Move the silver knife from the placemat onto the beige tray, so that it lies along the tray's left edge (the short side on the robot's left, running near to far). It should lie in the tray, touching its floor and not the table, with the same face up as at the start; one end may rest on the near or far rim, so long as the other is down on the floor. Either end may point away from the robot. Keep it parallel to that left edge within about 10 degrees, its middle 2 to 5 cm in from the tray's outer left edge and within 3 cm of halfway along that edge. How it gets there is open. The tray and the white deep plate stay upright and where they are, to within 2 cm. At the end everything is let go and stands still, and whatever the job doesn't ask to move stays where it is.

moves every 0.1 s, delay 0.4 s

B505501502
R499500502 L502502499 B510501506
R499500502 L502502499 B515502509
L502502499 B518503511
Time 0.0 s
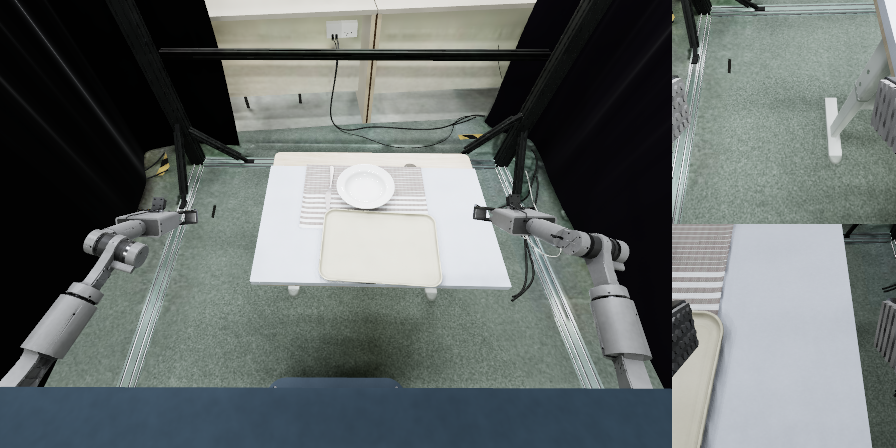C556 R608678388500567575600500499083e610626253 L389682388499569572600504498083e386626254 E500556

L502502499 B518504512
L502502499 B518504512
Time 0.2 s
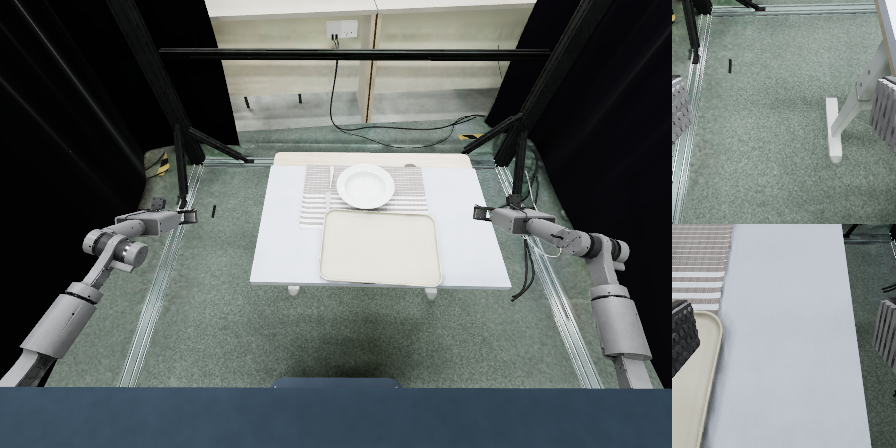C556 R608678388500567575600500499082e610626253 L388682388499569572600504498082e386626254 E500556

B518504512
B518504512
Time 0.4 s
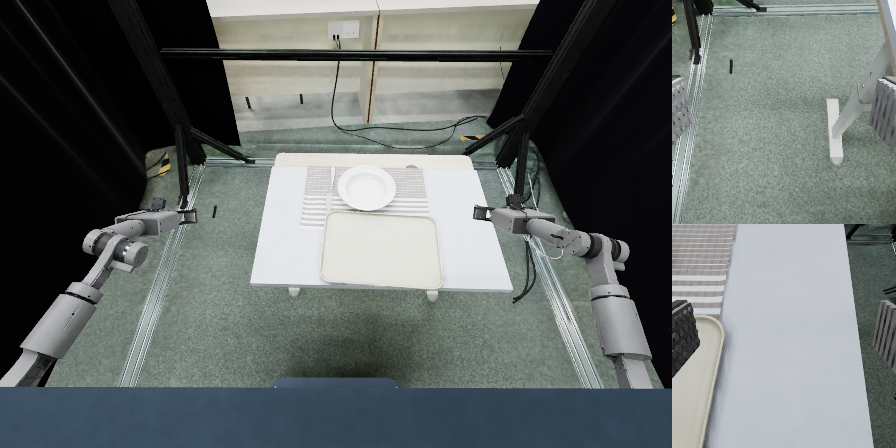C556 R608678388500567575600500499082e610626253 L388682388499569572600504498082e386626254 E500556

B518504513
B518504513
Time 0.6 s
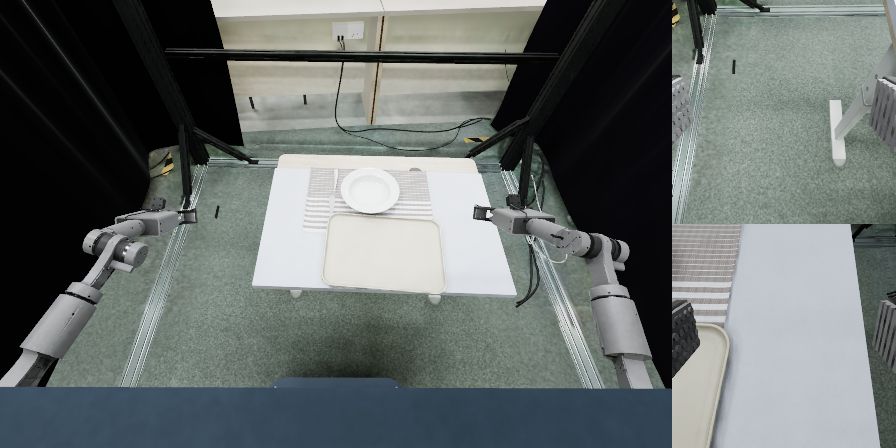C556 R608678388500567575600500499082e610626252 L388682388499569572600504498082e386626254 E500556

B518504513
B518504512
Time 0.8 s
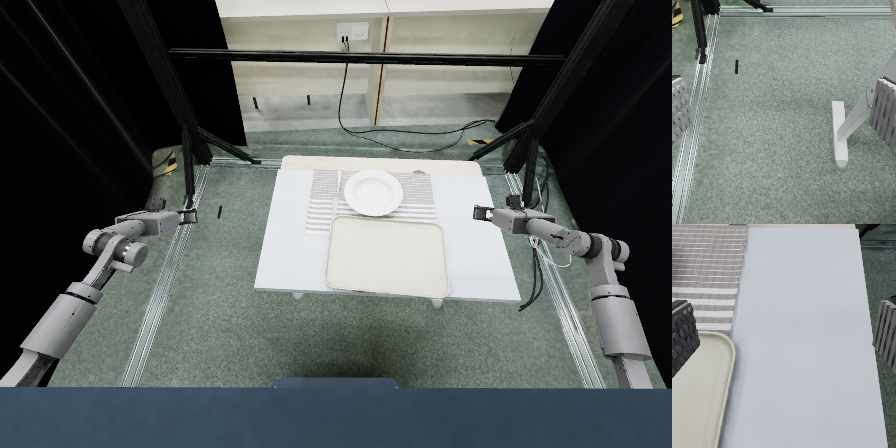C556 R608678388500567575600500499082e610626253 L388682388499569572600504498082e386626254 E500556

B518504512
B518504512
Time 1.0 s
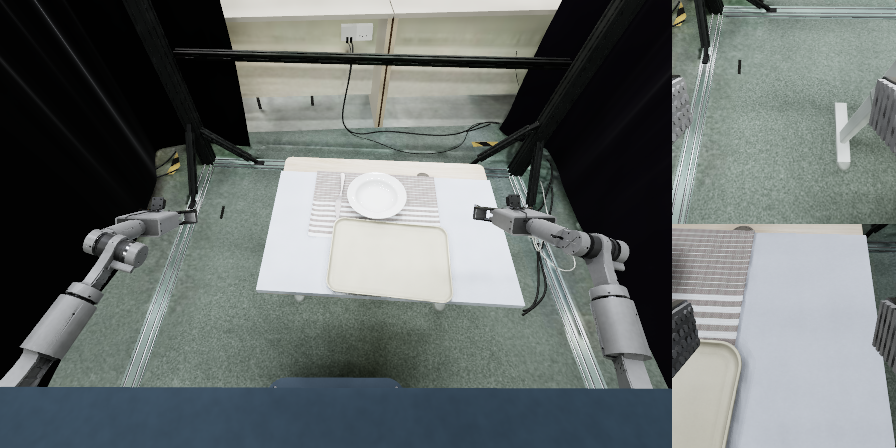C556 R608678388500567575600500499082e610626252 L389682388499569572600504498082e386626254 E500556

B518503512
B518503513
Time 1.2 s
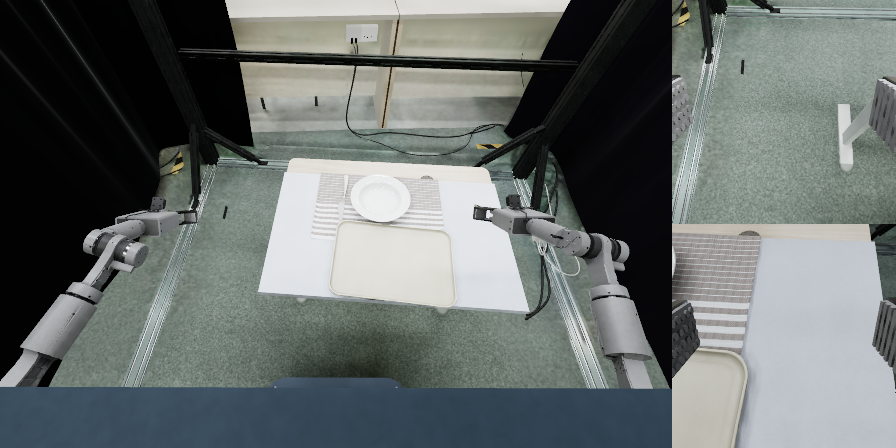C556 R608678388500567575600500499082e610626252 L389682388499569572600504498082e386626254 E500556

B518503513
B518504513
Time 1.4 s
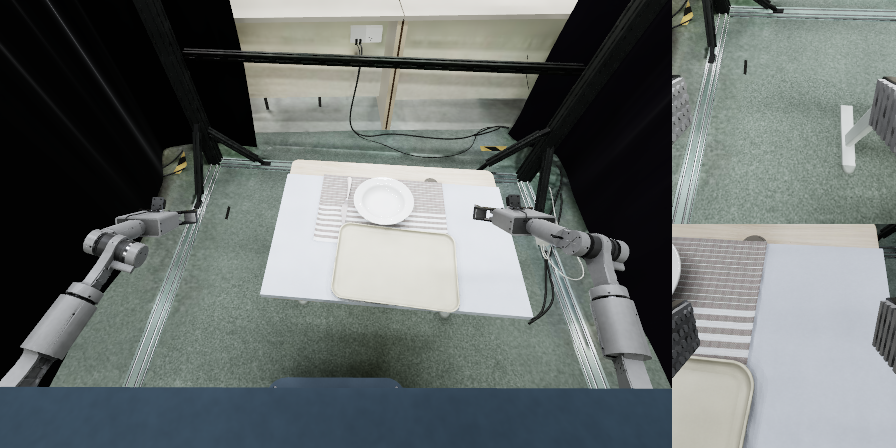C556 R608678388500567575600500499082e610626252 L389682388499569572600504498082e386626254 E500556

B518504513
B518504512
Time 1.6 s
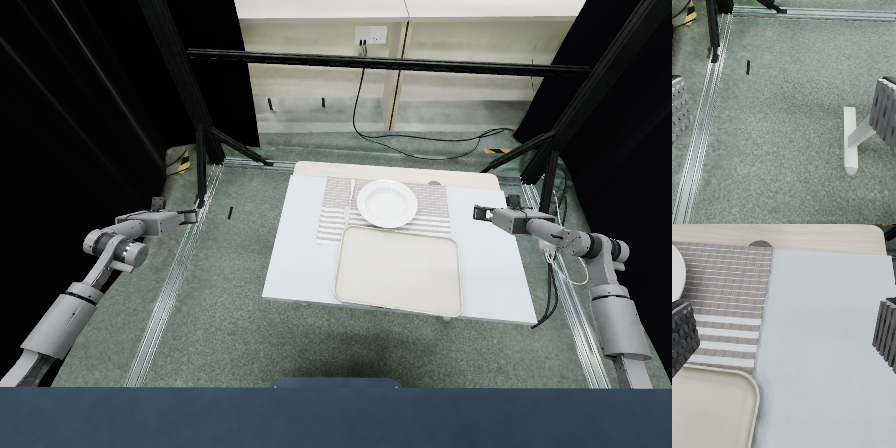C556 R608678388500567575600500499082e610626253 L389682388499569572600504498082e386626254 E500556

B518504512
B518504512
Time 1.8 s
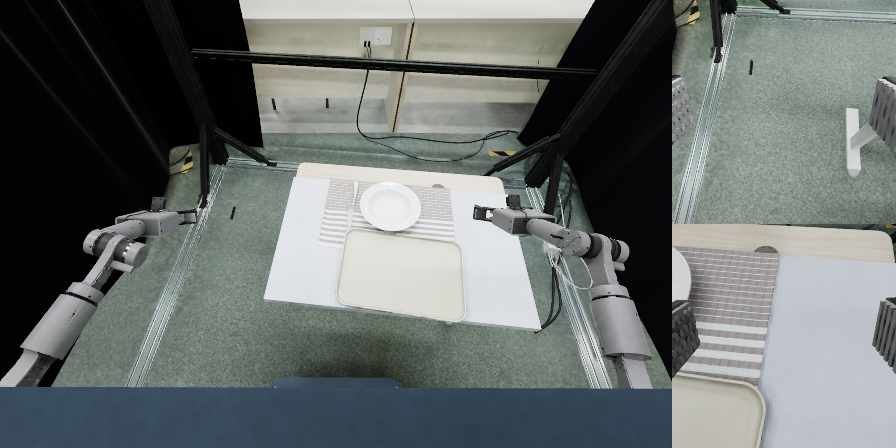C556 R608678388500567575600500499082e610626253 L389682388499569572600504498082e386626254 E500556

B518504512
B518504513
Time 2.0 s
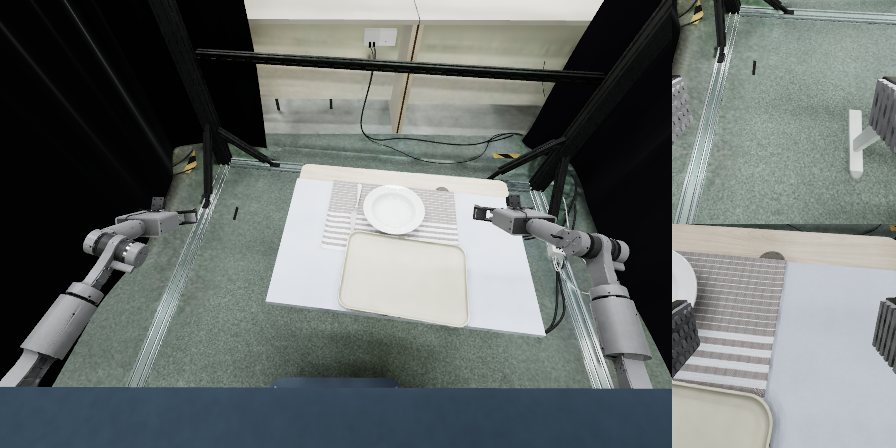C556 R608678388500567575600500499082e610626252 L389682388499569572600504498082e386626254 E500556

B518504513
B518504513
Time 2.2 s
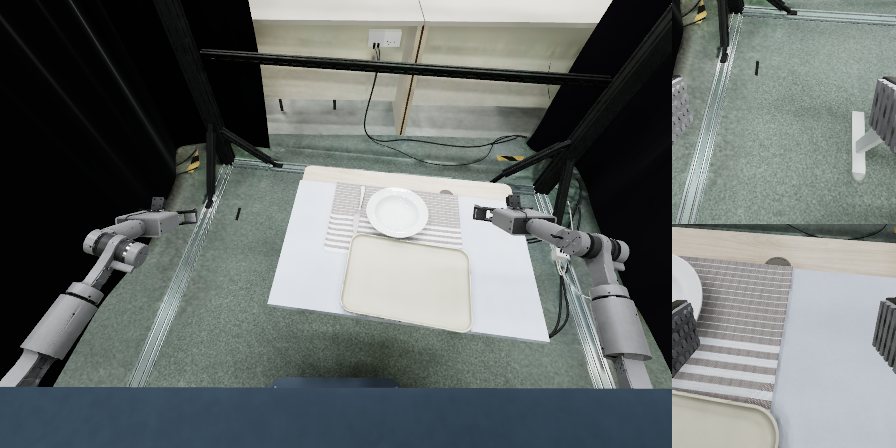C556 R608678388500567575600500499082e610626253 L389682388499569572600504498082e386626254 E500556

B518504512
B518504512
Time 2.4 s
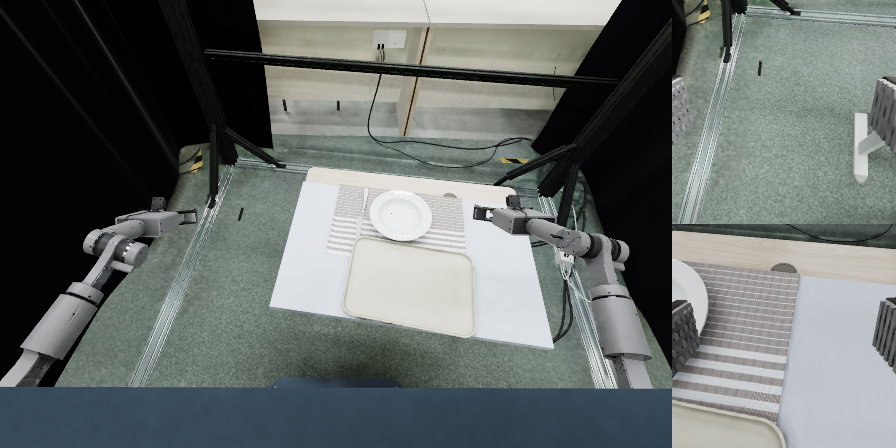C556 R608678388500567575600500499082e610626253 L389682388499569572600504498082e386626254 E500556

B518504512
B518503513
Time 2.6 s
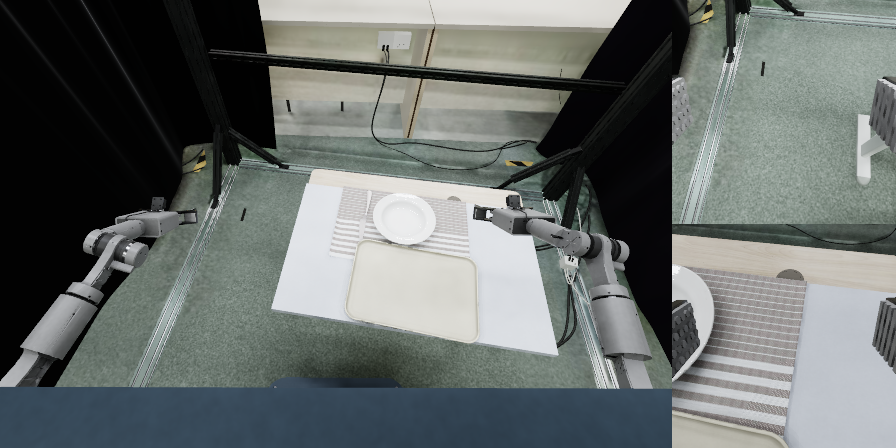C556 R608678388500567575600500499082e610626252 L389682388499569572600504498082e386626254 E500556

B519503513
B519503513
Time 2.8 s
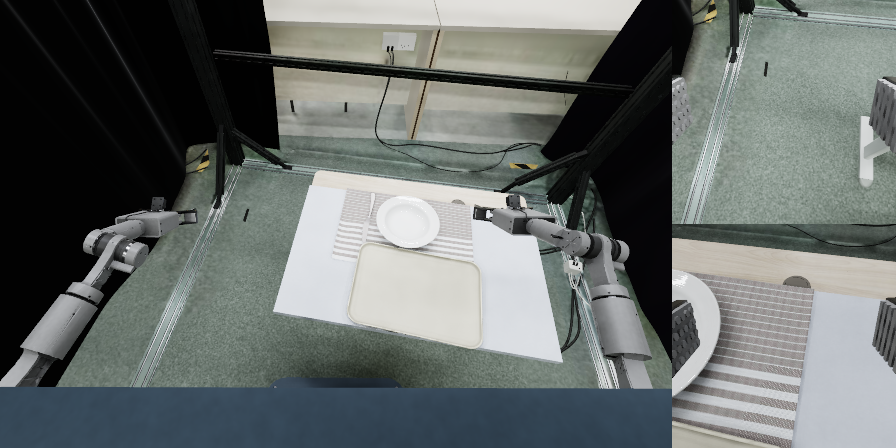C556 R608678388500567575600500499082e610626253 L389682388499569572600504498082e386626254 E500556

B519504513
B518504512
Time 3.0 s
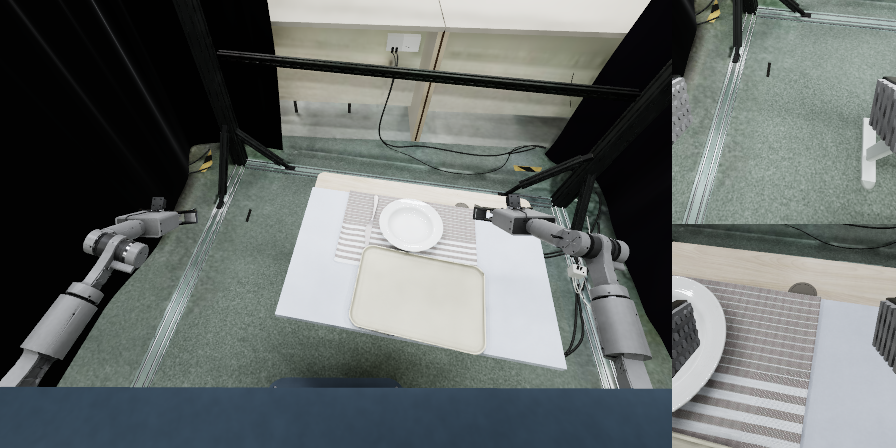C556 R608678388500567575600500499082e610626253 L389682388499569572600504498082e386626254 E500556

B518504512
B518504512
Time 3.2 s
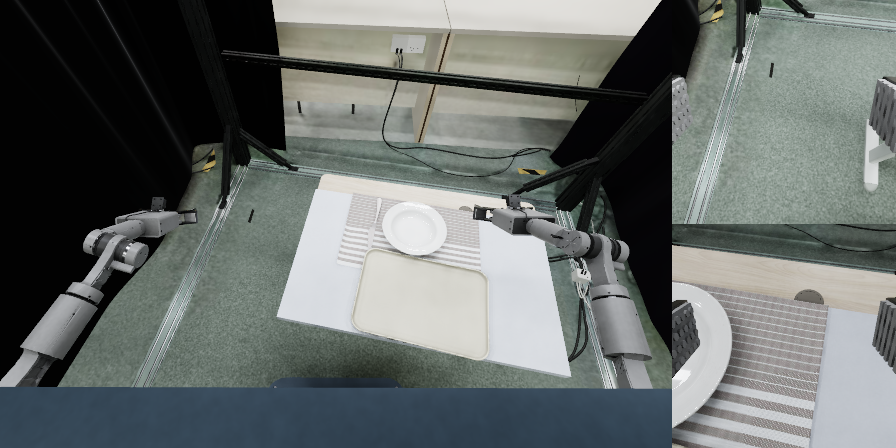C556 R608678388500567575600500499082e610626253 L389682388499569572600504498082e386626254 E500556

B518504512
B518504513
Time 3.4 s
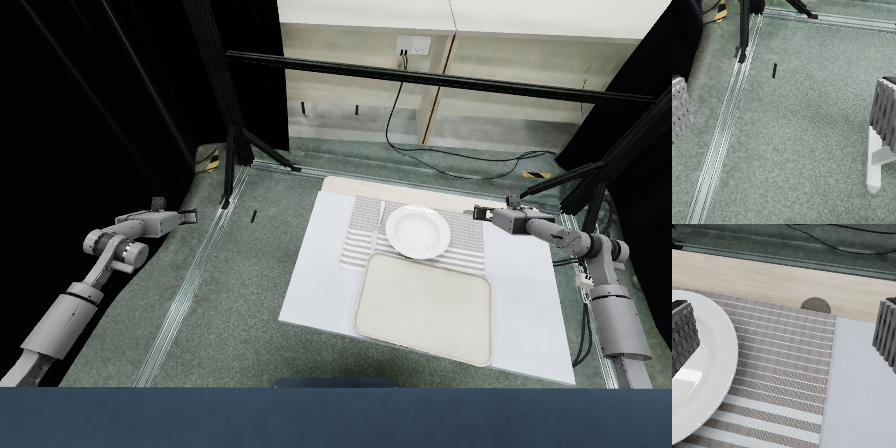C556 R608678388500567575600500499082e610626252 L389682388499569572600504498082e386626254 E500556

B518504513
B518504513
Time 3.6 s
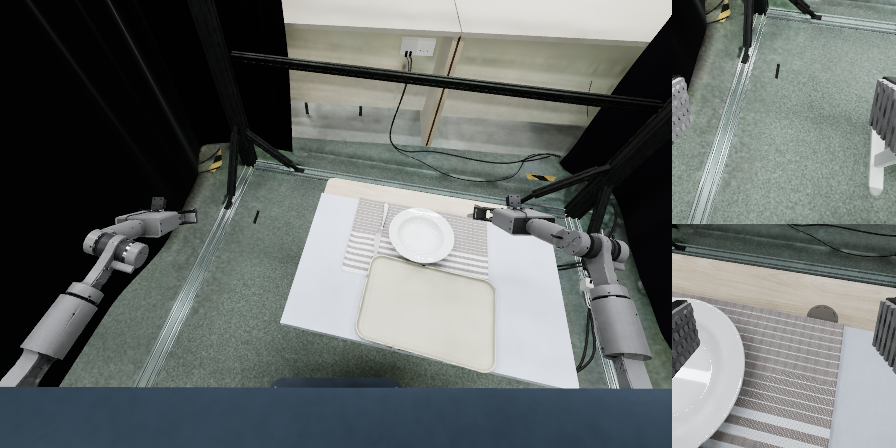C556 R608678388500567575600500499082e610626253 L389682388499569572600504498082e386626254 E500556

B518504512
B518504512
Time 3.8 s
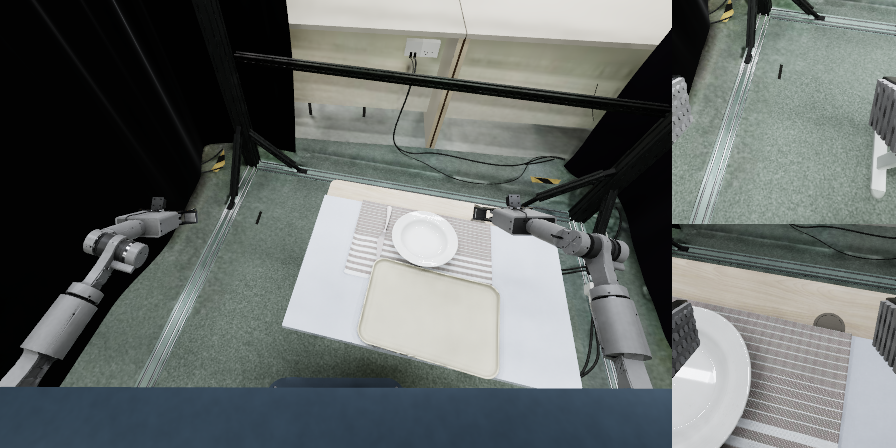C556 R608678388500567575600500499082e610626253 L389682388499569572600504498082e386626254 E500556

B518503512
B518503513
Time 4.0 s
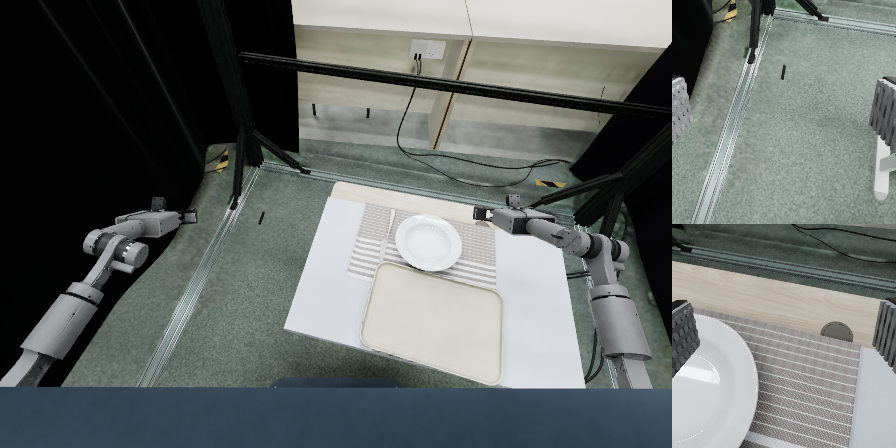C556 R608678388500567575600500499082e610626253 L389682388499569572600504498082e386626254 E500556

B518503513
B519504513
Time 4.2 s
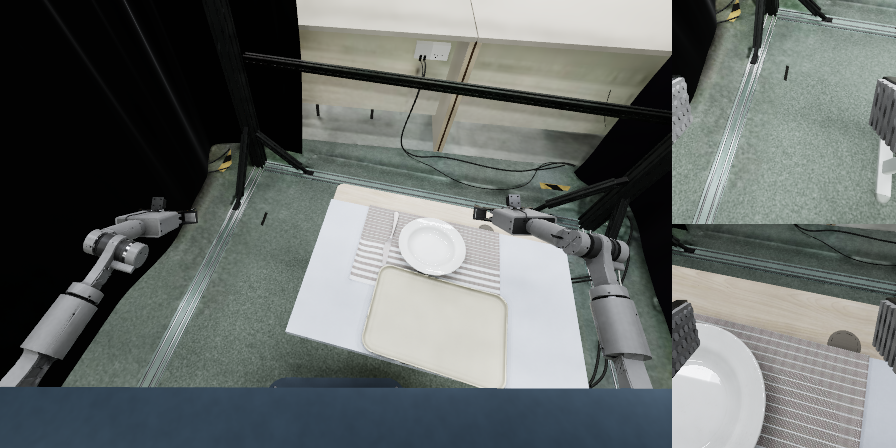C556 R608678388500567575600500499082e610626253 L389682388499569572600504498082e386626254 E500556

B519504513
B519504512
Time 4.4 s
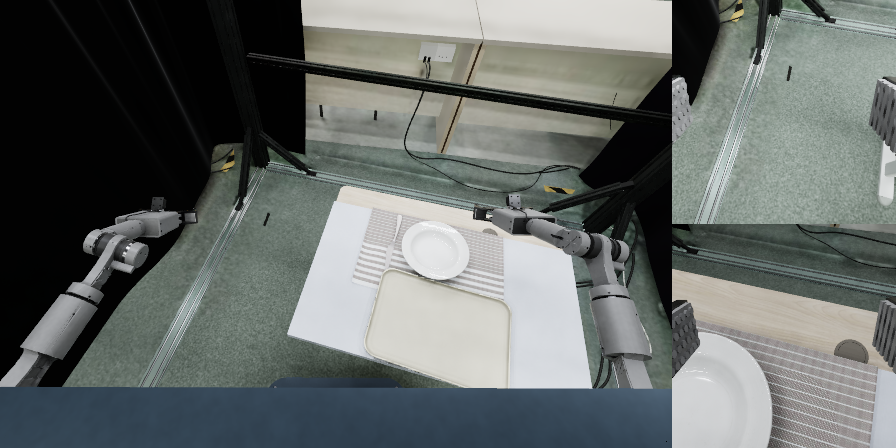C556 R608678388500567575600500499082e610626253 L389682388499569572600504498082e386626254 E500556

B518504512
B518504512
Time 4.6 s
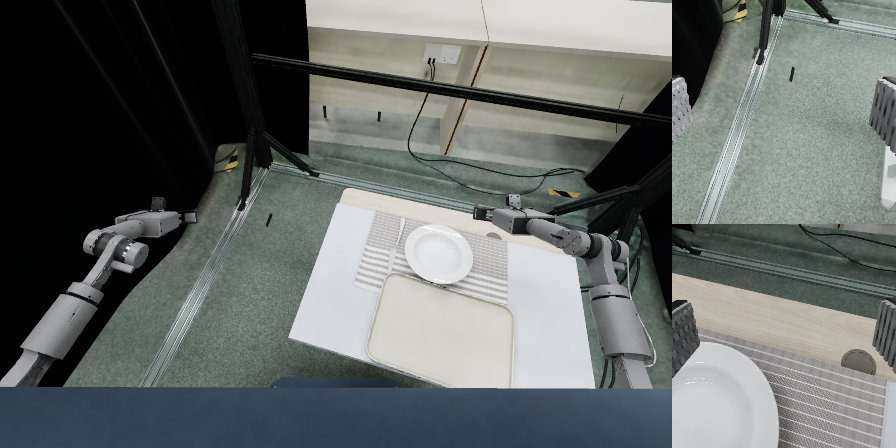C556 R608678388500567575600500499082e610626253 L389682388499569572600504498082e386626254 E500556

B518504513
B518504513
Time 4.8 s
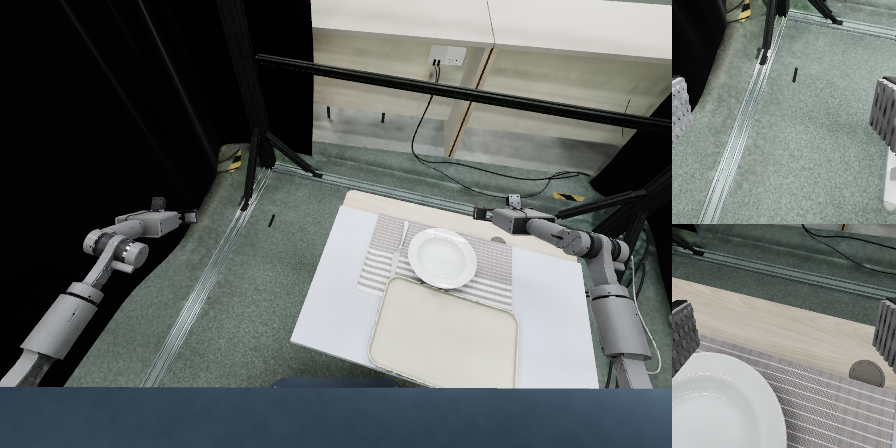C556 R608678388500567575600500499082e610626252 L389682388499569572600504498082e386626254 E500556

B518503512
B518503512
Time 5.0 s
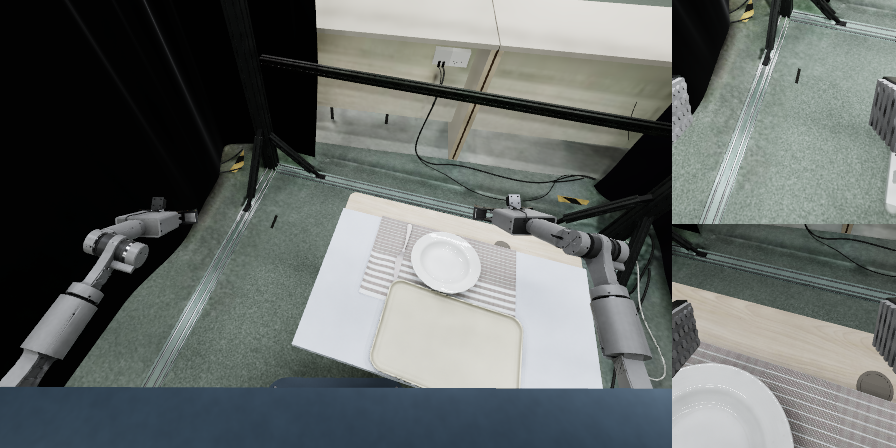C556 R608678388500567575600500499082e610626253 L389682388499569572600504498082e386626254 E500556

B518503512
B519504513
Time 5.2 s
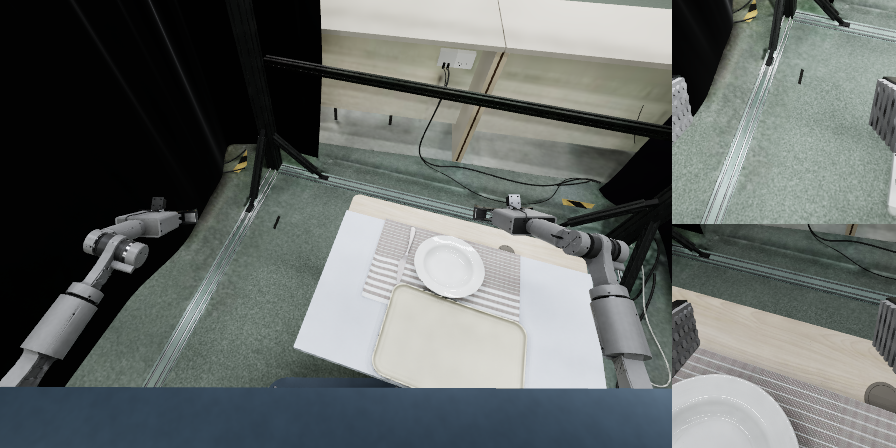C556 R608678388500567575600500499082e610626252 L389682388499569572600504498082e386626254 E500556

B519504513
B519504513
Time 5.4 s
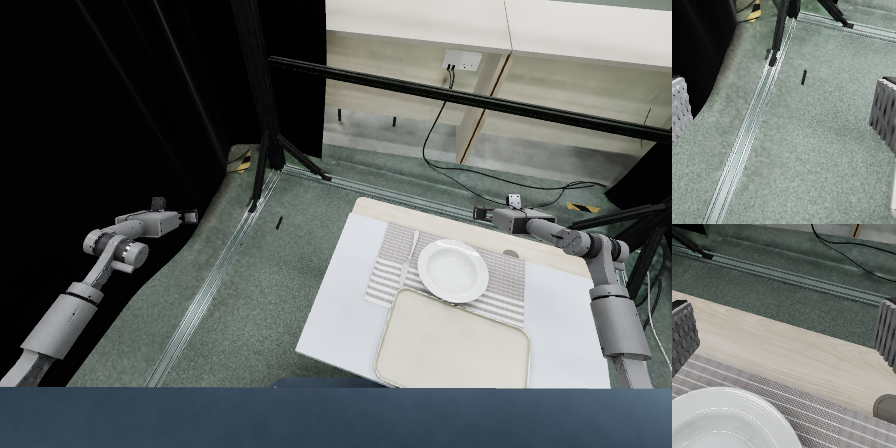C556 R608678388500567575600500499082e610626253 L389682388499569572600504498082e386626254 E500556

B518504513
B518504512
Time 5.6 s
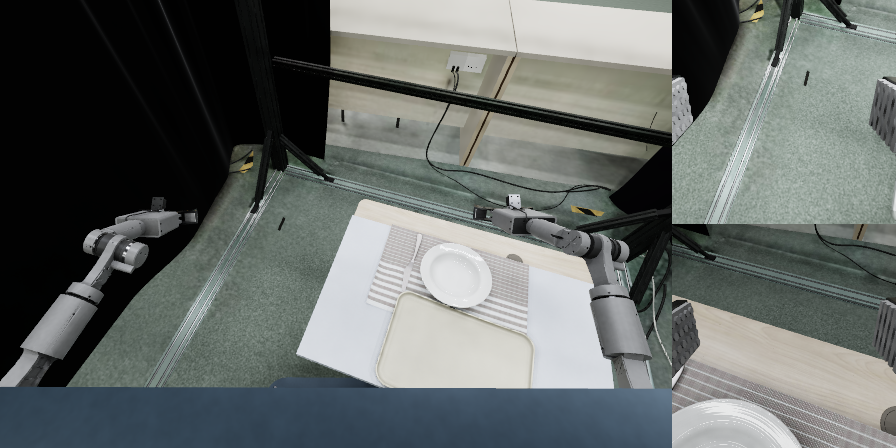C556 R608678388500567575600500499082e610626253 L389682388499569572600504498082e386626254 E500556

B518504512
B518503512
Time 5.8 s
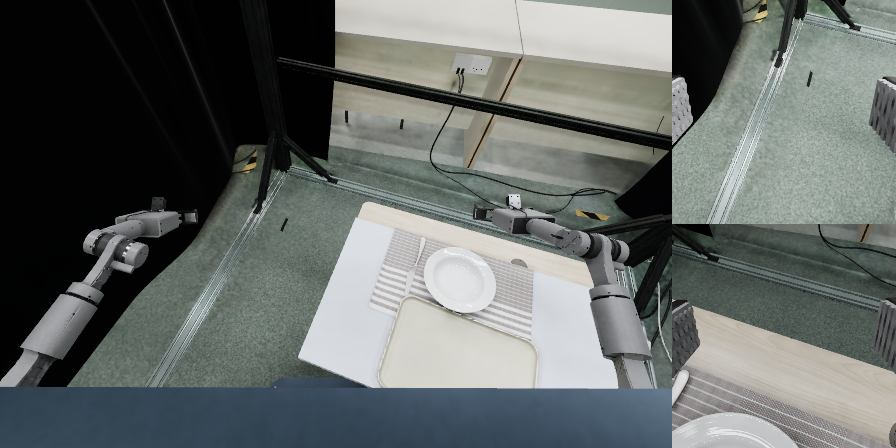C556 R608678388500567575600500499082e610626252 L389682388499569572600504498082e386626254 E500556

B518503512
B518503513
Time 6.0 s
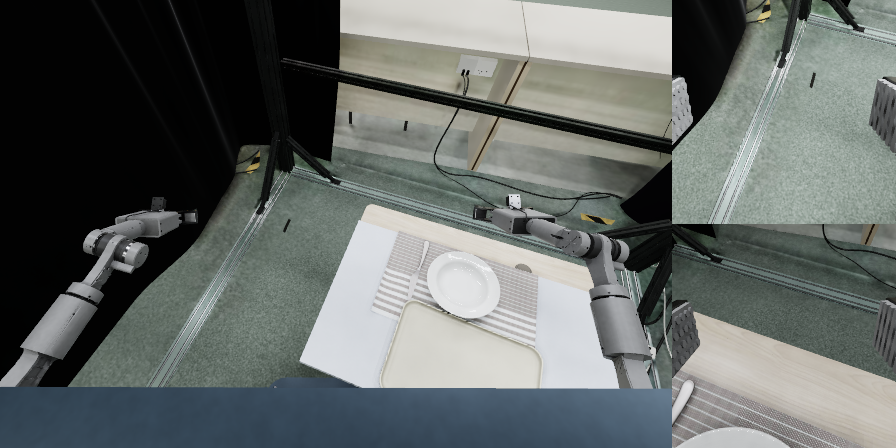C556 R608678388500567575600500499082e610626252 L389682388499569572600504498082e386626254 E500556

B518504513
B519504512
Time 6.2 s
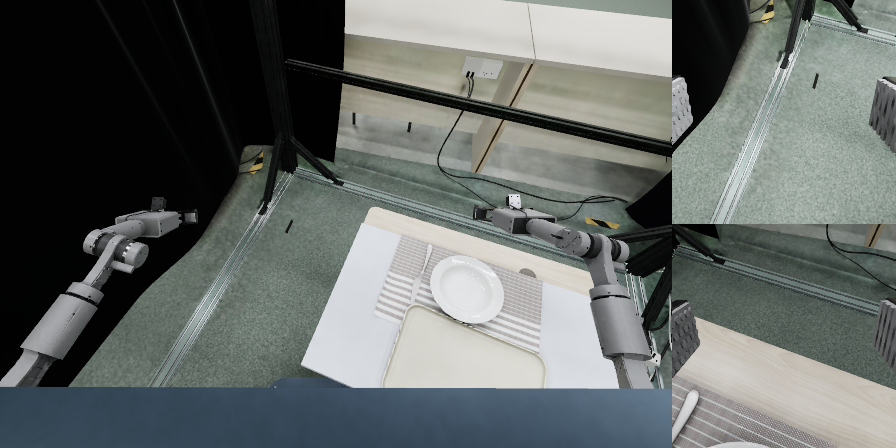C556 R608678388500567575600500499082e610626252 L389682388499569572600504498082e386626254 E500556

B514503509
B509502505
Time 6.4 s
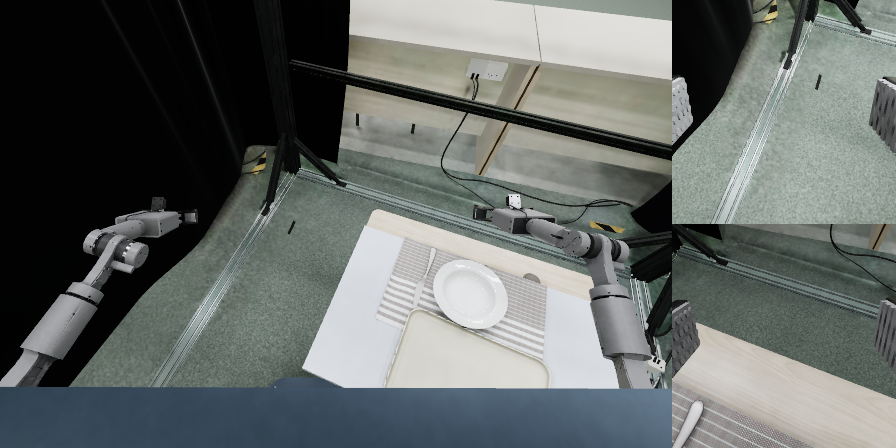C556 R608678388500567575600500499082e610626253 L389682388499569572600504498082e386626254 E500556

hold
hold
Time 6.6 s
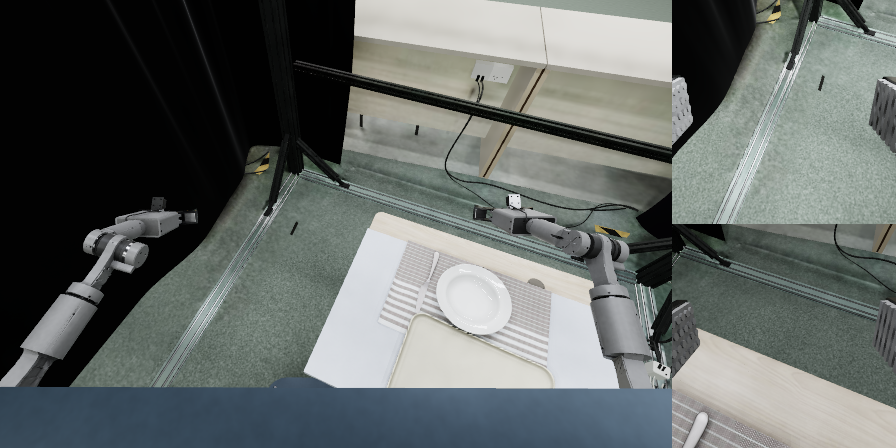C556 R608678388500567575600500499082e610626252 L389682388499569572600504498082e386626254 E500556

hold
hold
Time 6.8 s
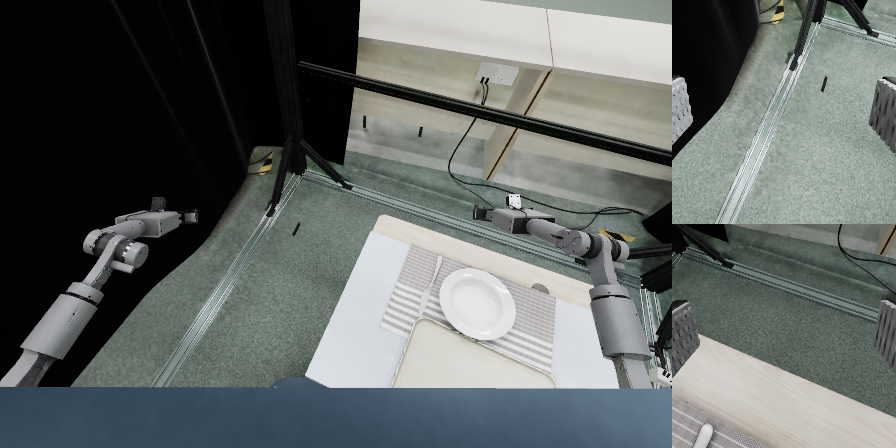C556 R608678388500567575600500499082e610626252 L389682388499569572600504498082e386626254 E500556

R493505493496503501491
R486510486492506502491
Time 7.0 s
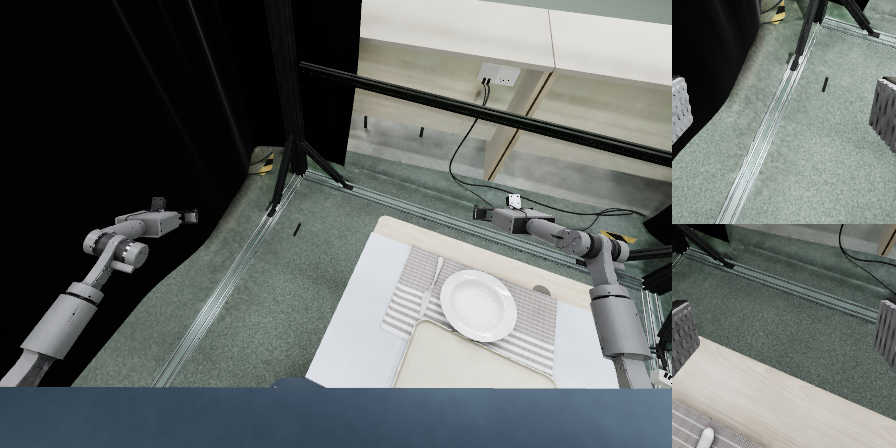C556 R608678388500567575600500499082e610626252 L389682388499569572600504498082e386626254 E500556

R479513481489508503482
R475515479488510504490e473501508
R473516478487511504485e479499510
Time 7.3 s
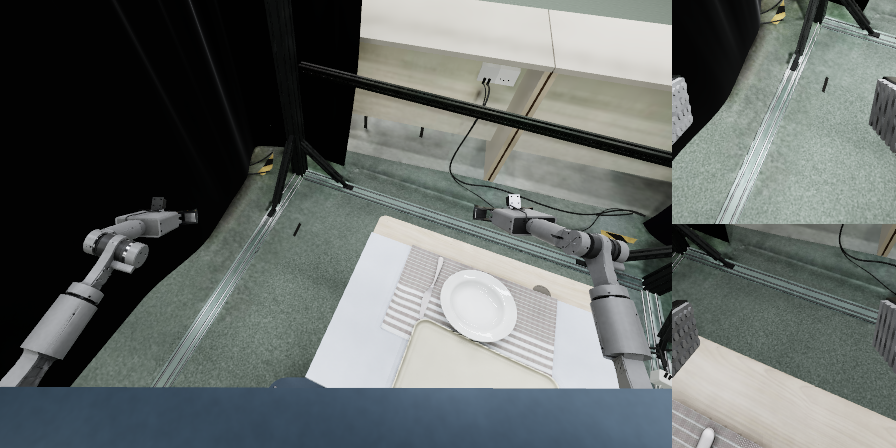C556 R608679387501568573600500498082e608626253 L389682388499569572600504498082e386626254 E500556

R474515478487510503491
R474514479487510503482
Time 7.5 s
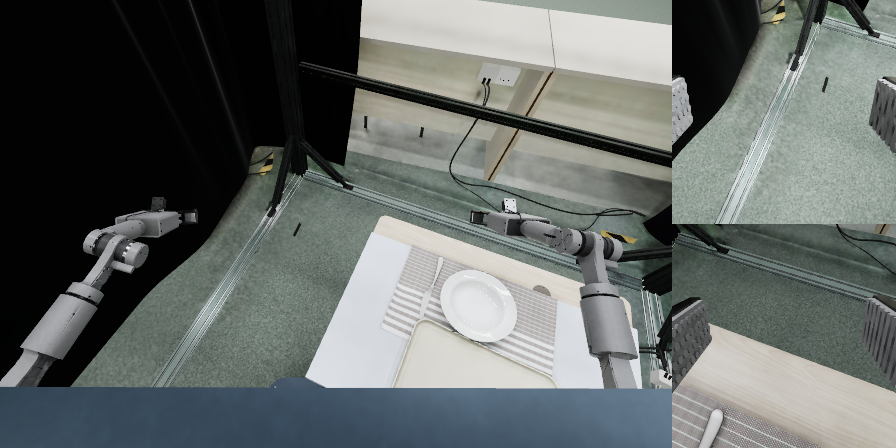C556 R605682383504573568600501493071e602627253 L389682388499569572600504498082e386626254 E500556

R472516478487510504490e484497515
R473516478487510504485e494497516
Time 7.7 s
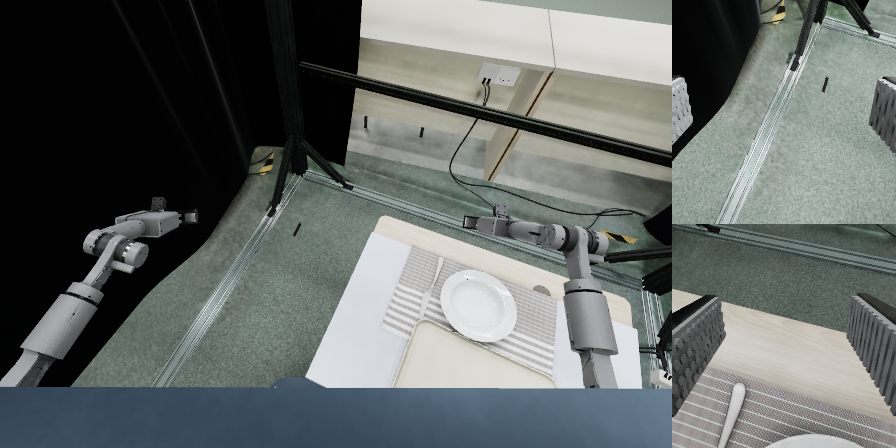C556 R599687377508581558598503482060e594627256 L389682388499569572600504498082e386626254 E500556

R476516478487509503492
R474515478487510503495
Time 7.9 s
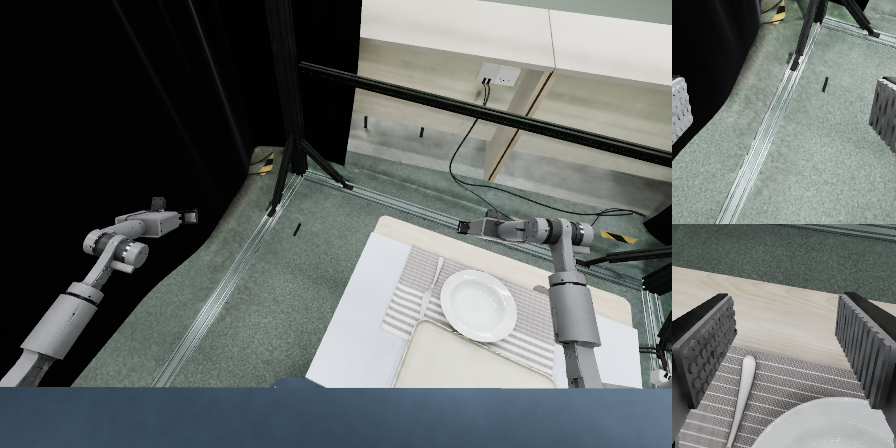C556 R595689373510585551597503477050e590627258 L389682388499569572600504498082e386626254 E500556

R472516477486510504500e492495520
R479511484490508503500e507498518
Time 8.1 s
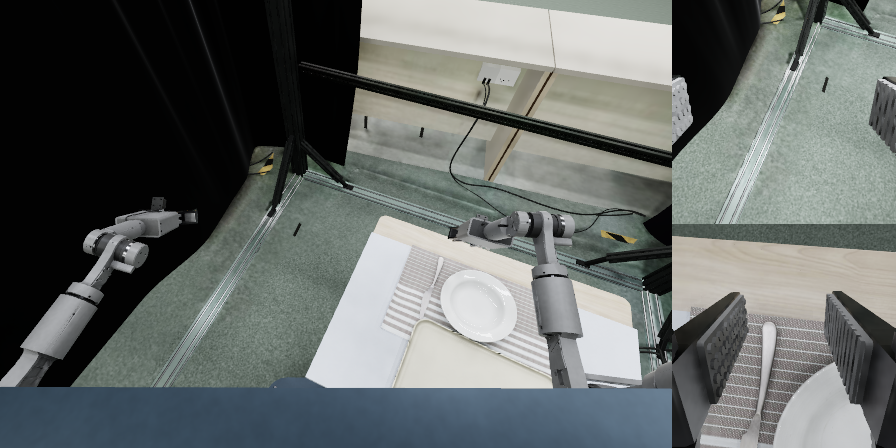C556 R589693368510590541595504468039e586626261 L389682388499569572600504498082e386626254 E500556

R490507491494504501500
R495504496497502500500
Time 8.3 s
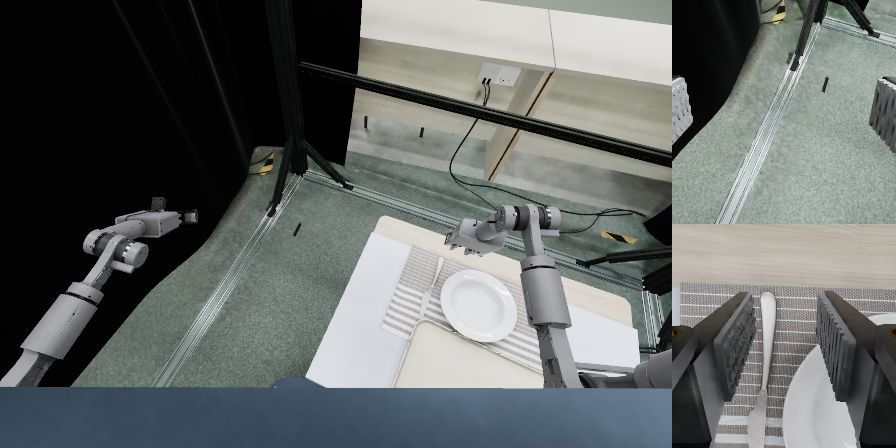C556 R585696363512594531592502461032e583625264 L389682388499569572600504498082e386626254 E500556

R498501499
Re506501501
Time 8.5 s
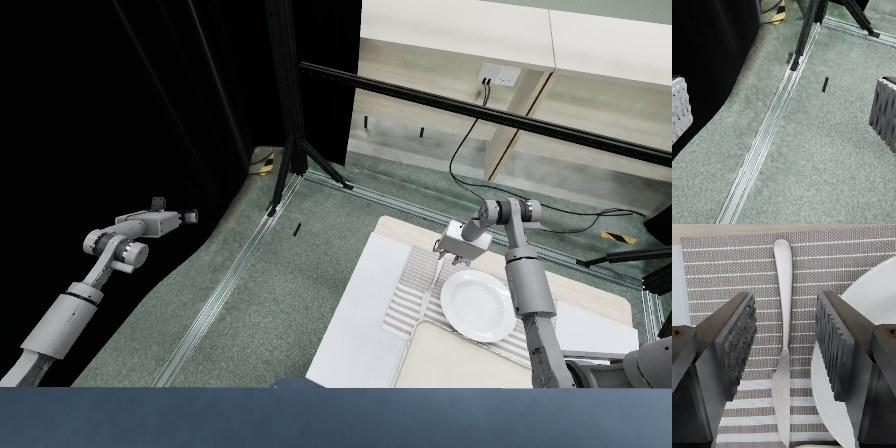C556 R578700358510597521589501454031e581624268 L389682388499569572600504498082e386626254 E500556

Re506501501
hold
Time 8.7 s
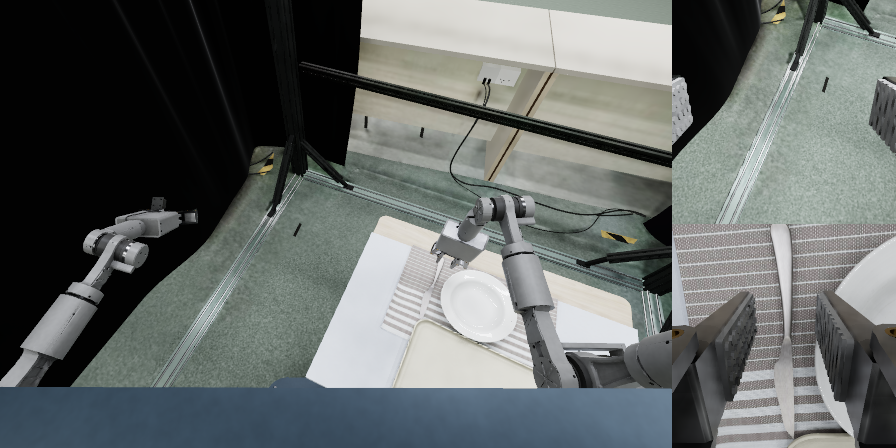C556 R577701357510598517588499452031e582624270 L389682388499569572600504498082e386626254 E500556

hold
hold
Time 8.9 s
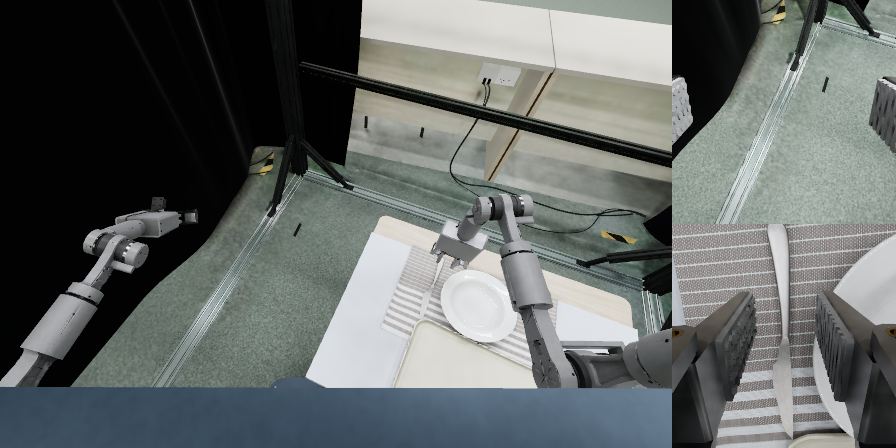C556 R577701356511598517587499451031e582624270 L389682388499569572600504498082e386626254 E500556

hold
R499510501496500503500
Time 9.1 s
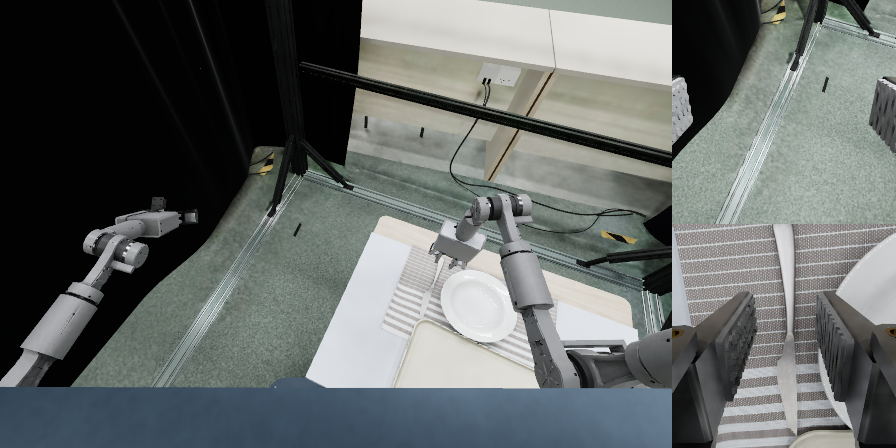C556 R576701356510598517587499451031e583624271 L389682388499569572600504498082e386626254 E500556

R499520502493500505500
R500530504489500506500e522492535
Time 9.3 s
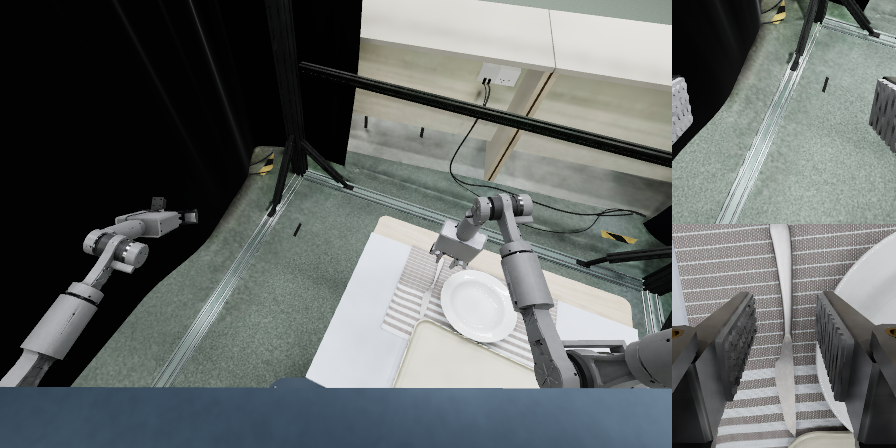C556 R577701356511598517587499451031e583624271 L389682388499569572600504498082e386626254 E500556

R499537503486500507500e525487547
R506530504492500503500
R504523502
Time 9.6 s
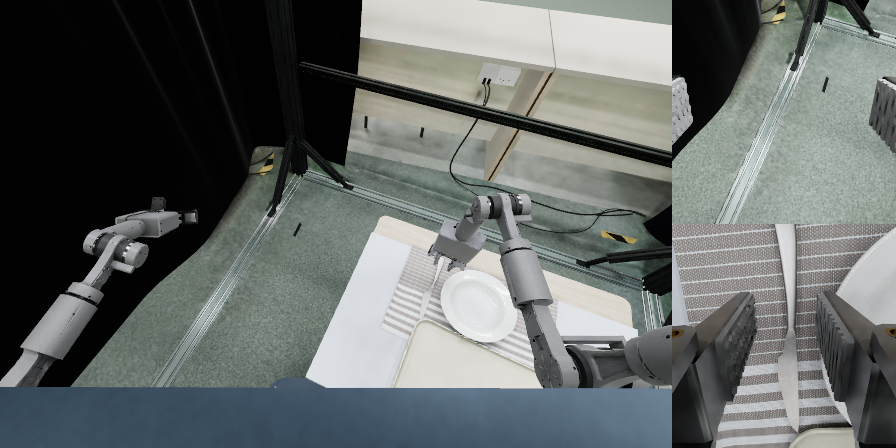C556 R576704356507599513587500451031e584623274 L389682388499569572600504498082e386626254 E500556

R503518499
R502515497e510499503
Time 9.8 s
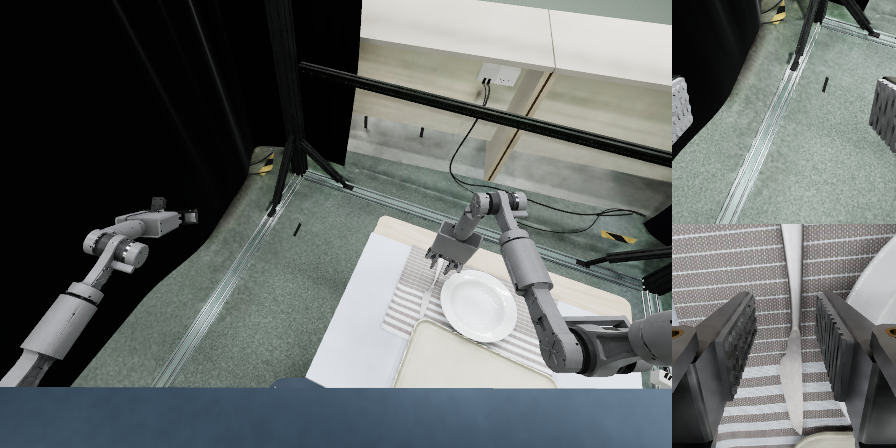C556 R575712356502600504587500451031e587621281 L389682388499569572600504498082e386626254 E500556

R501510499e512499503
R503507500
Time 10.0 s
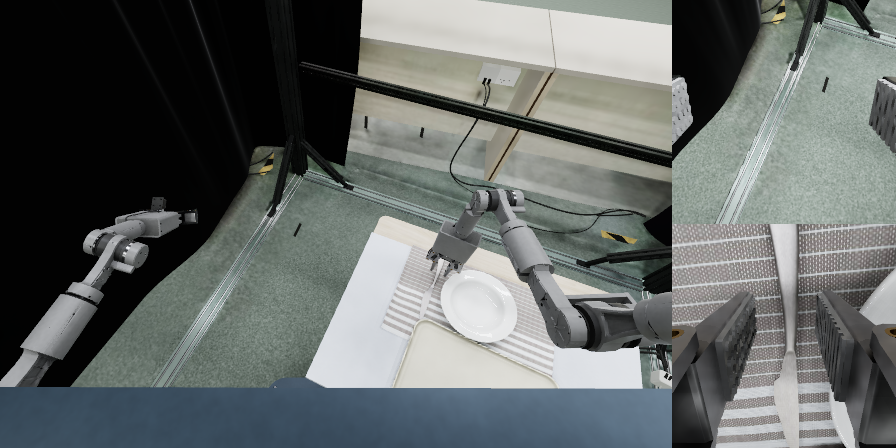C556 R577719358501600500587499451031e590619287 L389682388499569572600504498082e386626254 E500556

R502504500
R501503499
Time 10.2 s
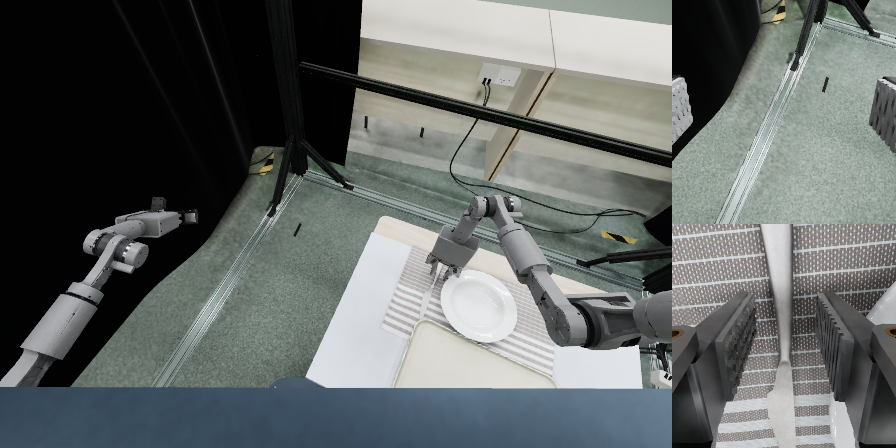C556 R577721357500600499587499451031e591619288 L389682388499569572600504498082e386626254 E500556

hold
Re506500500
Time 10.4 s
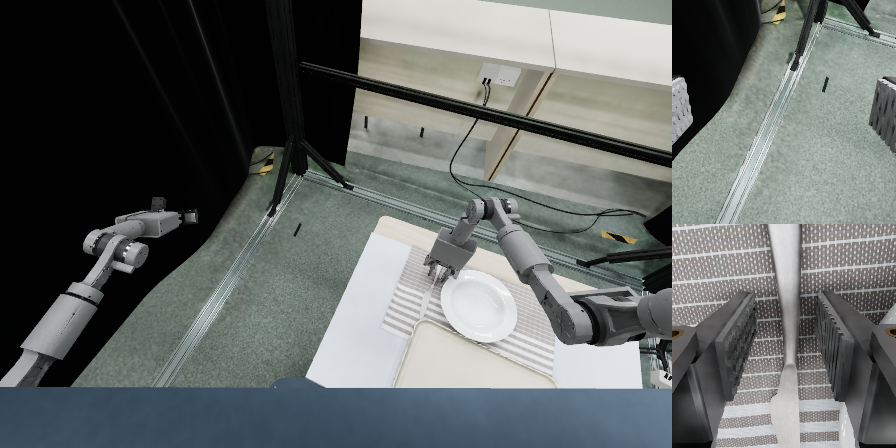C556 R576723356500600499587499451031e592619289 L389682388499569572600504498082e386626254 E500556

Re506500500
hold
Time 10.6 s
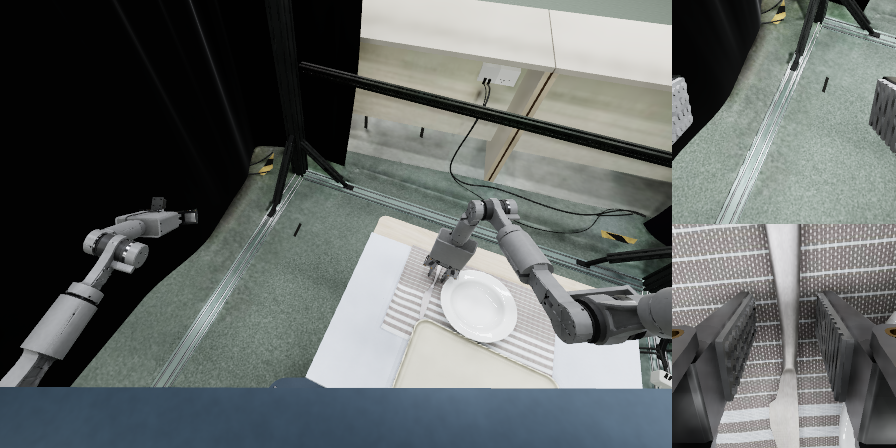C556 R577724356500600499587499451031e592619289 L389682388499569572600504498082e386626254 E500556

hold
hold
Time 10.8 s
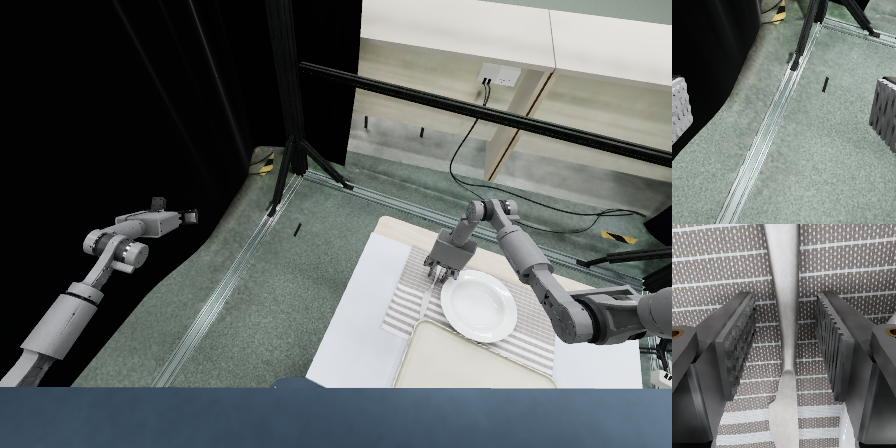C556 R577724356500600499587500451031e593619289 L389682388499569572600504498082e386626254 E500556

hold
R500501500500500500494
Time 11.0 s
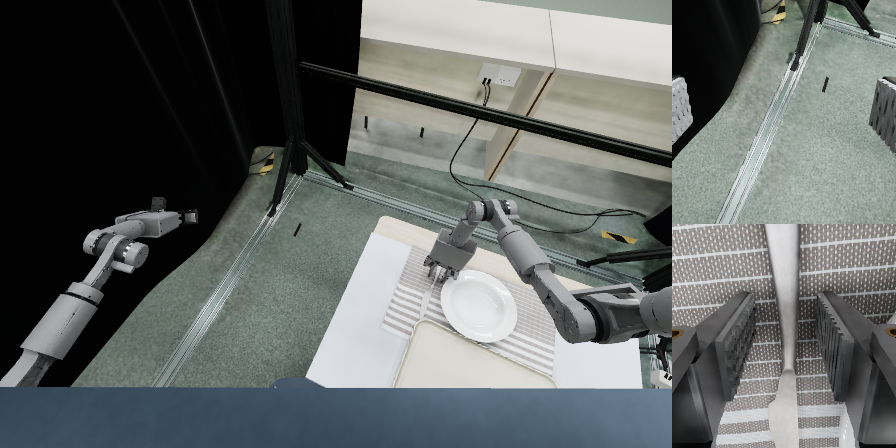C556 R577724356500600499587499451031e594618289 L389682388499569572600504498082e386626254 E500556

R500501500500500500494
R500501500500500500470
R500501500500500500475
R500501500500500500487
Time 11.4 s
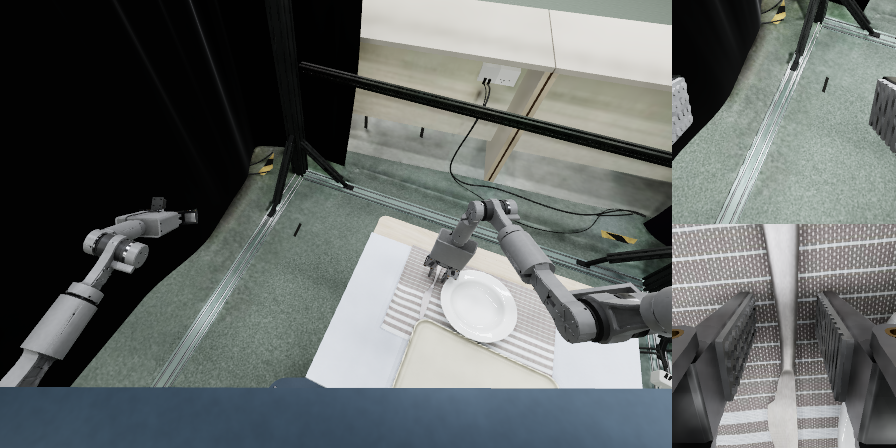C556 R577724356500600499587499451031e594618289 L389682388499569572600504498082e386626254 E500556

R500500500500500500489
R500500500500500500489
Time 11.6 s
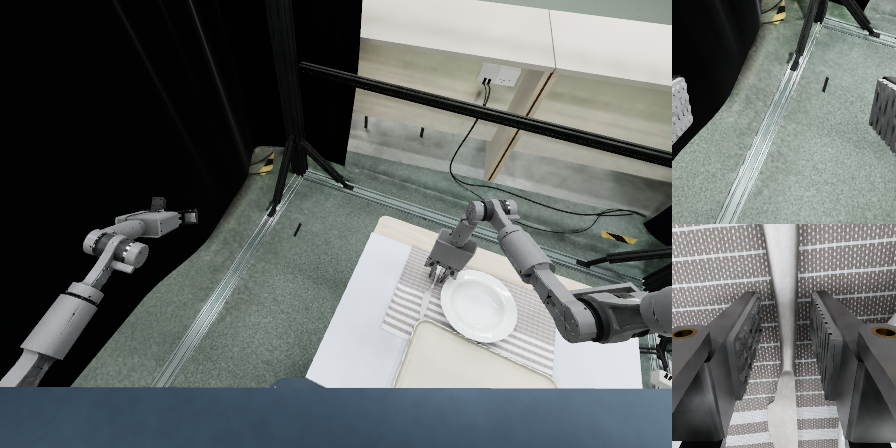C556 R577724356500600499587499452020e594618289 L389682388499569572600504498082e386626254 E500556

R500501500500500500489
R502497504
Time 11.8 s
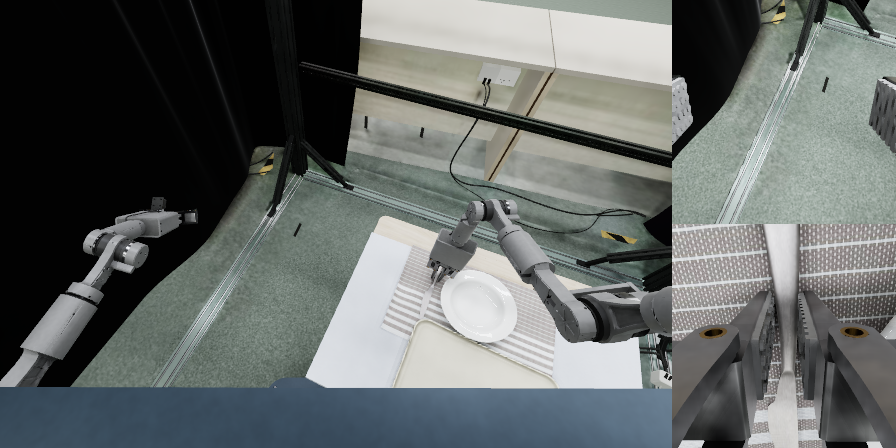C556 R577724356500600499587499451012e594618289 L389682388499569572600504498082e386626254 E500556

R503493509
R503478507e512499502
R502464503e516502496
R499466496
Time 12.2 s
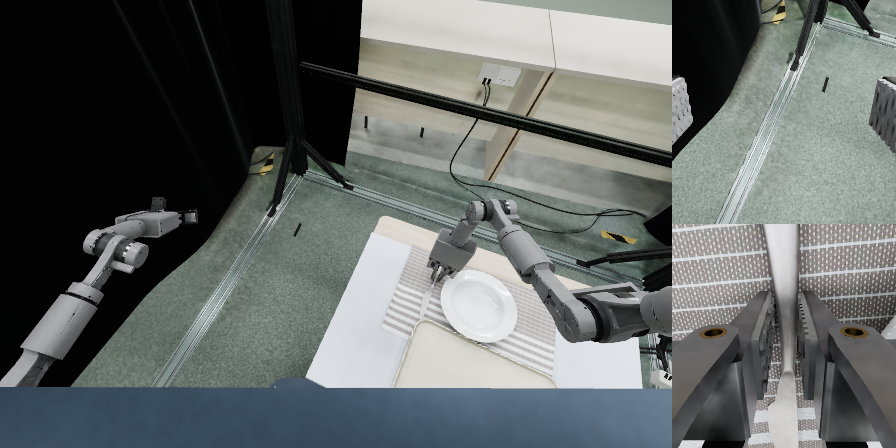C556 R577724357500600499587499451012e594618290 L389682388499569572600504498082e386626254 E500556

R493472489
R495487490
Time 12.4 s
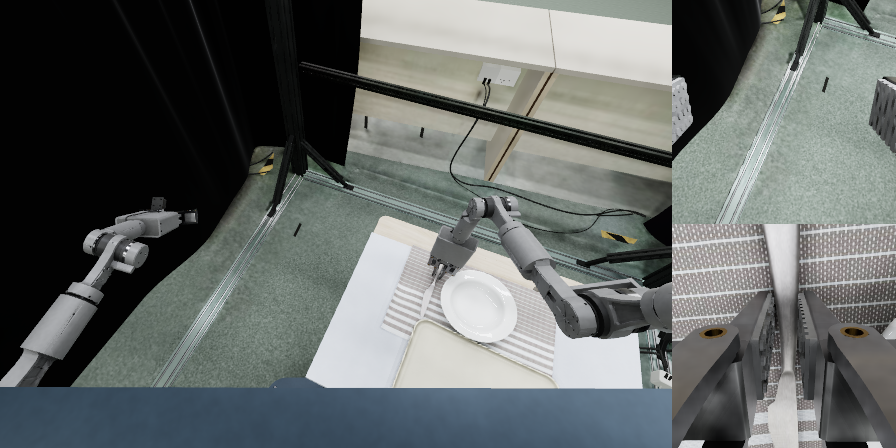C556 R577722358500600499587499451012e595618291 L389682388499569572600504498082e386626254 E500556

R498497498
hold
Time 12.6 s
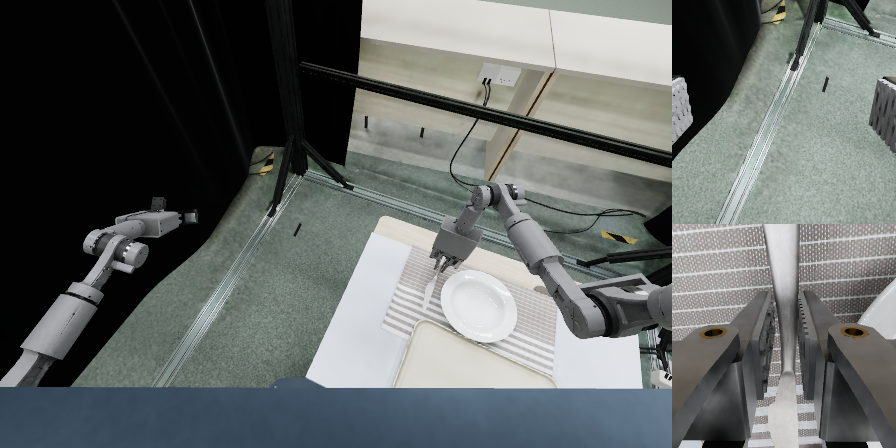C556 R577713359500600500587500451012e598618290 L389682388499569572600504498082e386626254 E500556

hold
R496501488
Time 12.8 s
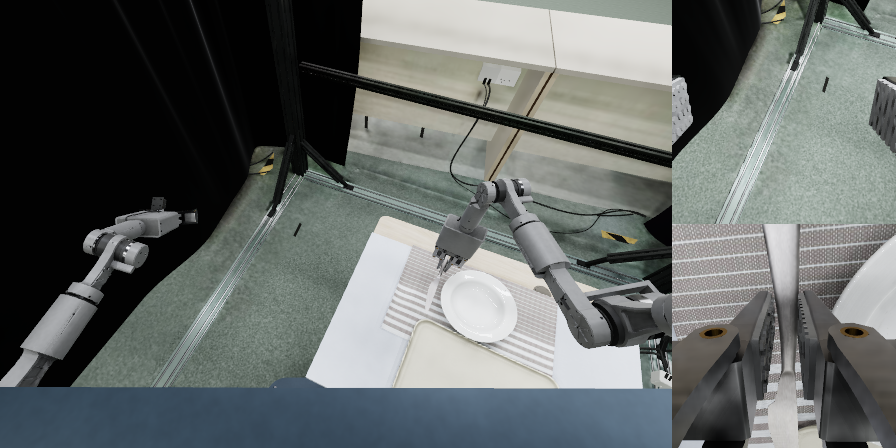C556 R577708356501600500588499452012e599619287 L389682388499569572600504498082e386626254 E500556

R491501475
R487503462
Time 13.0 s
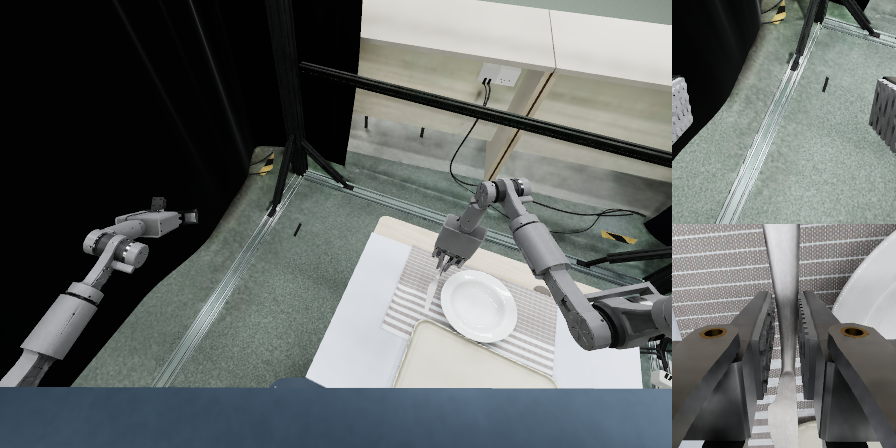C556 R577708356501600500588499452012e599619287 L389682388499569572600504498082e386626254 E500556

R485503456500499501490
R484504451e510510462
R484504452500499500490e512507464
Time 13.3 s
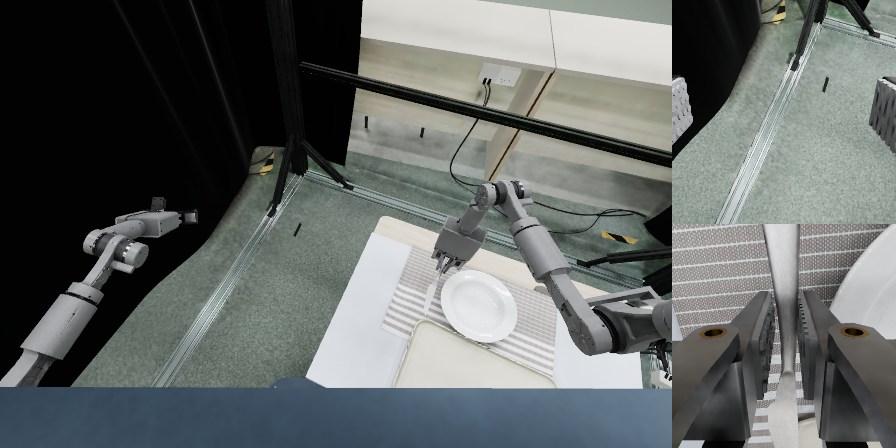C556 R575708353501600500587500451012e599621284 L389682388499569572600504498082e386626254 E500556

R485503453
R485503452500498500490
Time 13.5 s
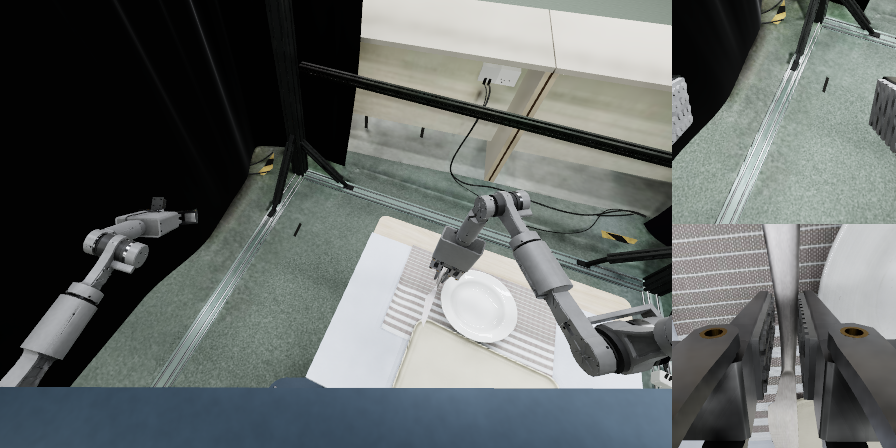C556 R572708345500600500587500452012e599623277 L389682388499569572600504498082e386626254 E500556

R484503452
R484504452e510501470
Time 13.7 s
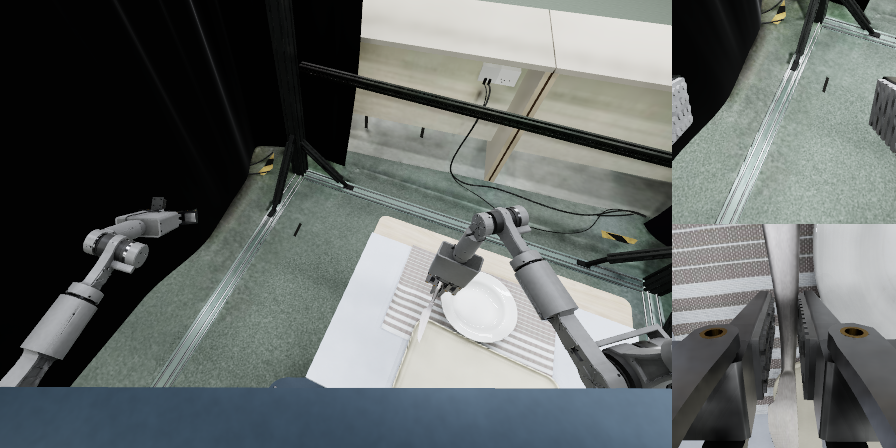C556 R568709335500600500588501452012e600625269 L389682388499569572600504498082e386626254 E500556

R486510459e513499478
R489515466
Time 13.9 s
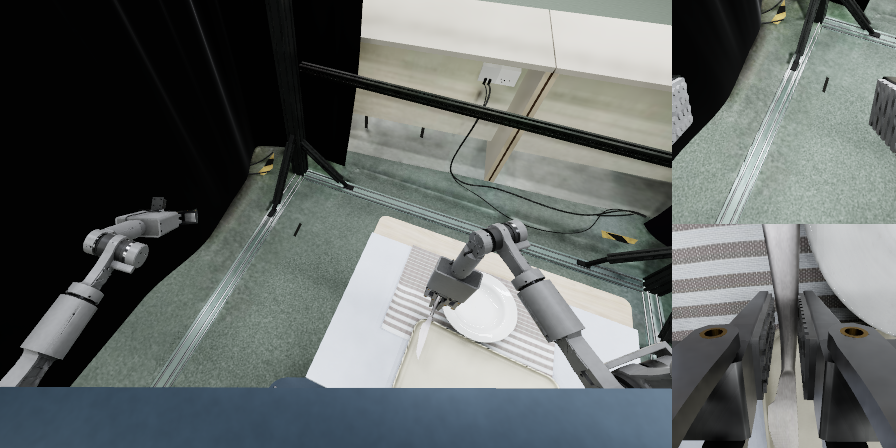C556 R566709326501600501588500453012e601626261 L389682388499569572600504498082e386626254 E500556

R494519478
R496522486
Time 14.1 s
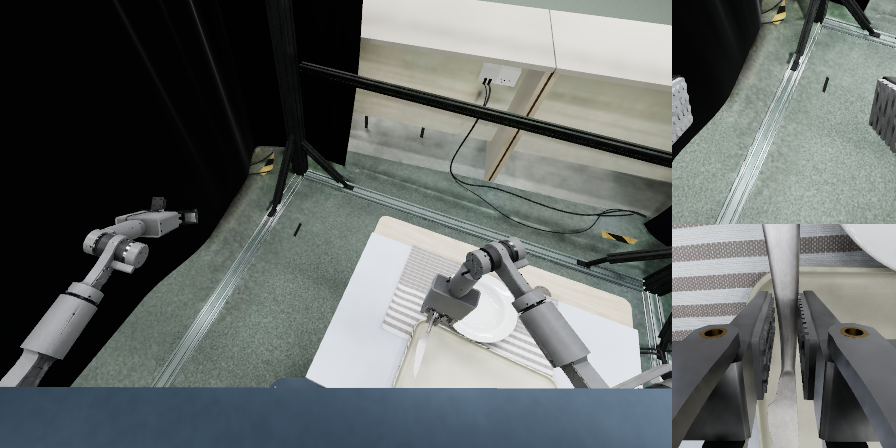C556 R562710316500600501589500453012e602626254 L389682388499569572600504498082e386626254 E500556

R498518494e509499507
R500514497e512499512
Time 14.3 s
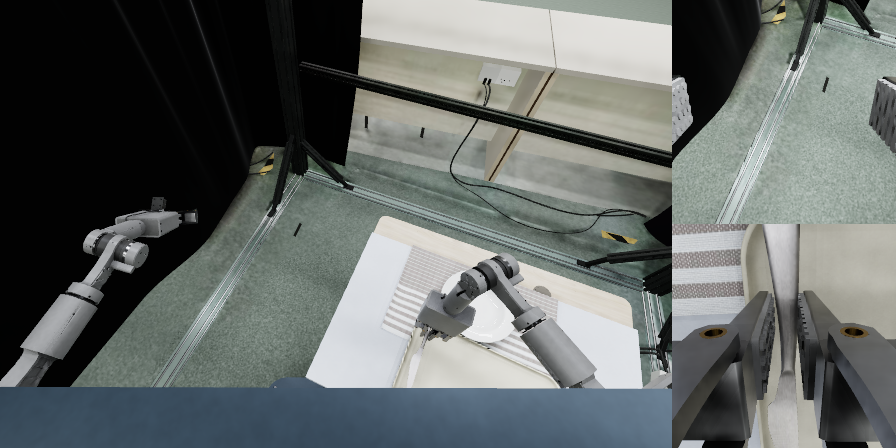C556 R559712308500600501589501454012e603626249 L389682388499569572600504498082e386626254 E500556

R501510500
R501507500
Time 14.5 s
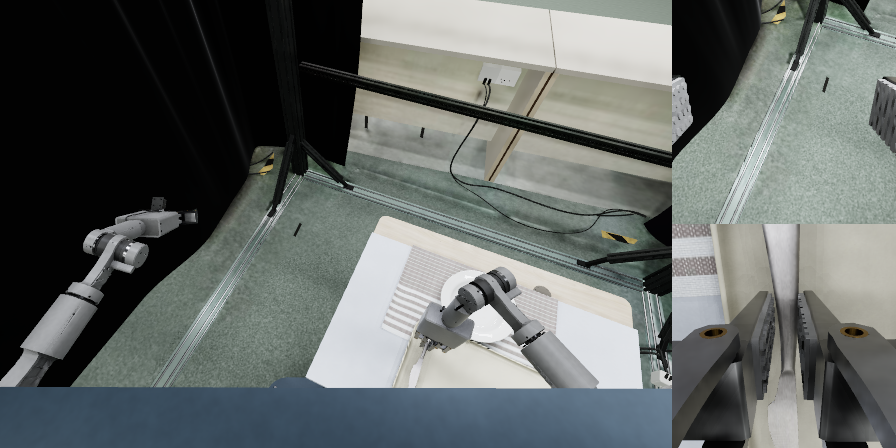C556 R558717303500600500589500454012e604626246 L389682388499569572600504498082e386626254 E500556

R500504500
R500503500e508499509
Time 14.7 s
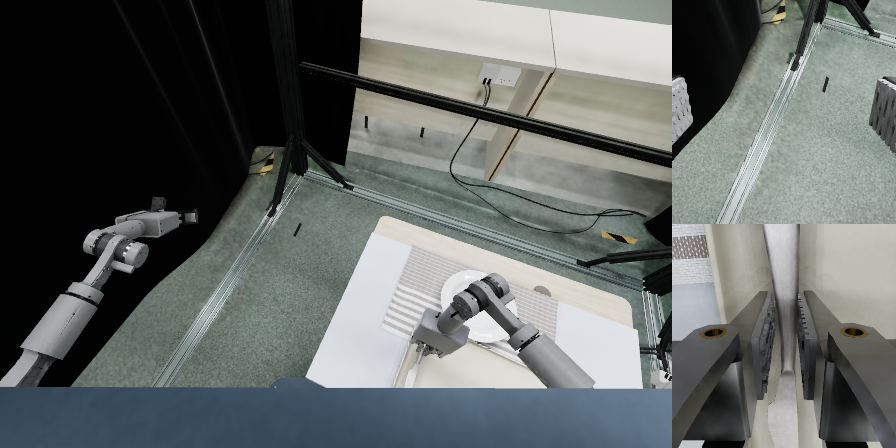C556 R557720302499600500588501453012e605626247 L389682388499569572600504498082e386626254 E500556

Re508499509
R502501502
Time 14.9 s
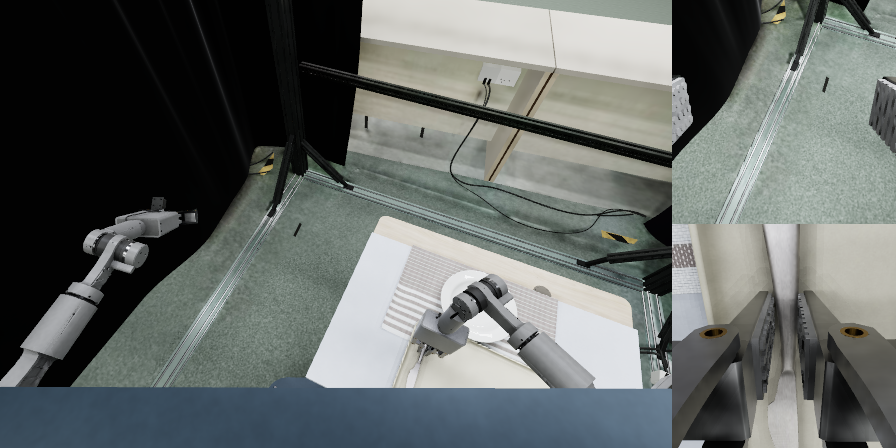C556 R558722302500600500589500454012e606626248 L389682388499569572600504498082e386626254 E500556

hold
hold
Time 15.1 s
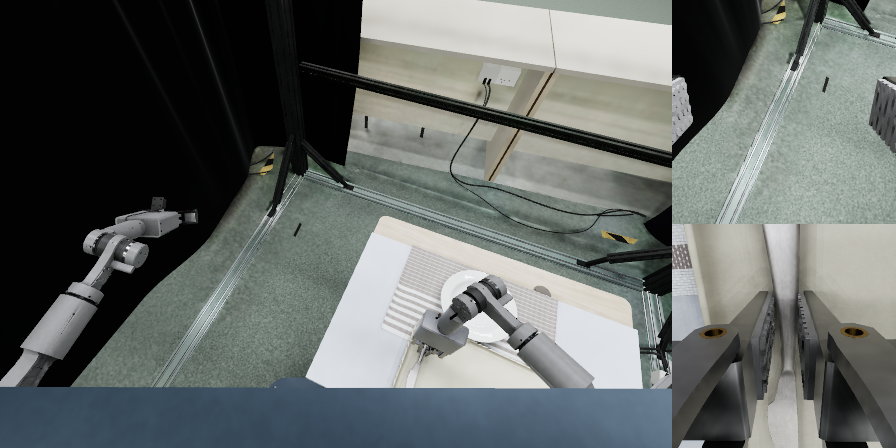C556 R557723302500600500589500453012e606626249 L389682388499569572600504498082e386626254 E500556

hold
R500500500500499500514
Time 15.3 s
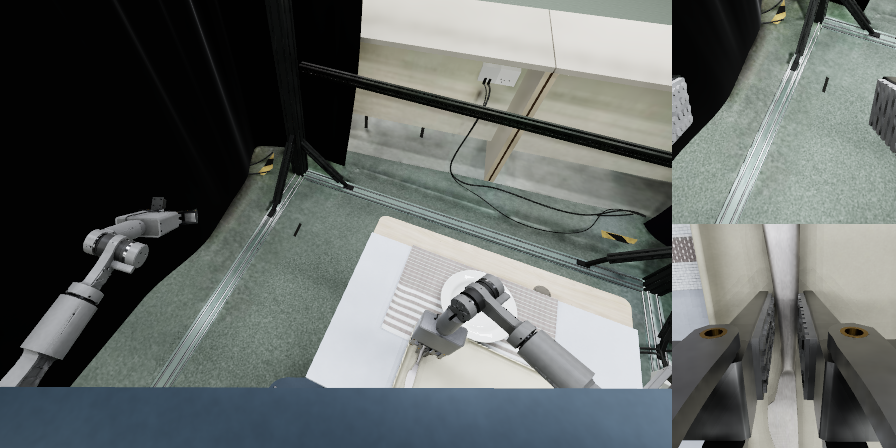C556 R557723302499600500589500454012e608626250 L389682388499569572600504498082e386626254 E500556

R500500500500500500512
R500500500500500500511
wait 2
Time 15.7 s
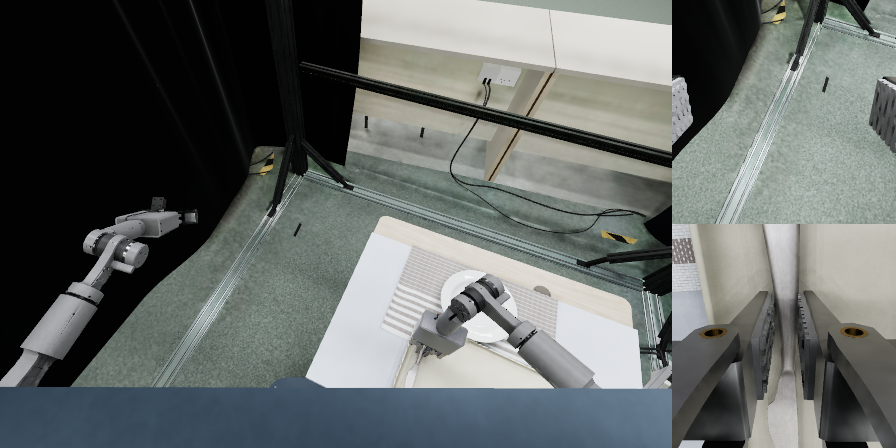C556 R557723302500600500589500454012e608626251 L389682388499569572600504498082e386626254 E500556

hold
hold
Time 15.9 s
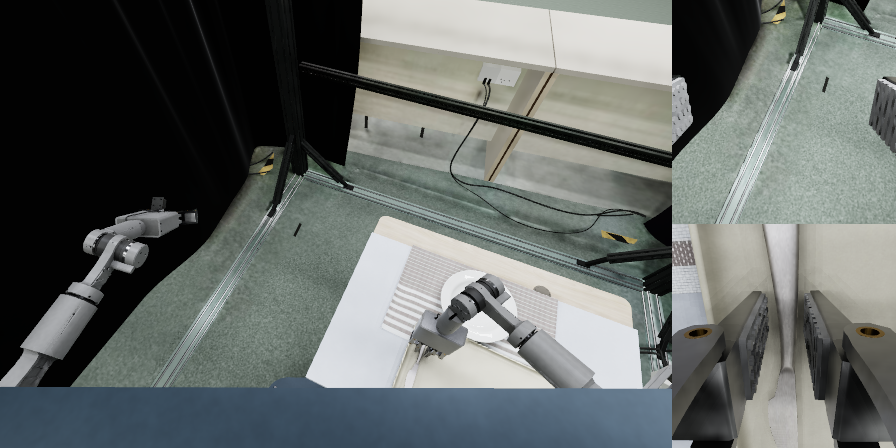C556 R557723302500600500589500454020e608626251 L389682388499569572600504498082e386626254 E500556

R500491500
R500482500
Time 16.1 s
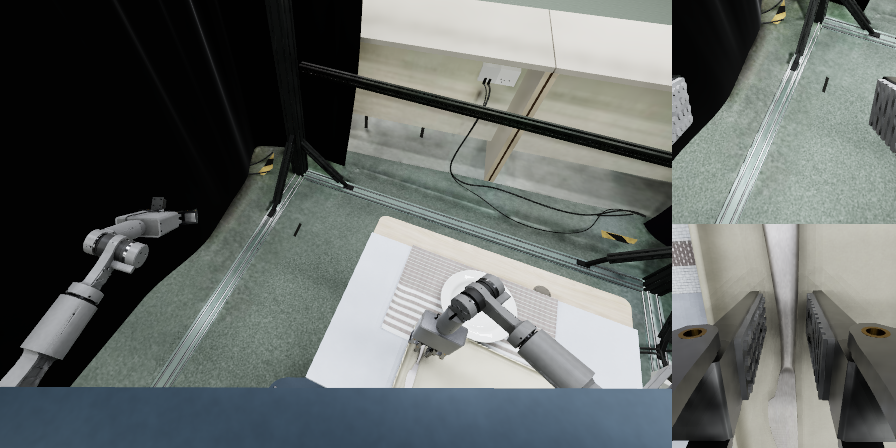C556 R557723302500600500589500454021e608626251 L389682388499569572600504498082e386626254 E500556

R500468501
R500457500
R499459501501500500515
R499464502501500500515e509498513
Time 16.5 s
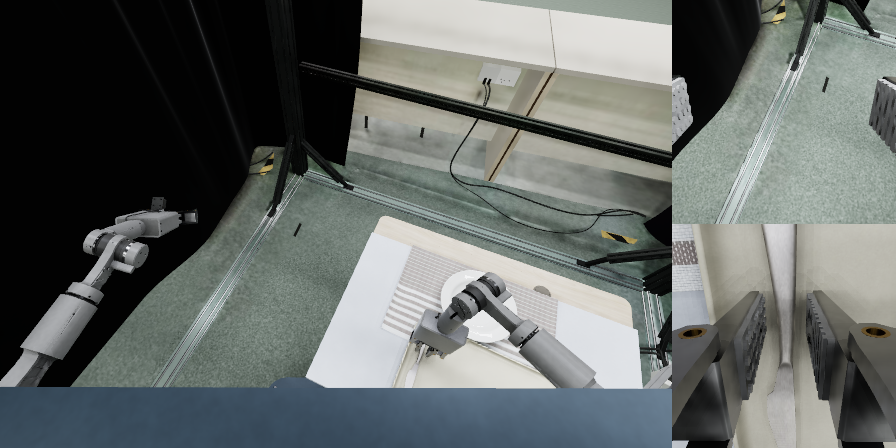C556 R557721302500600500589500454021e608626251 L389682388499569572600504498082e386626254 E500556

R499474501500500500511e510498514
R500483503
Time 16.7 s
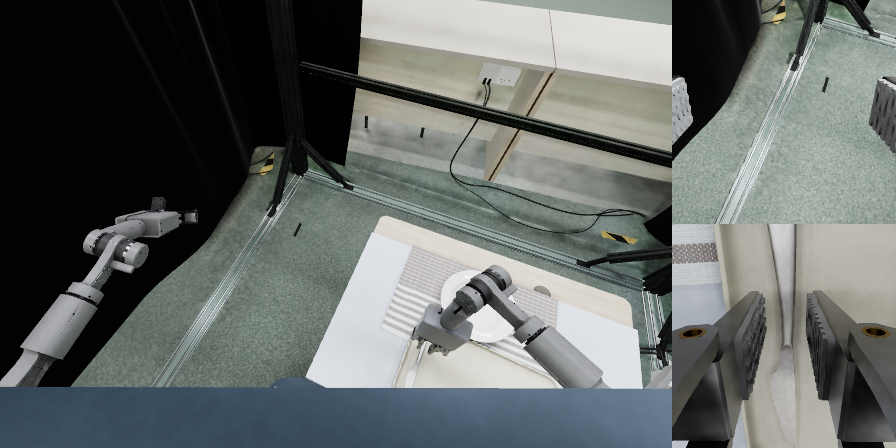C556 R557713302500600500589500454021e609625251 L389682388499569572600504498082e386626254 E500556

R500492501
R500498501
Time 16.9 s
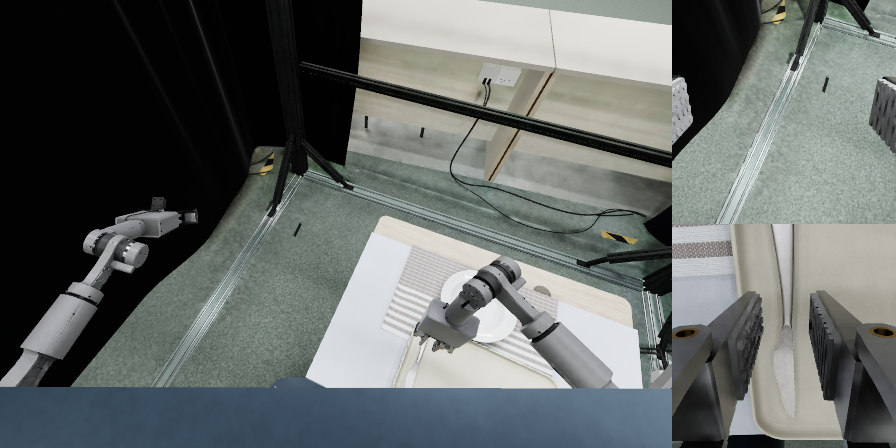C556 R557705302500600500589500454029e610625252 L389682388499569572600504498082e386626254 E500556

hold
hold
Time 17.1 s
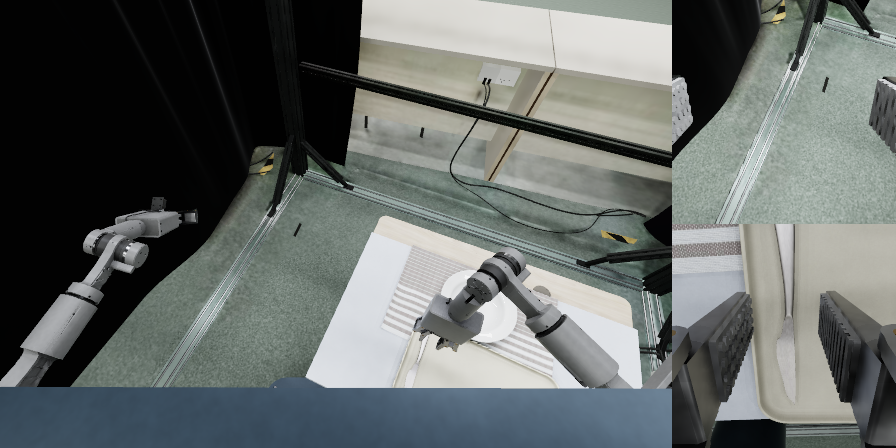C556 R557700302500600500589500454035e612625254 L389682388499569572600504498082e386626254 E500556

hold
hold
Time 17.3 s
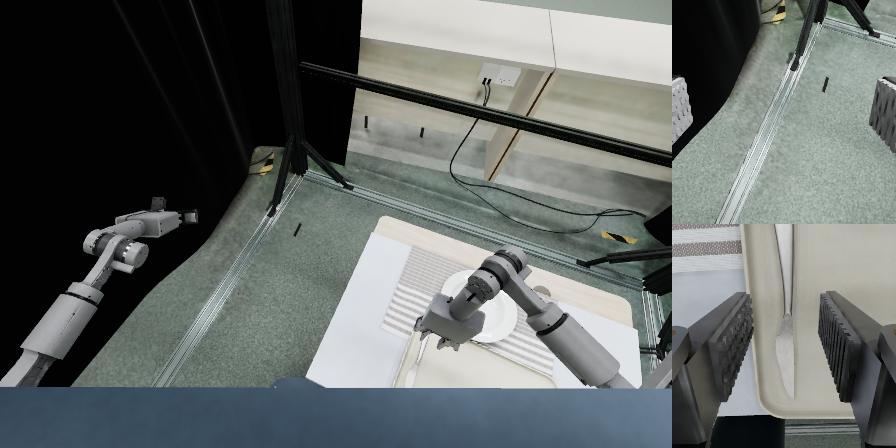C556 R557698302500600500589500454035e612625255 L389682388499569572600504498082e386626254 E500556

hold
hold
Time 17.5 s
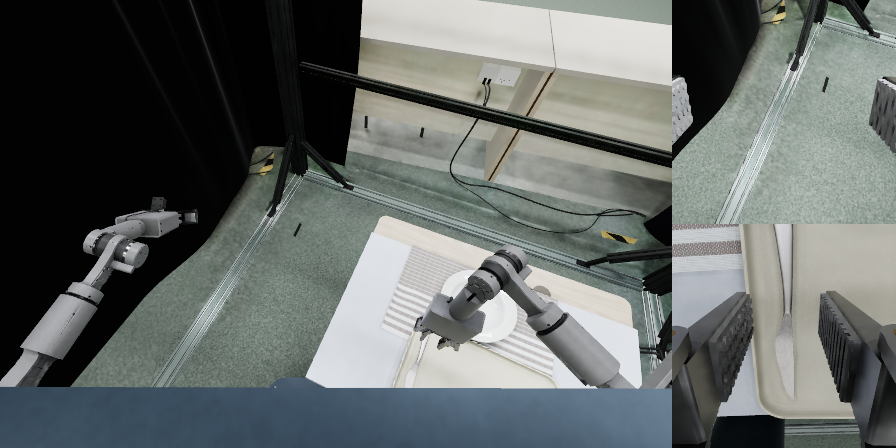C556 R557698302500600500589500454035e612625255 L389682388499569572600504498082e386626254 E500556

hold
hold
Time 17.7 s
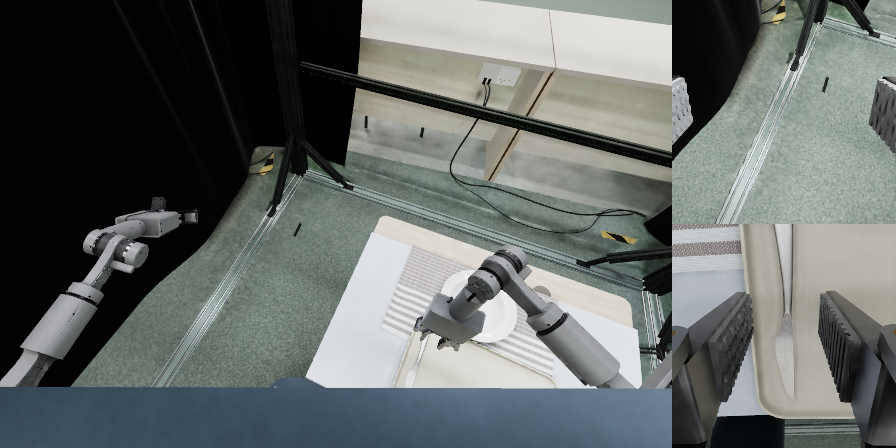C556 R557698302500600500589500454035e612625255 L389682388499569572600504498082e386626254 E500556

hold
hold
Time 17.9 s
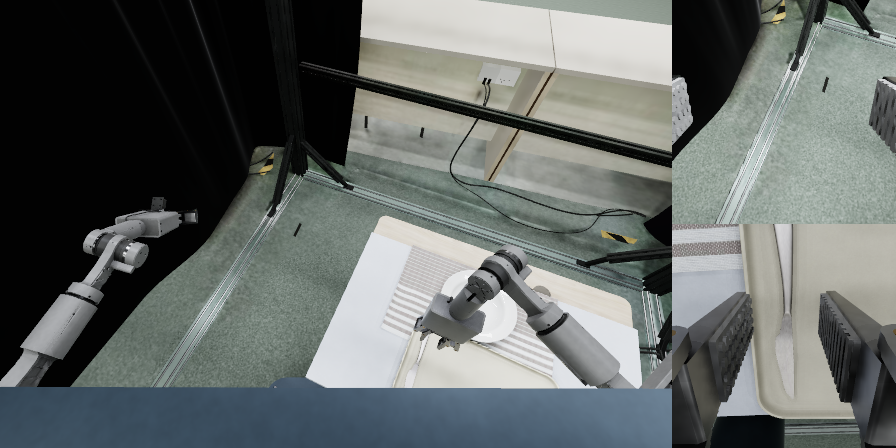C556 R557698302500600500589500454035e612625255 L389682388499569572600504498082e386626254 E500556

hold
hold
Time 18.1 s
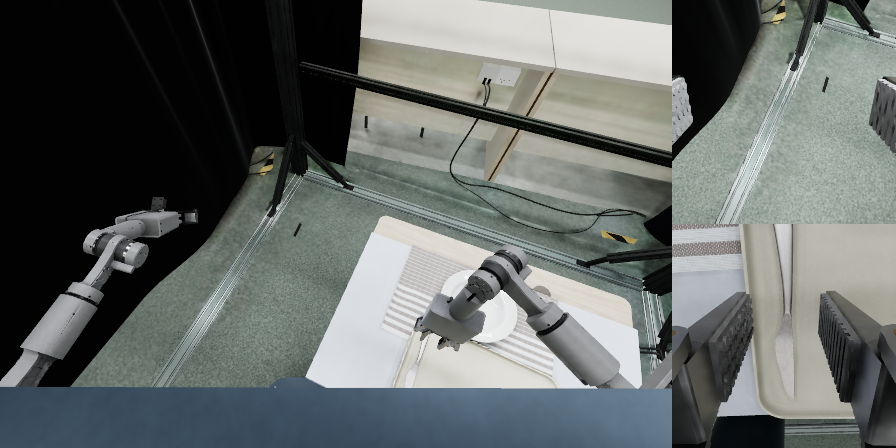C556 R557698302500600500589500454035e612625255 L389682388499569572600504498082e386626254 E500556

done
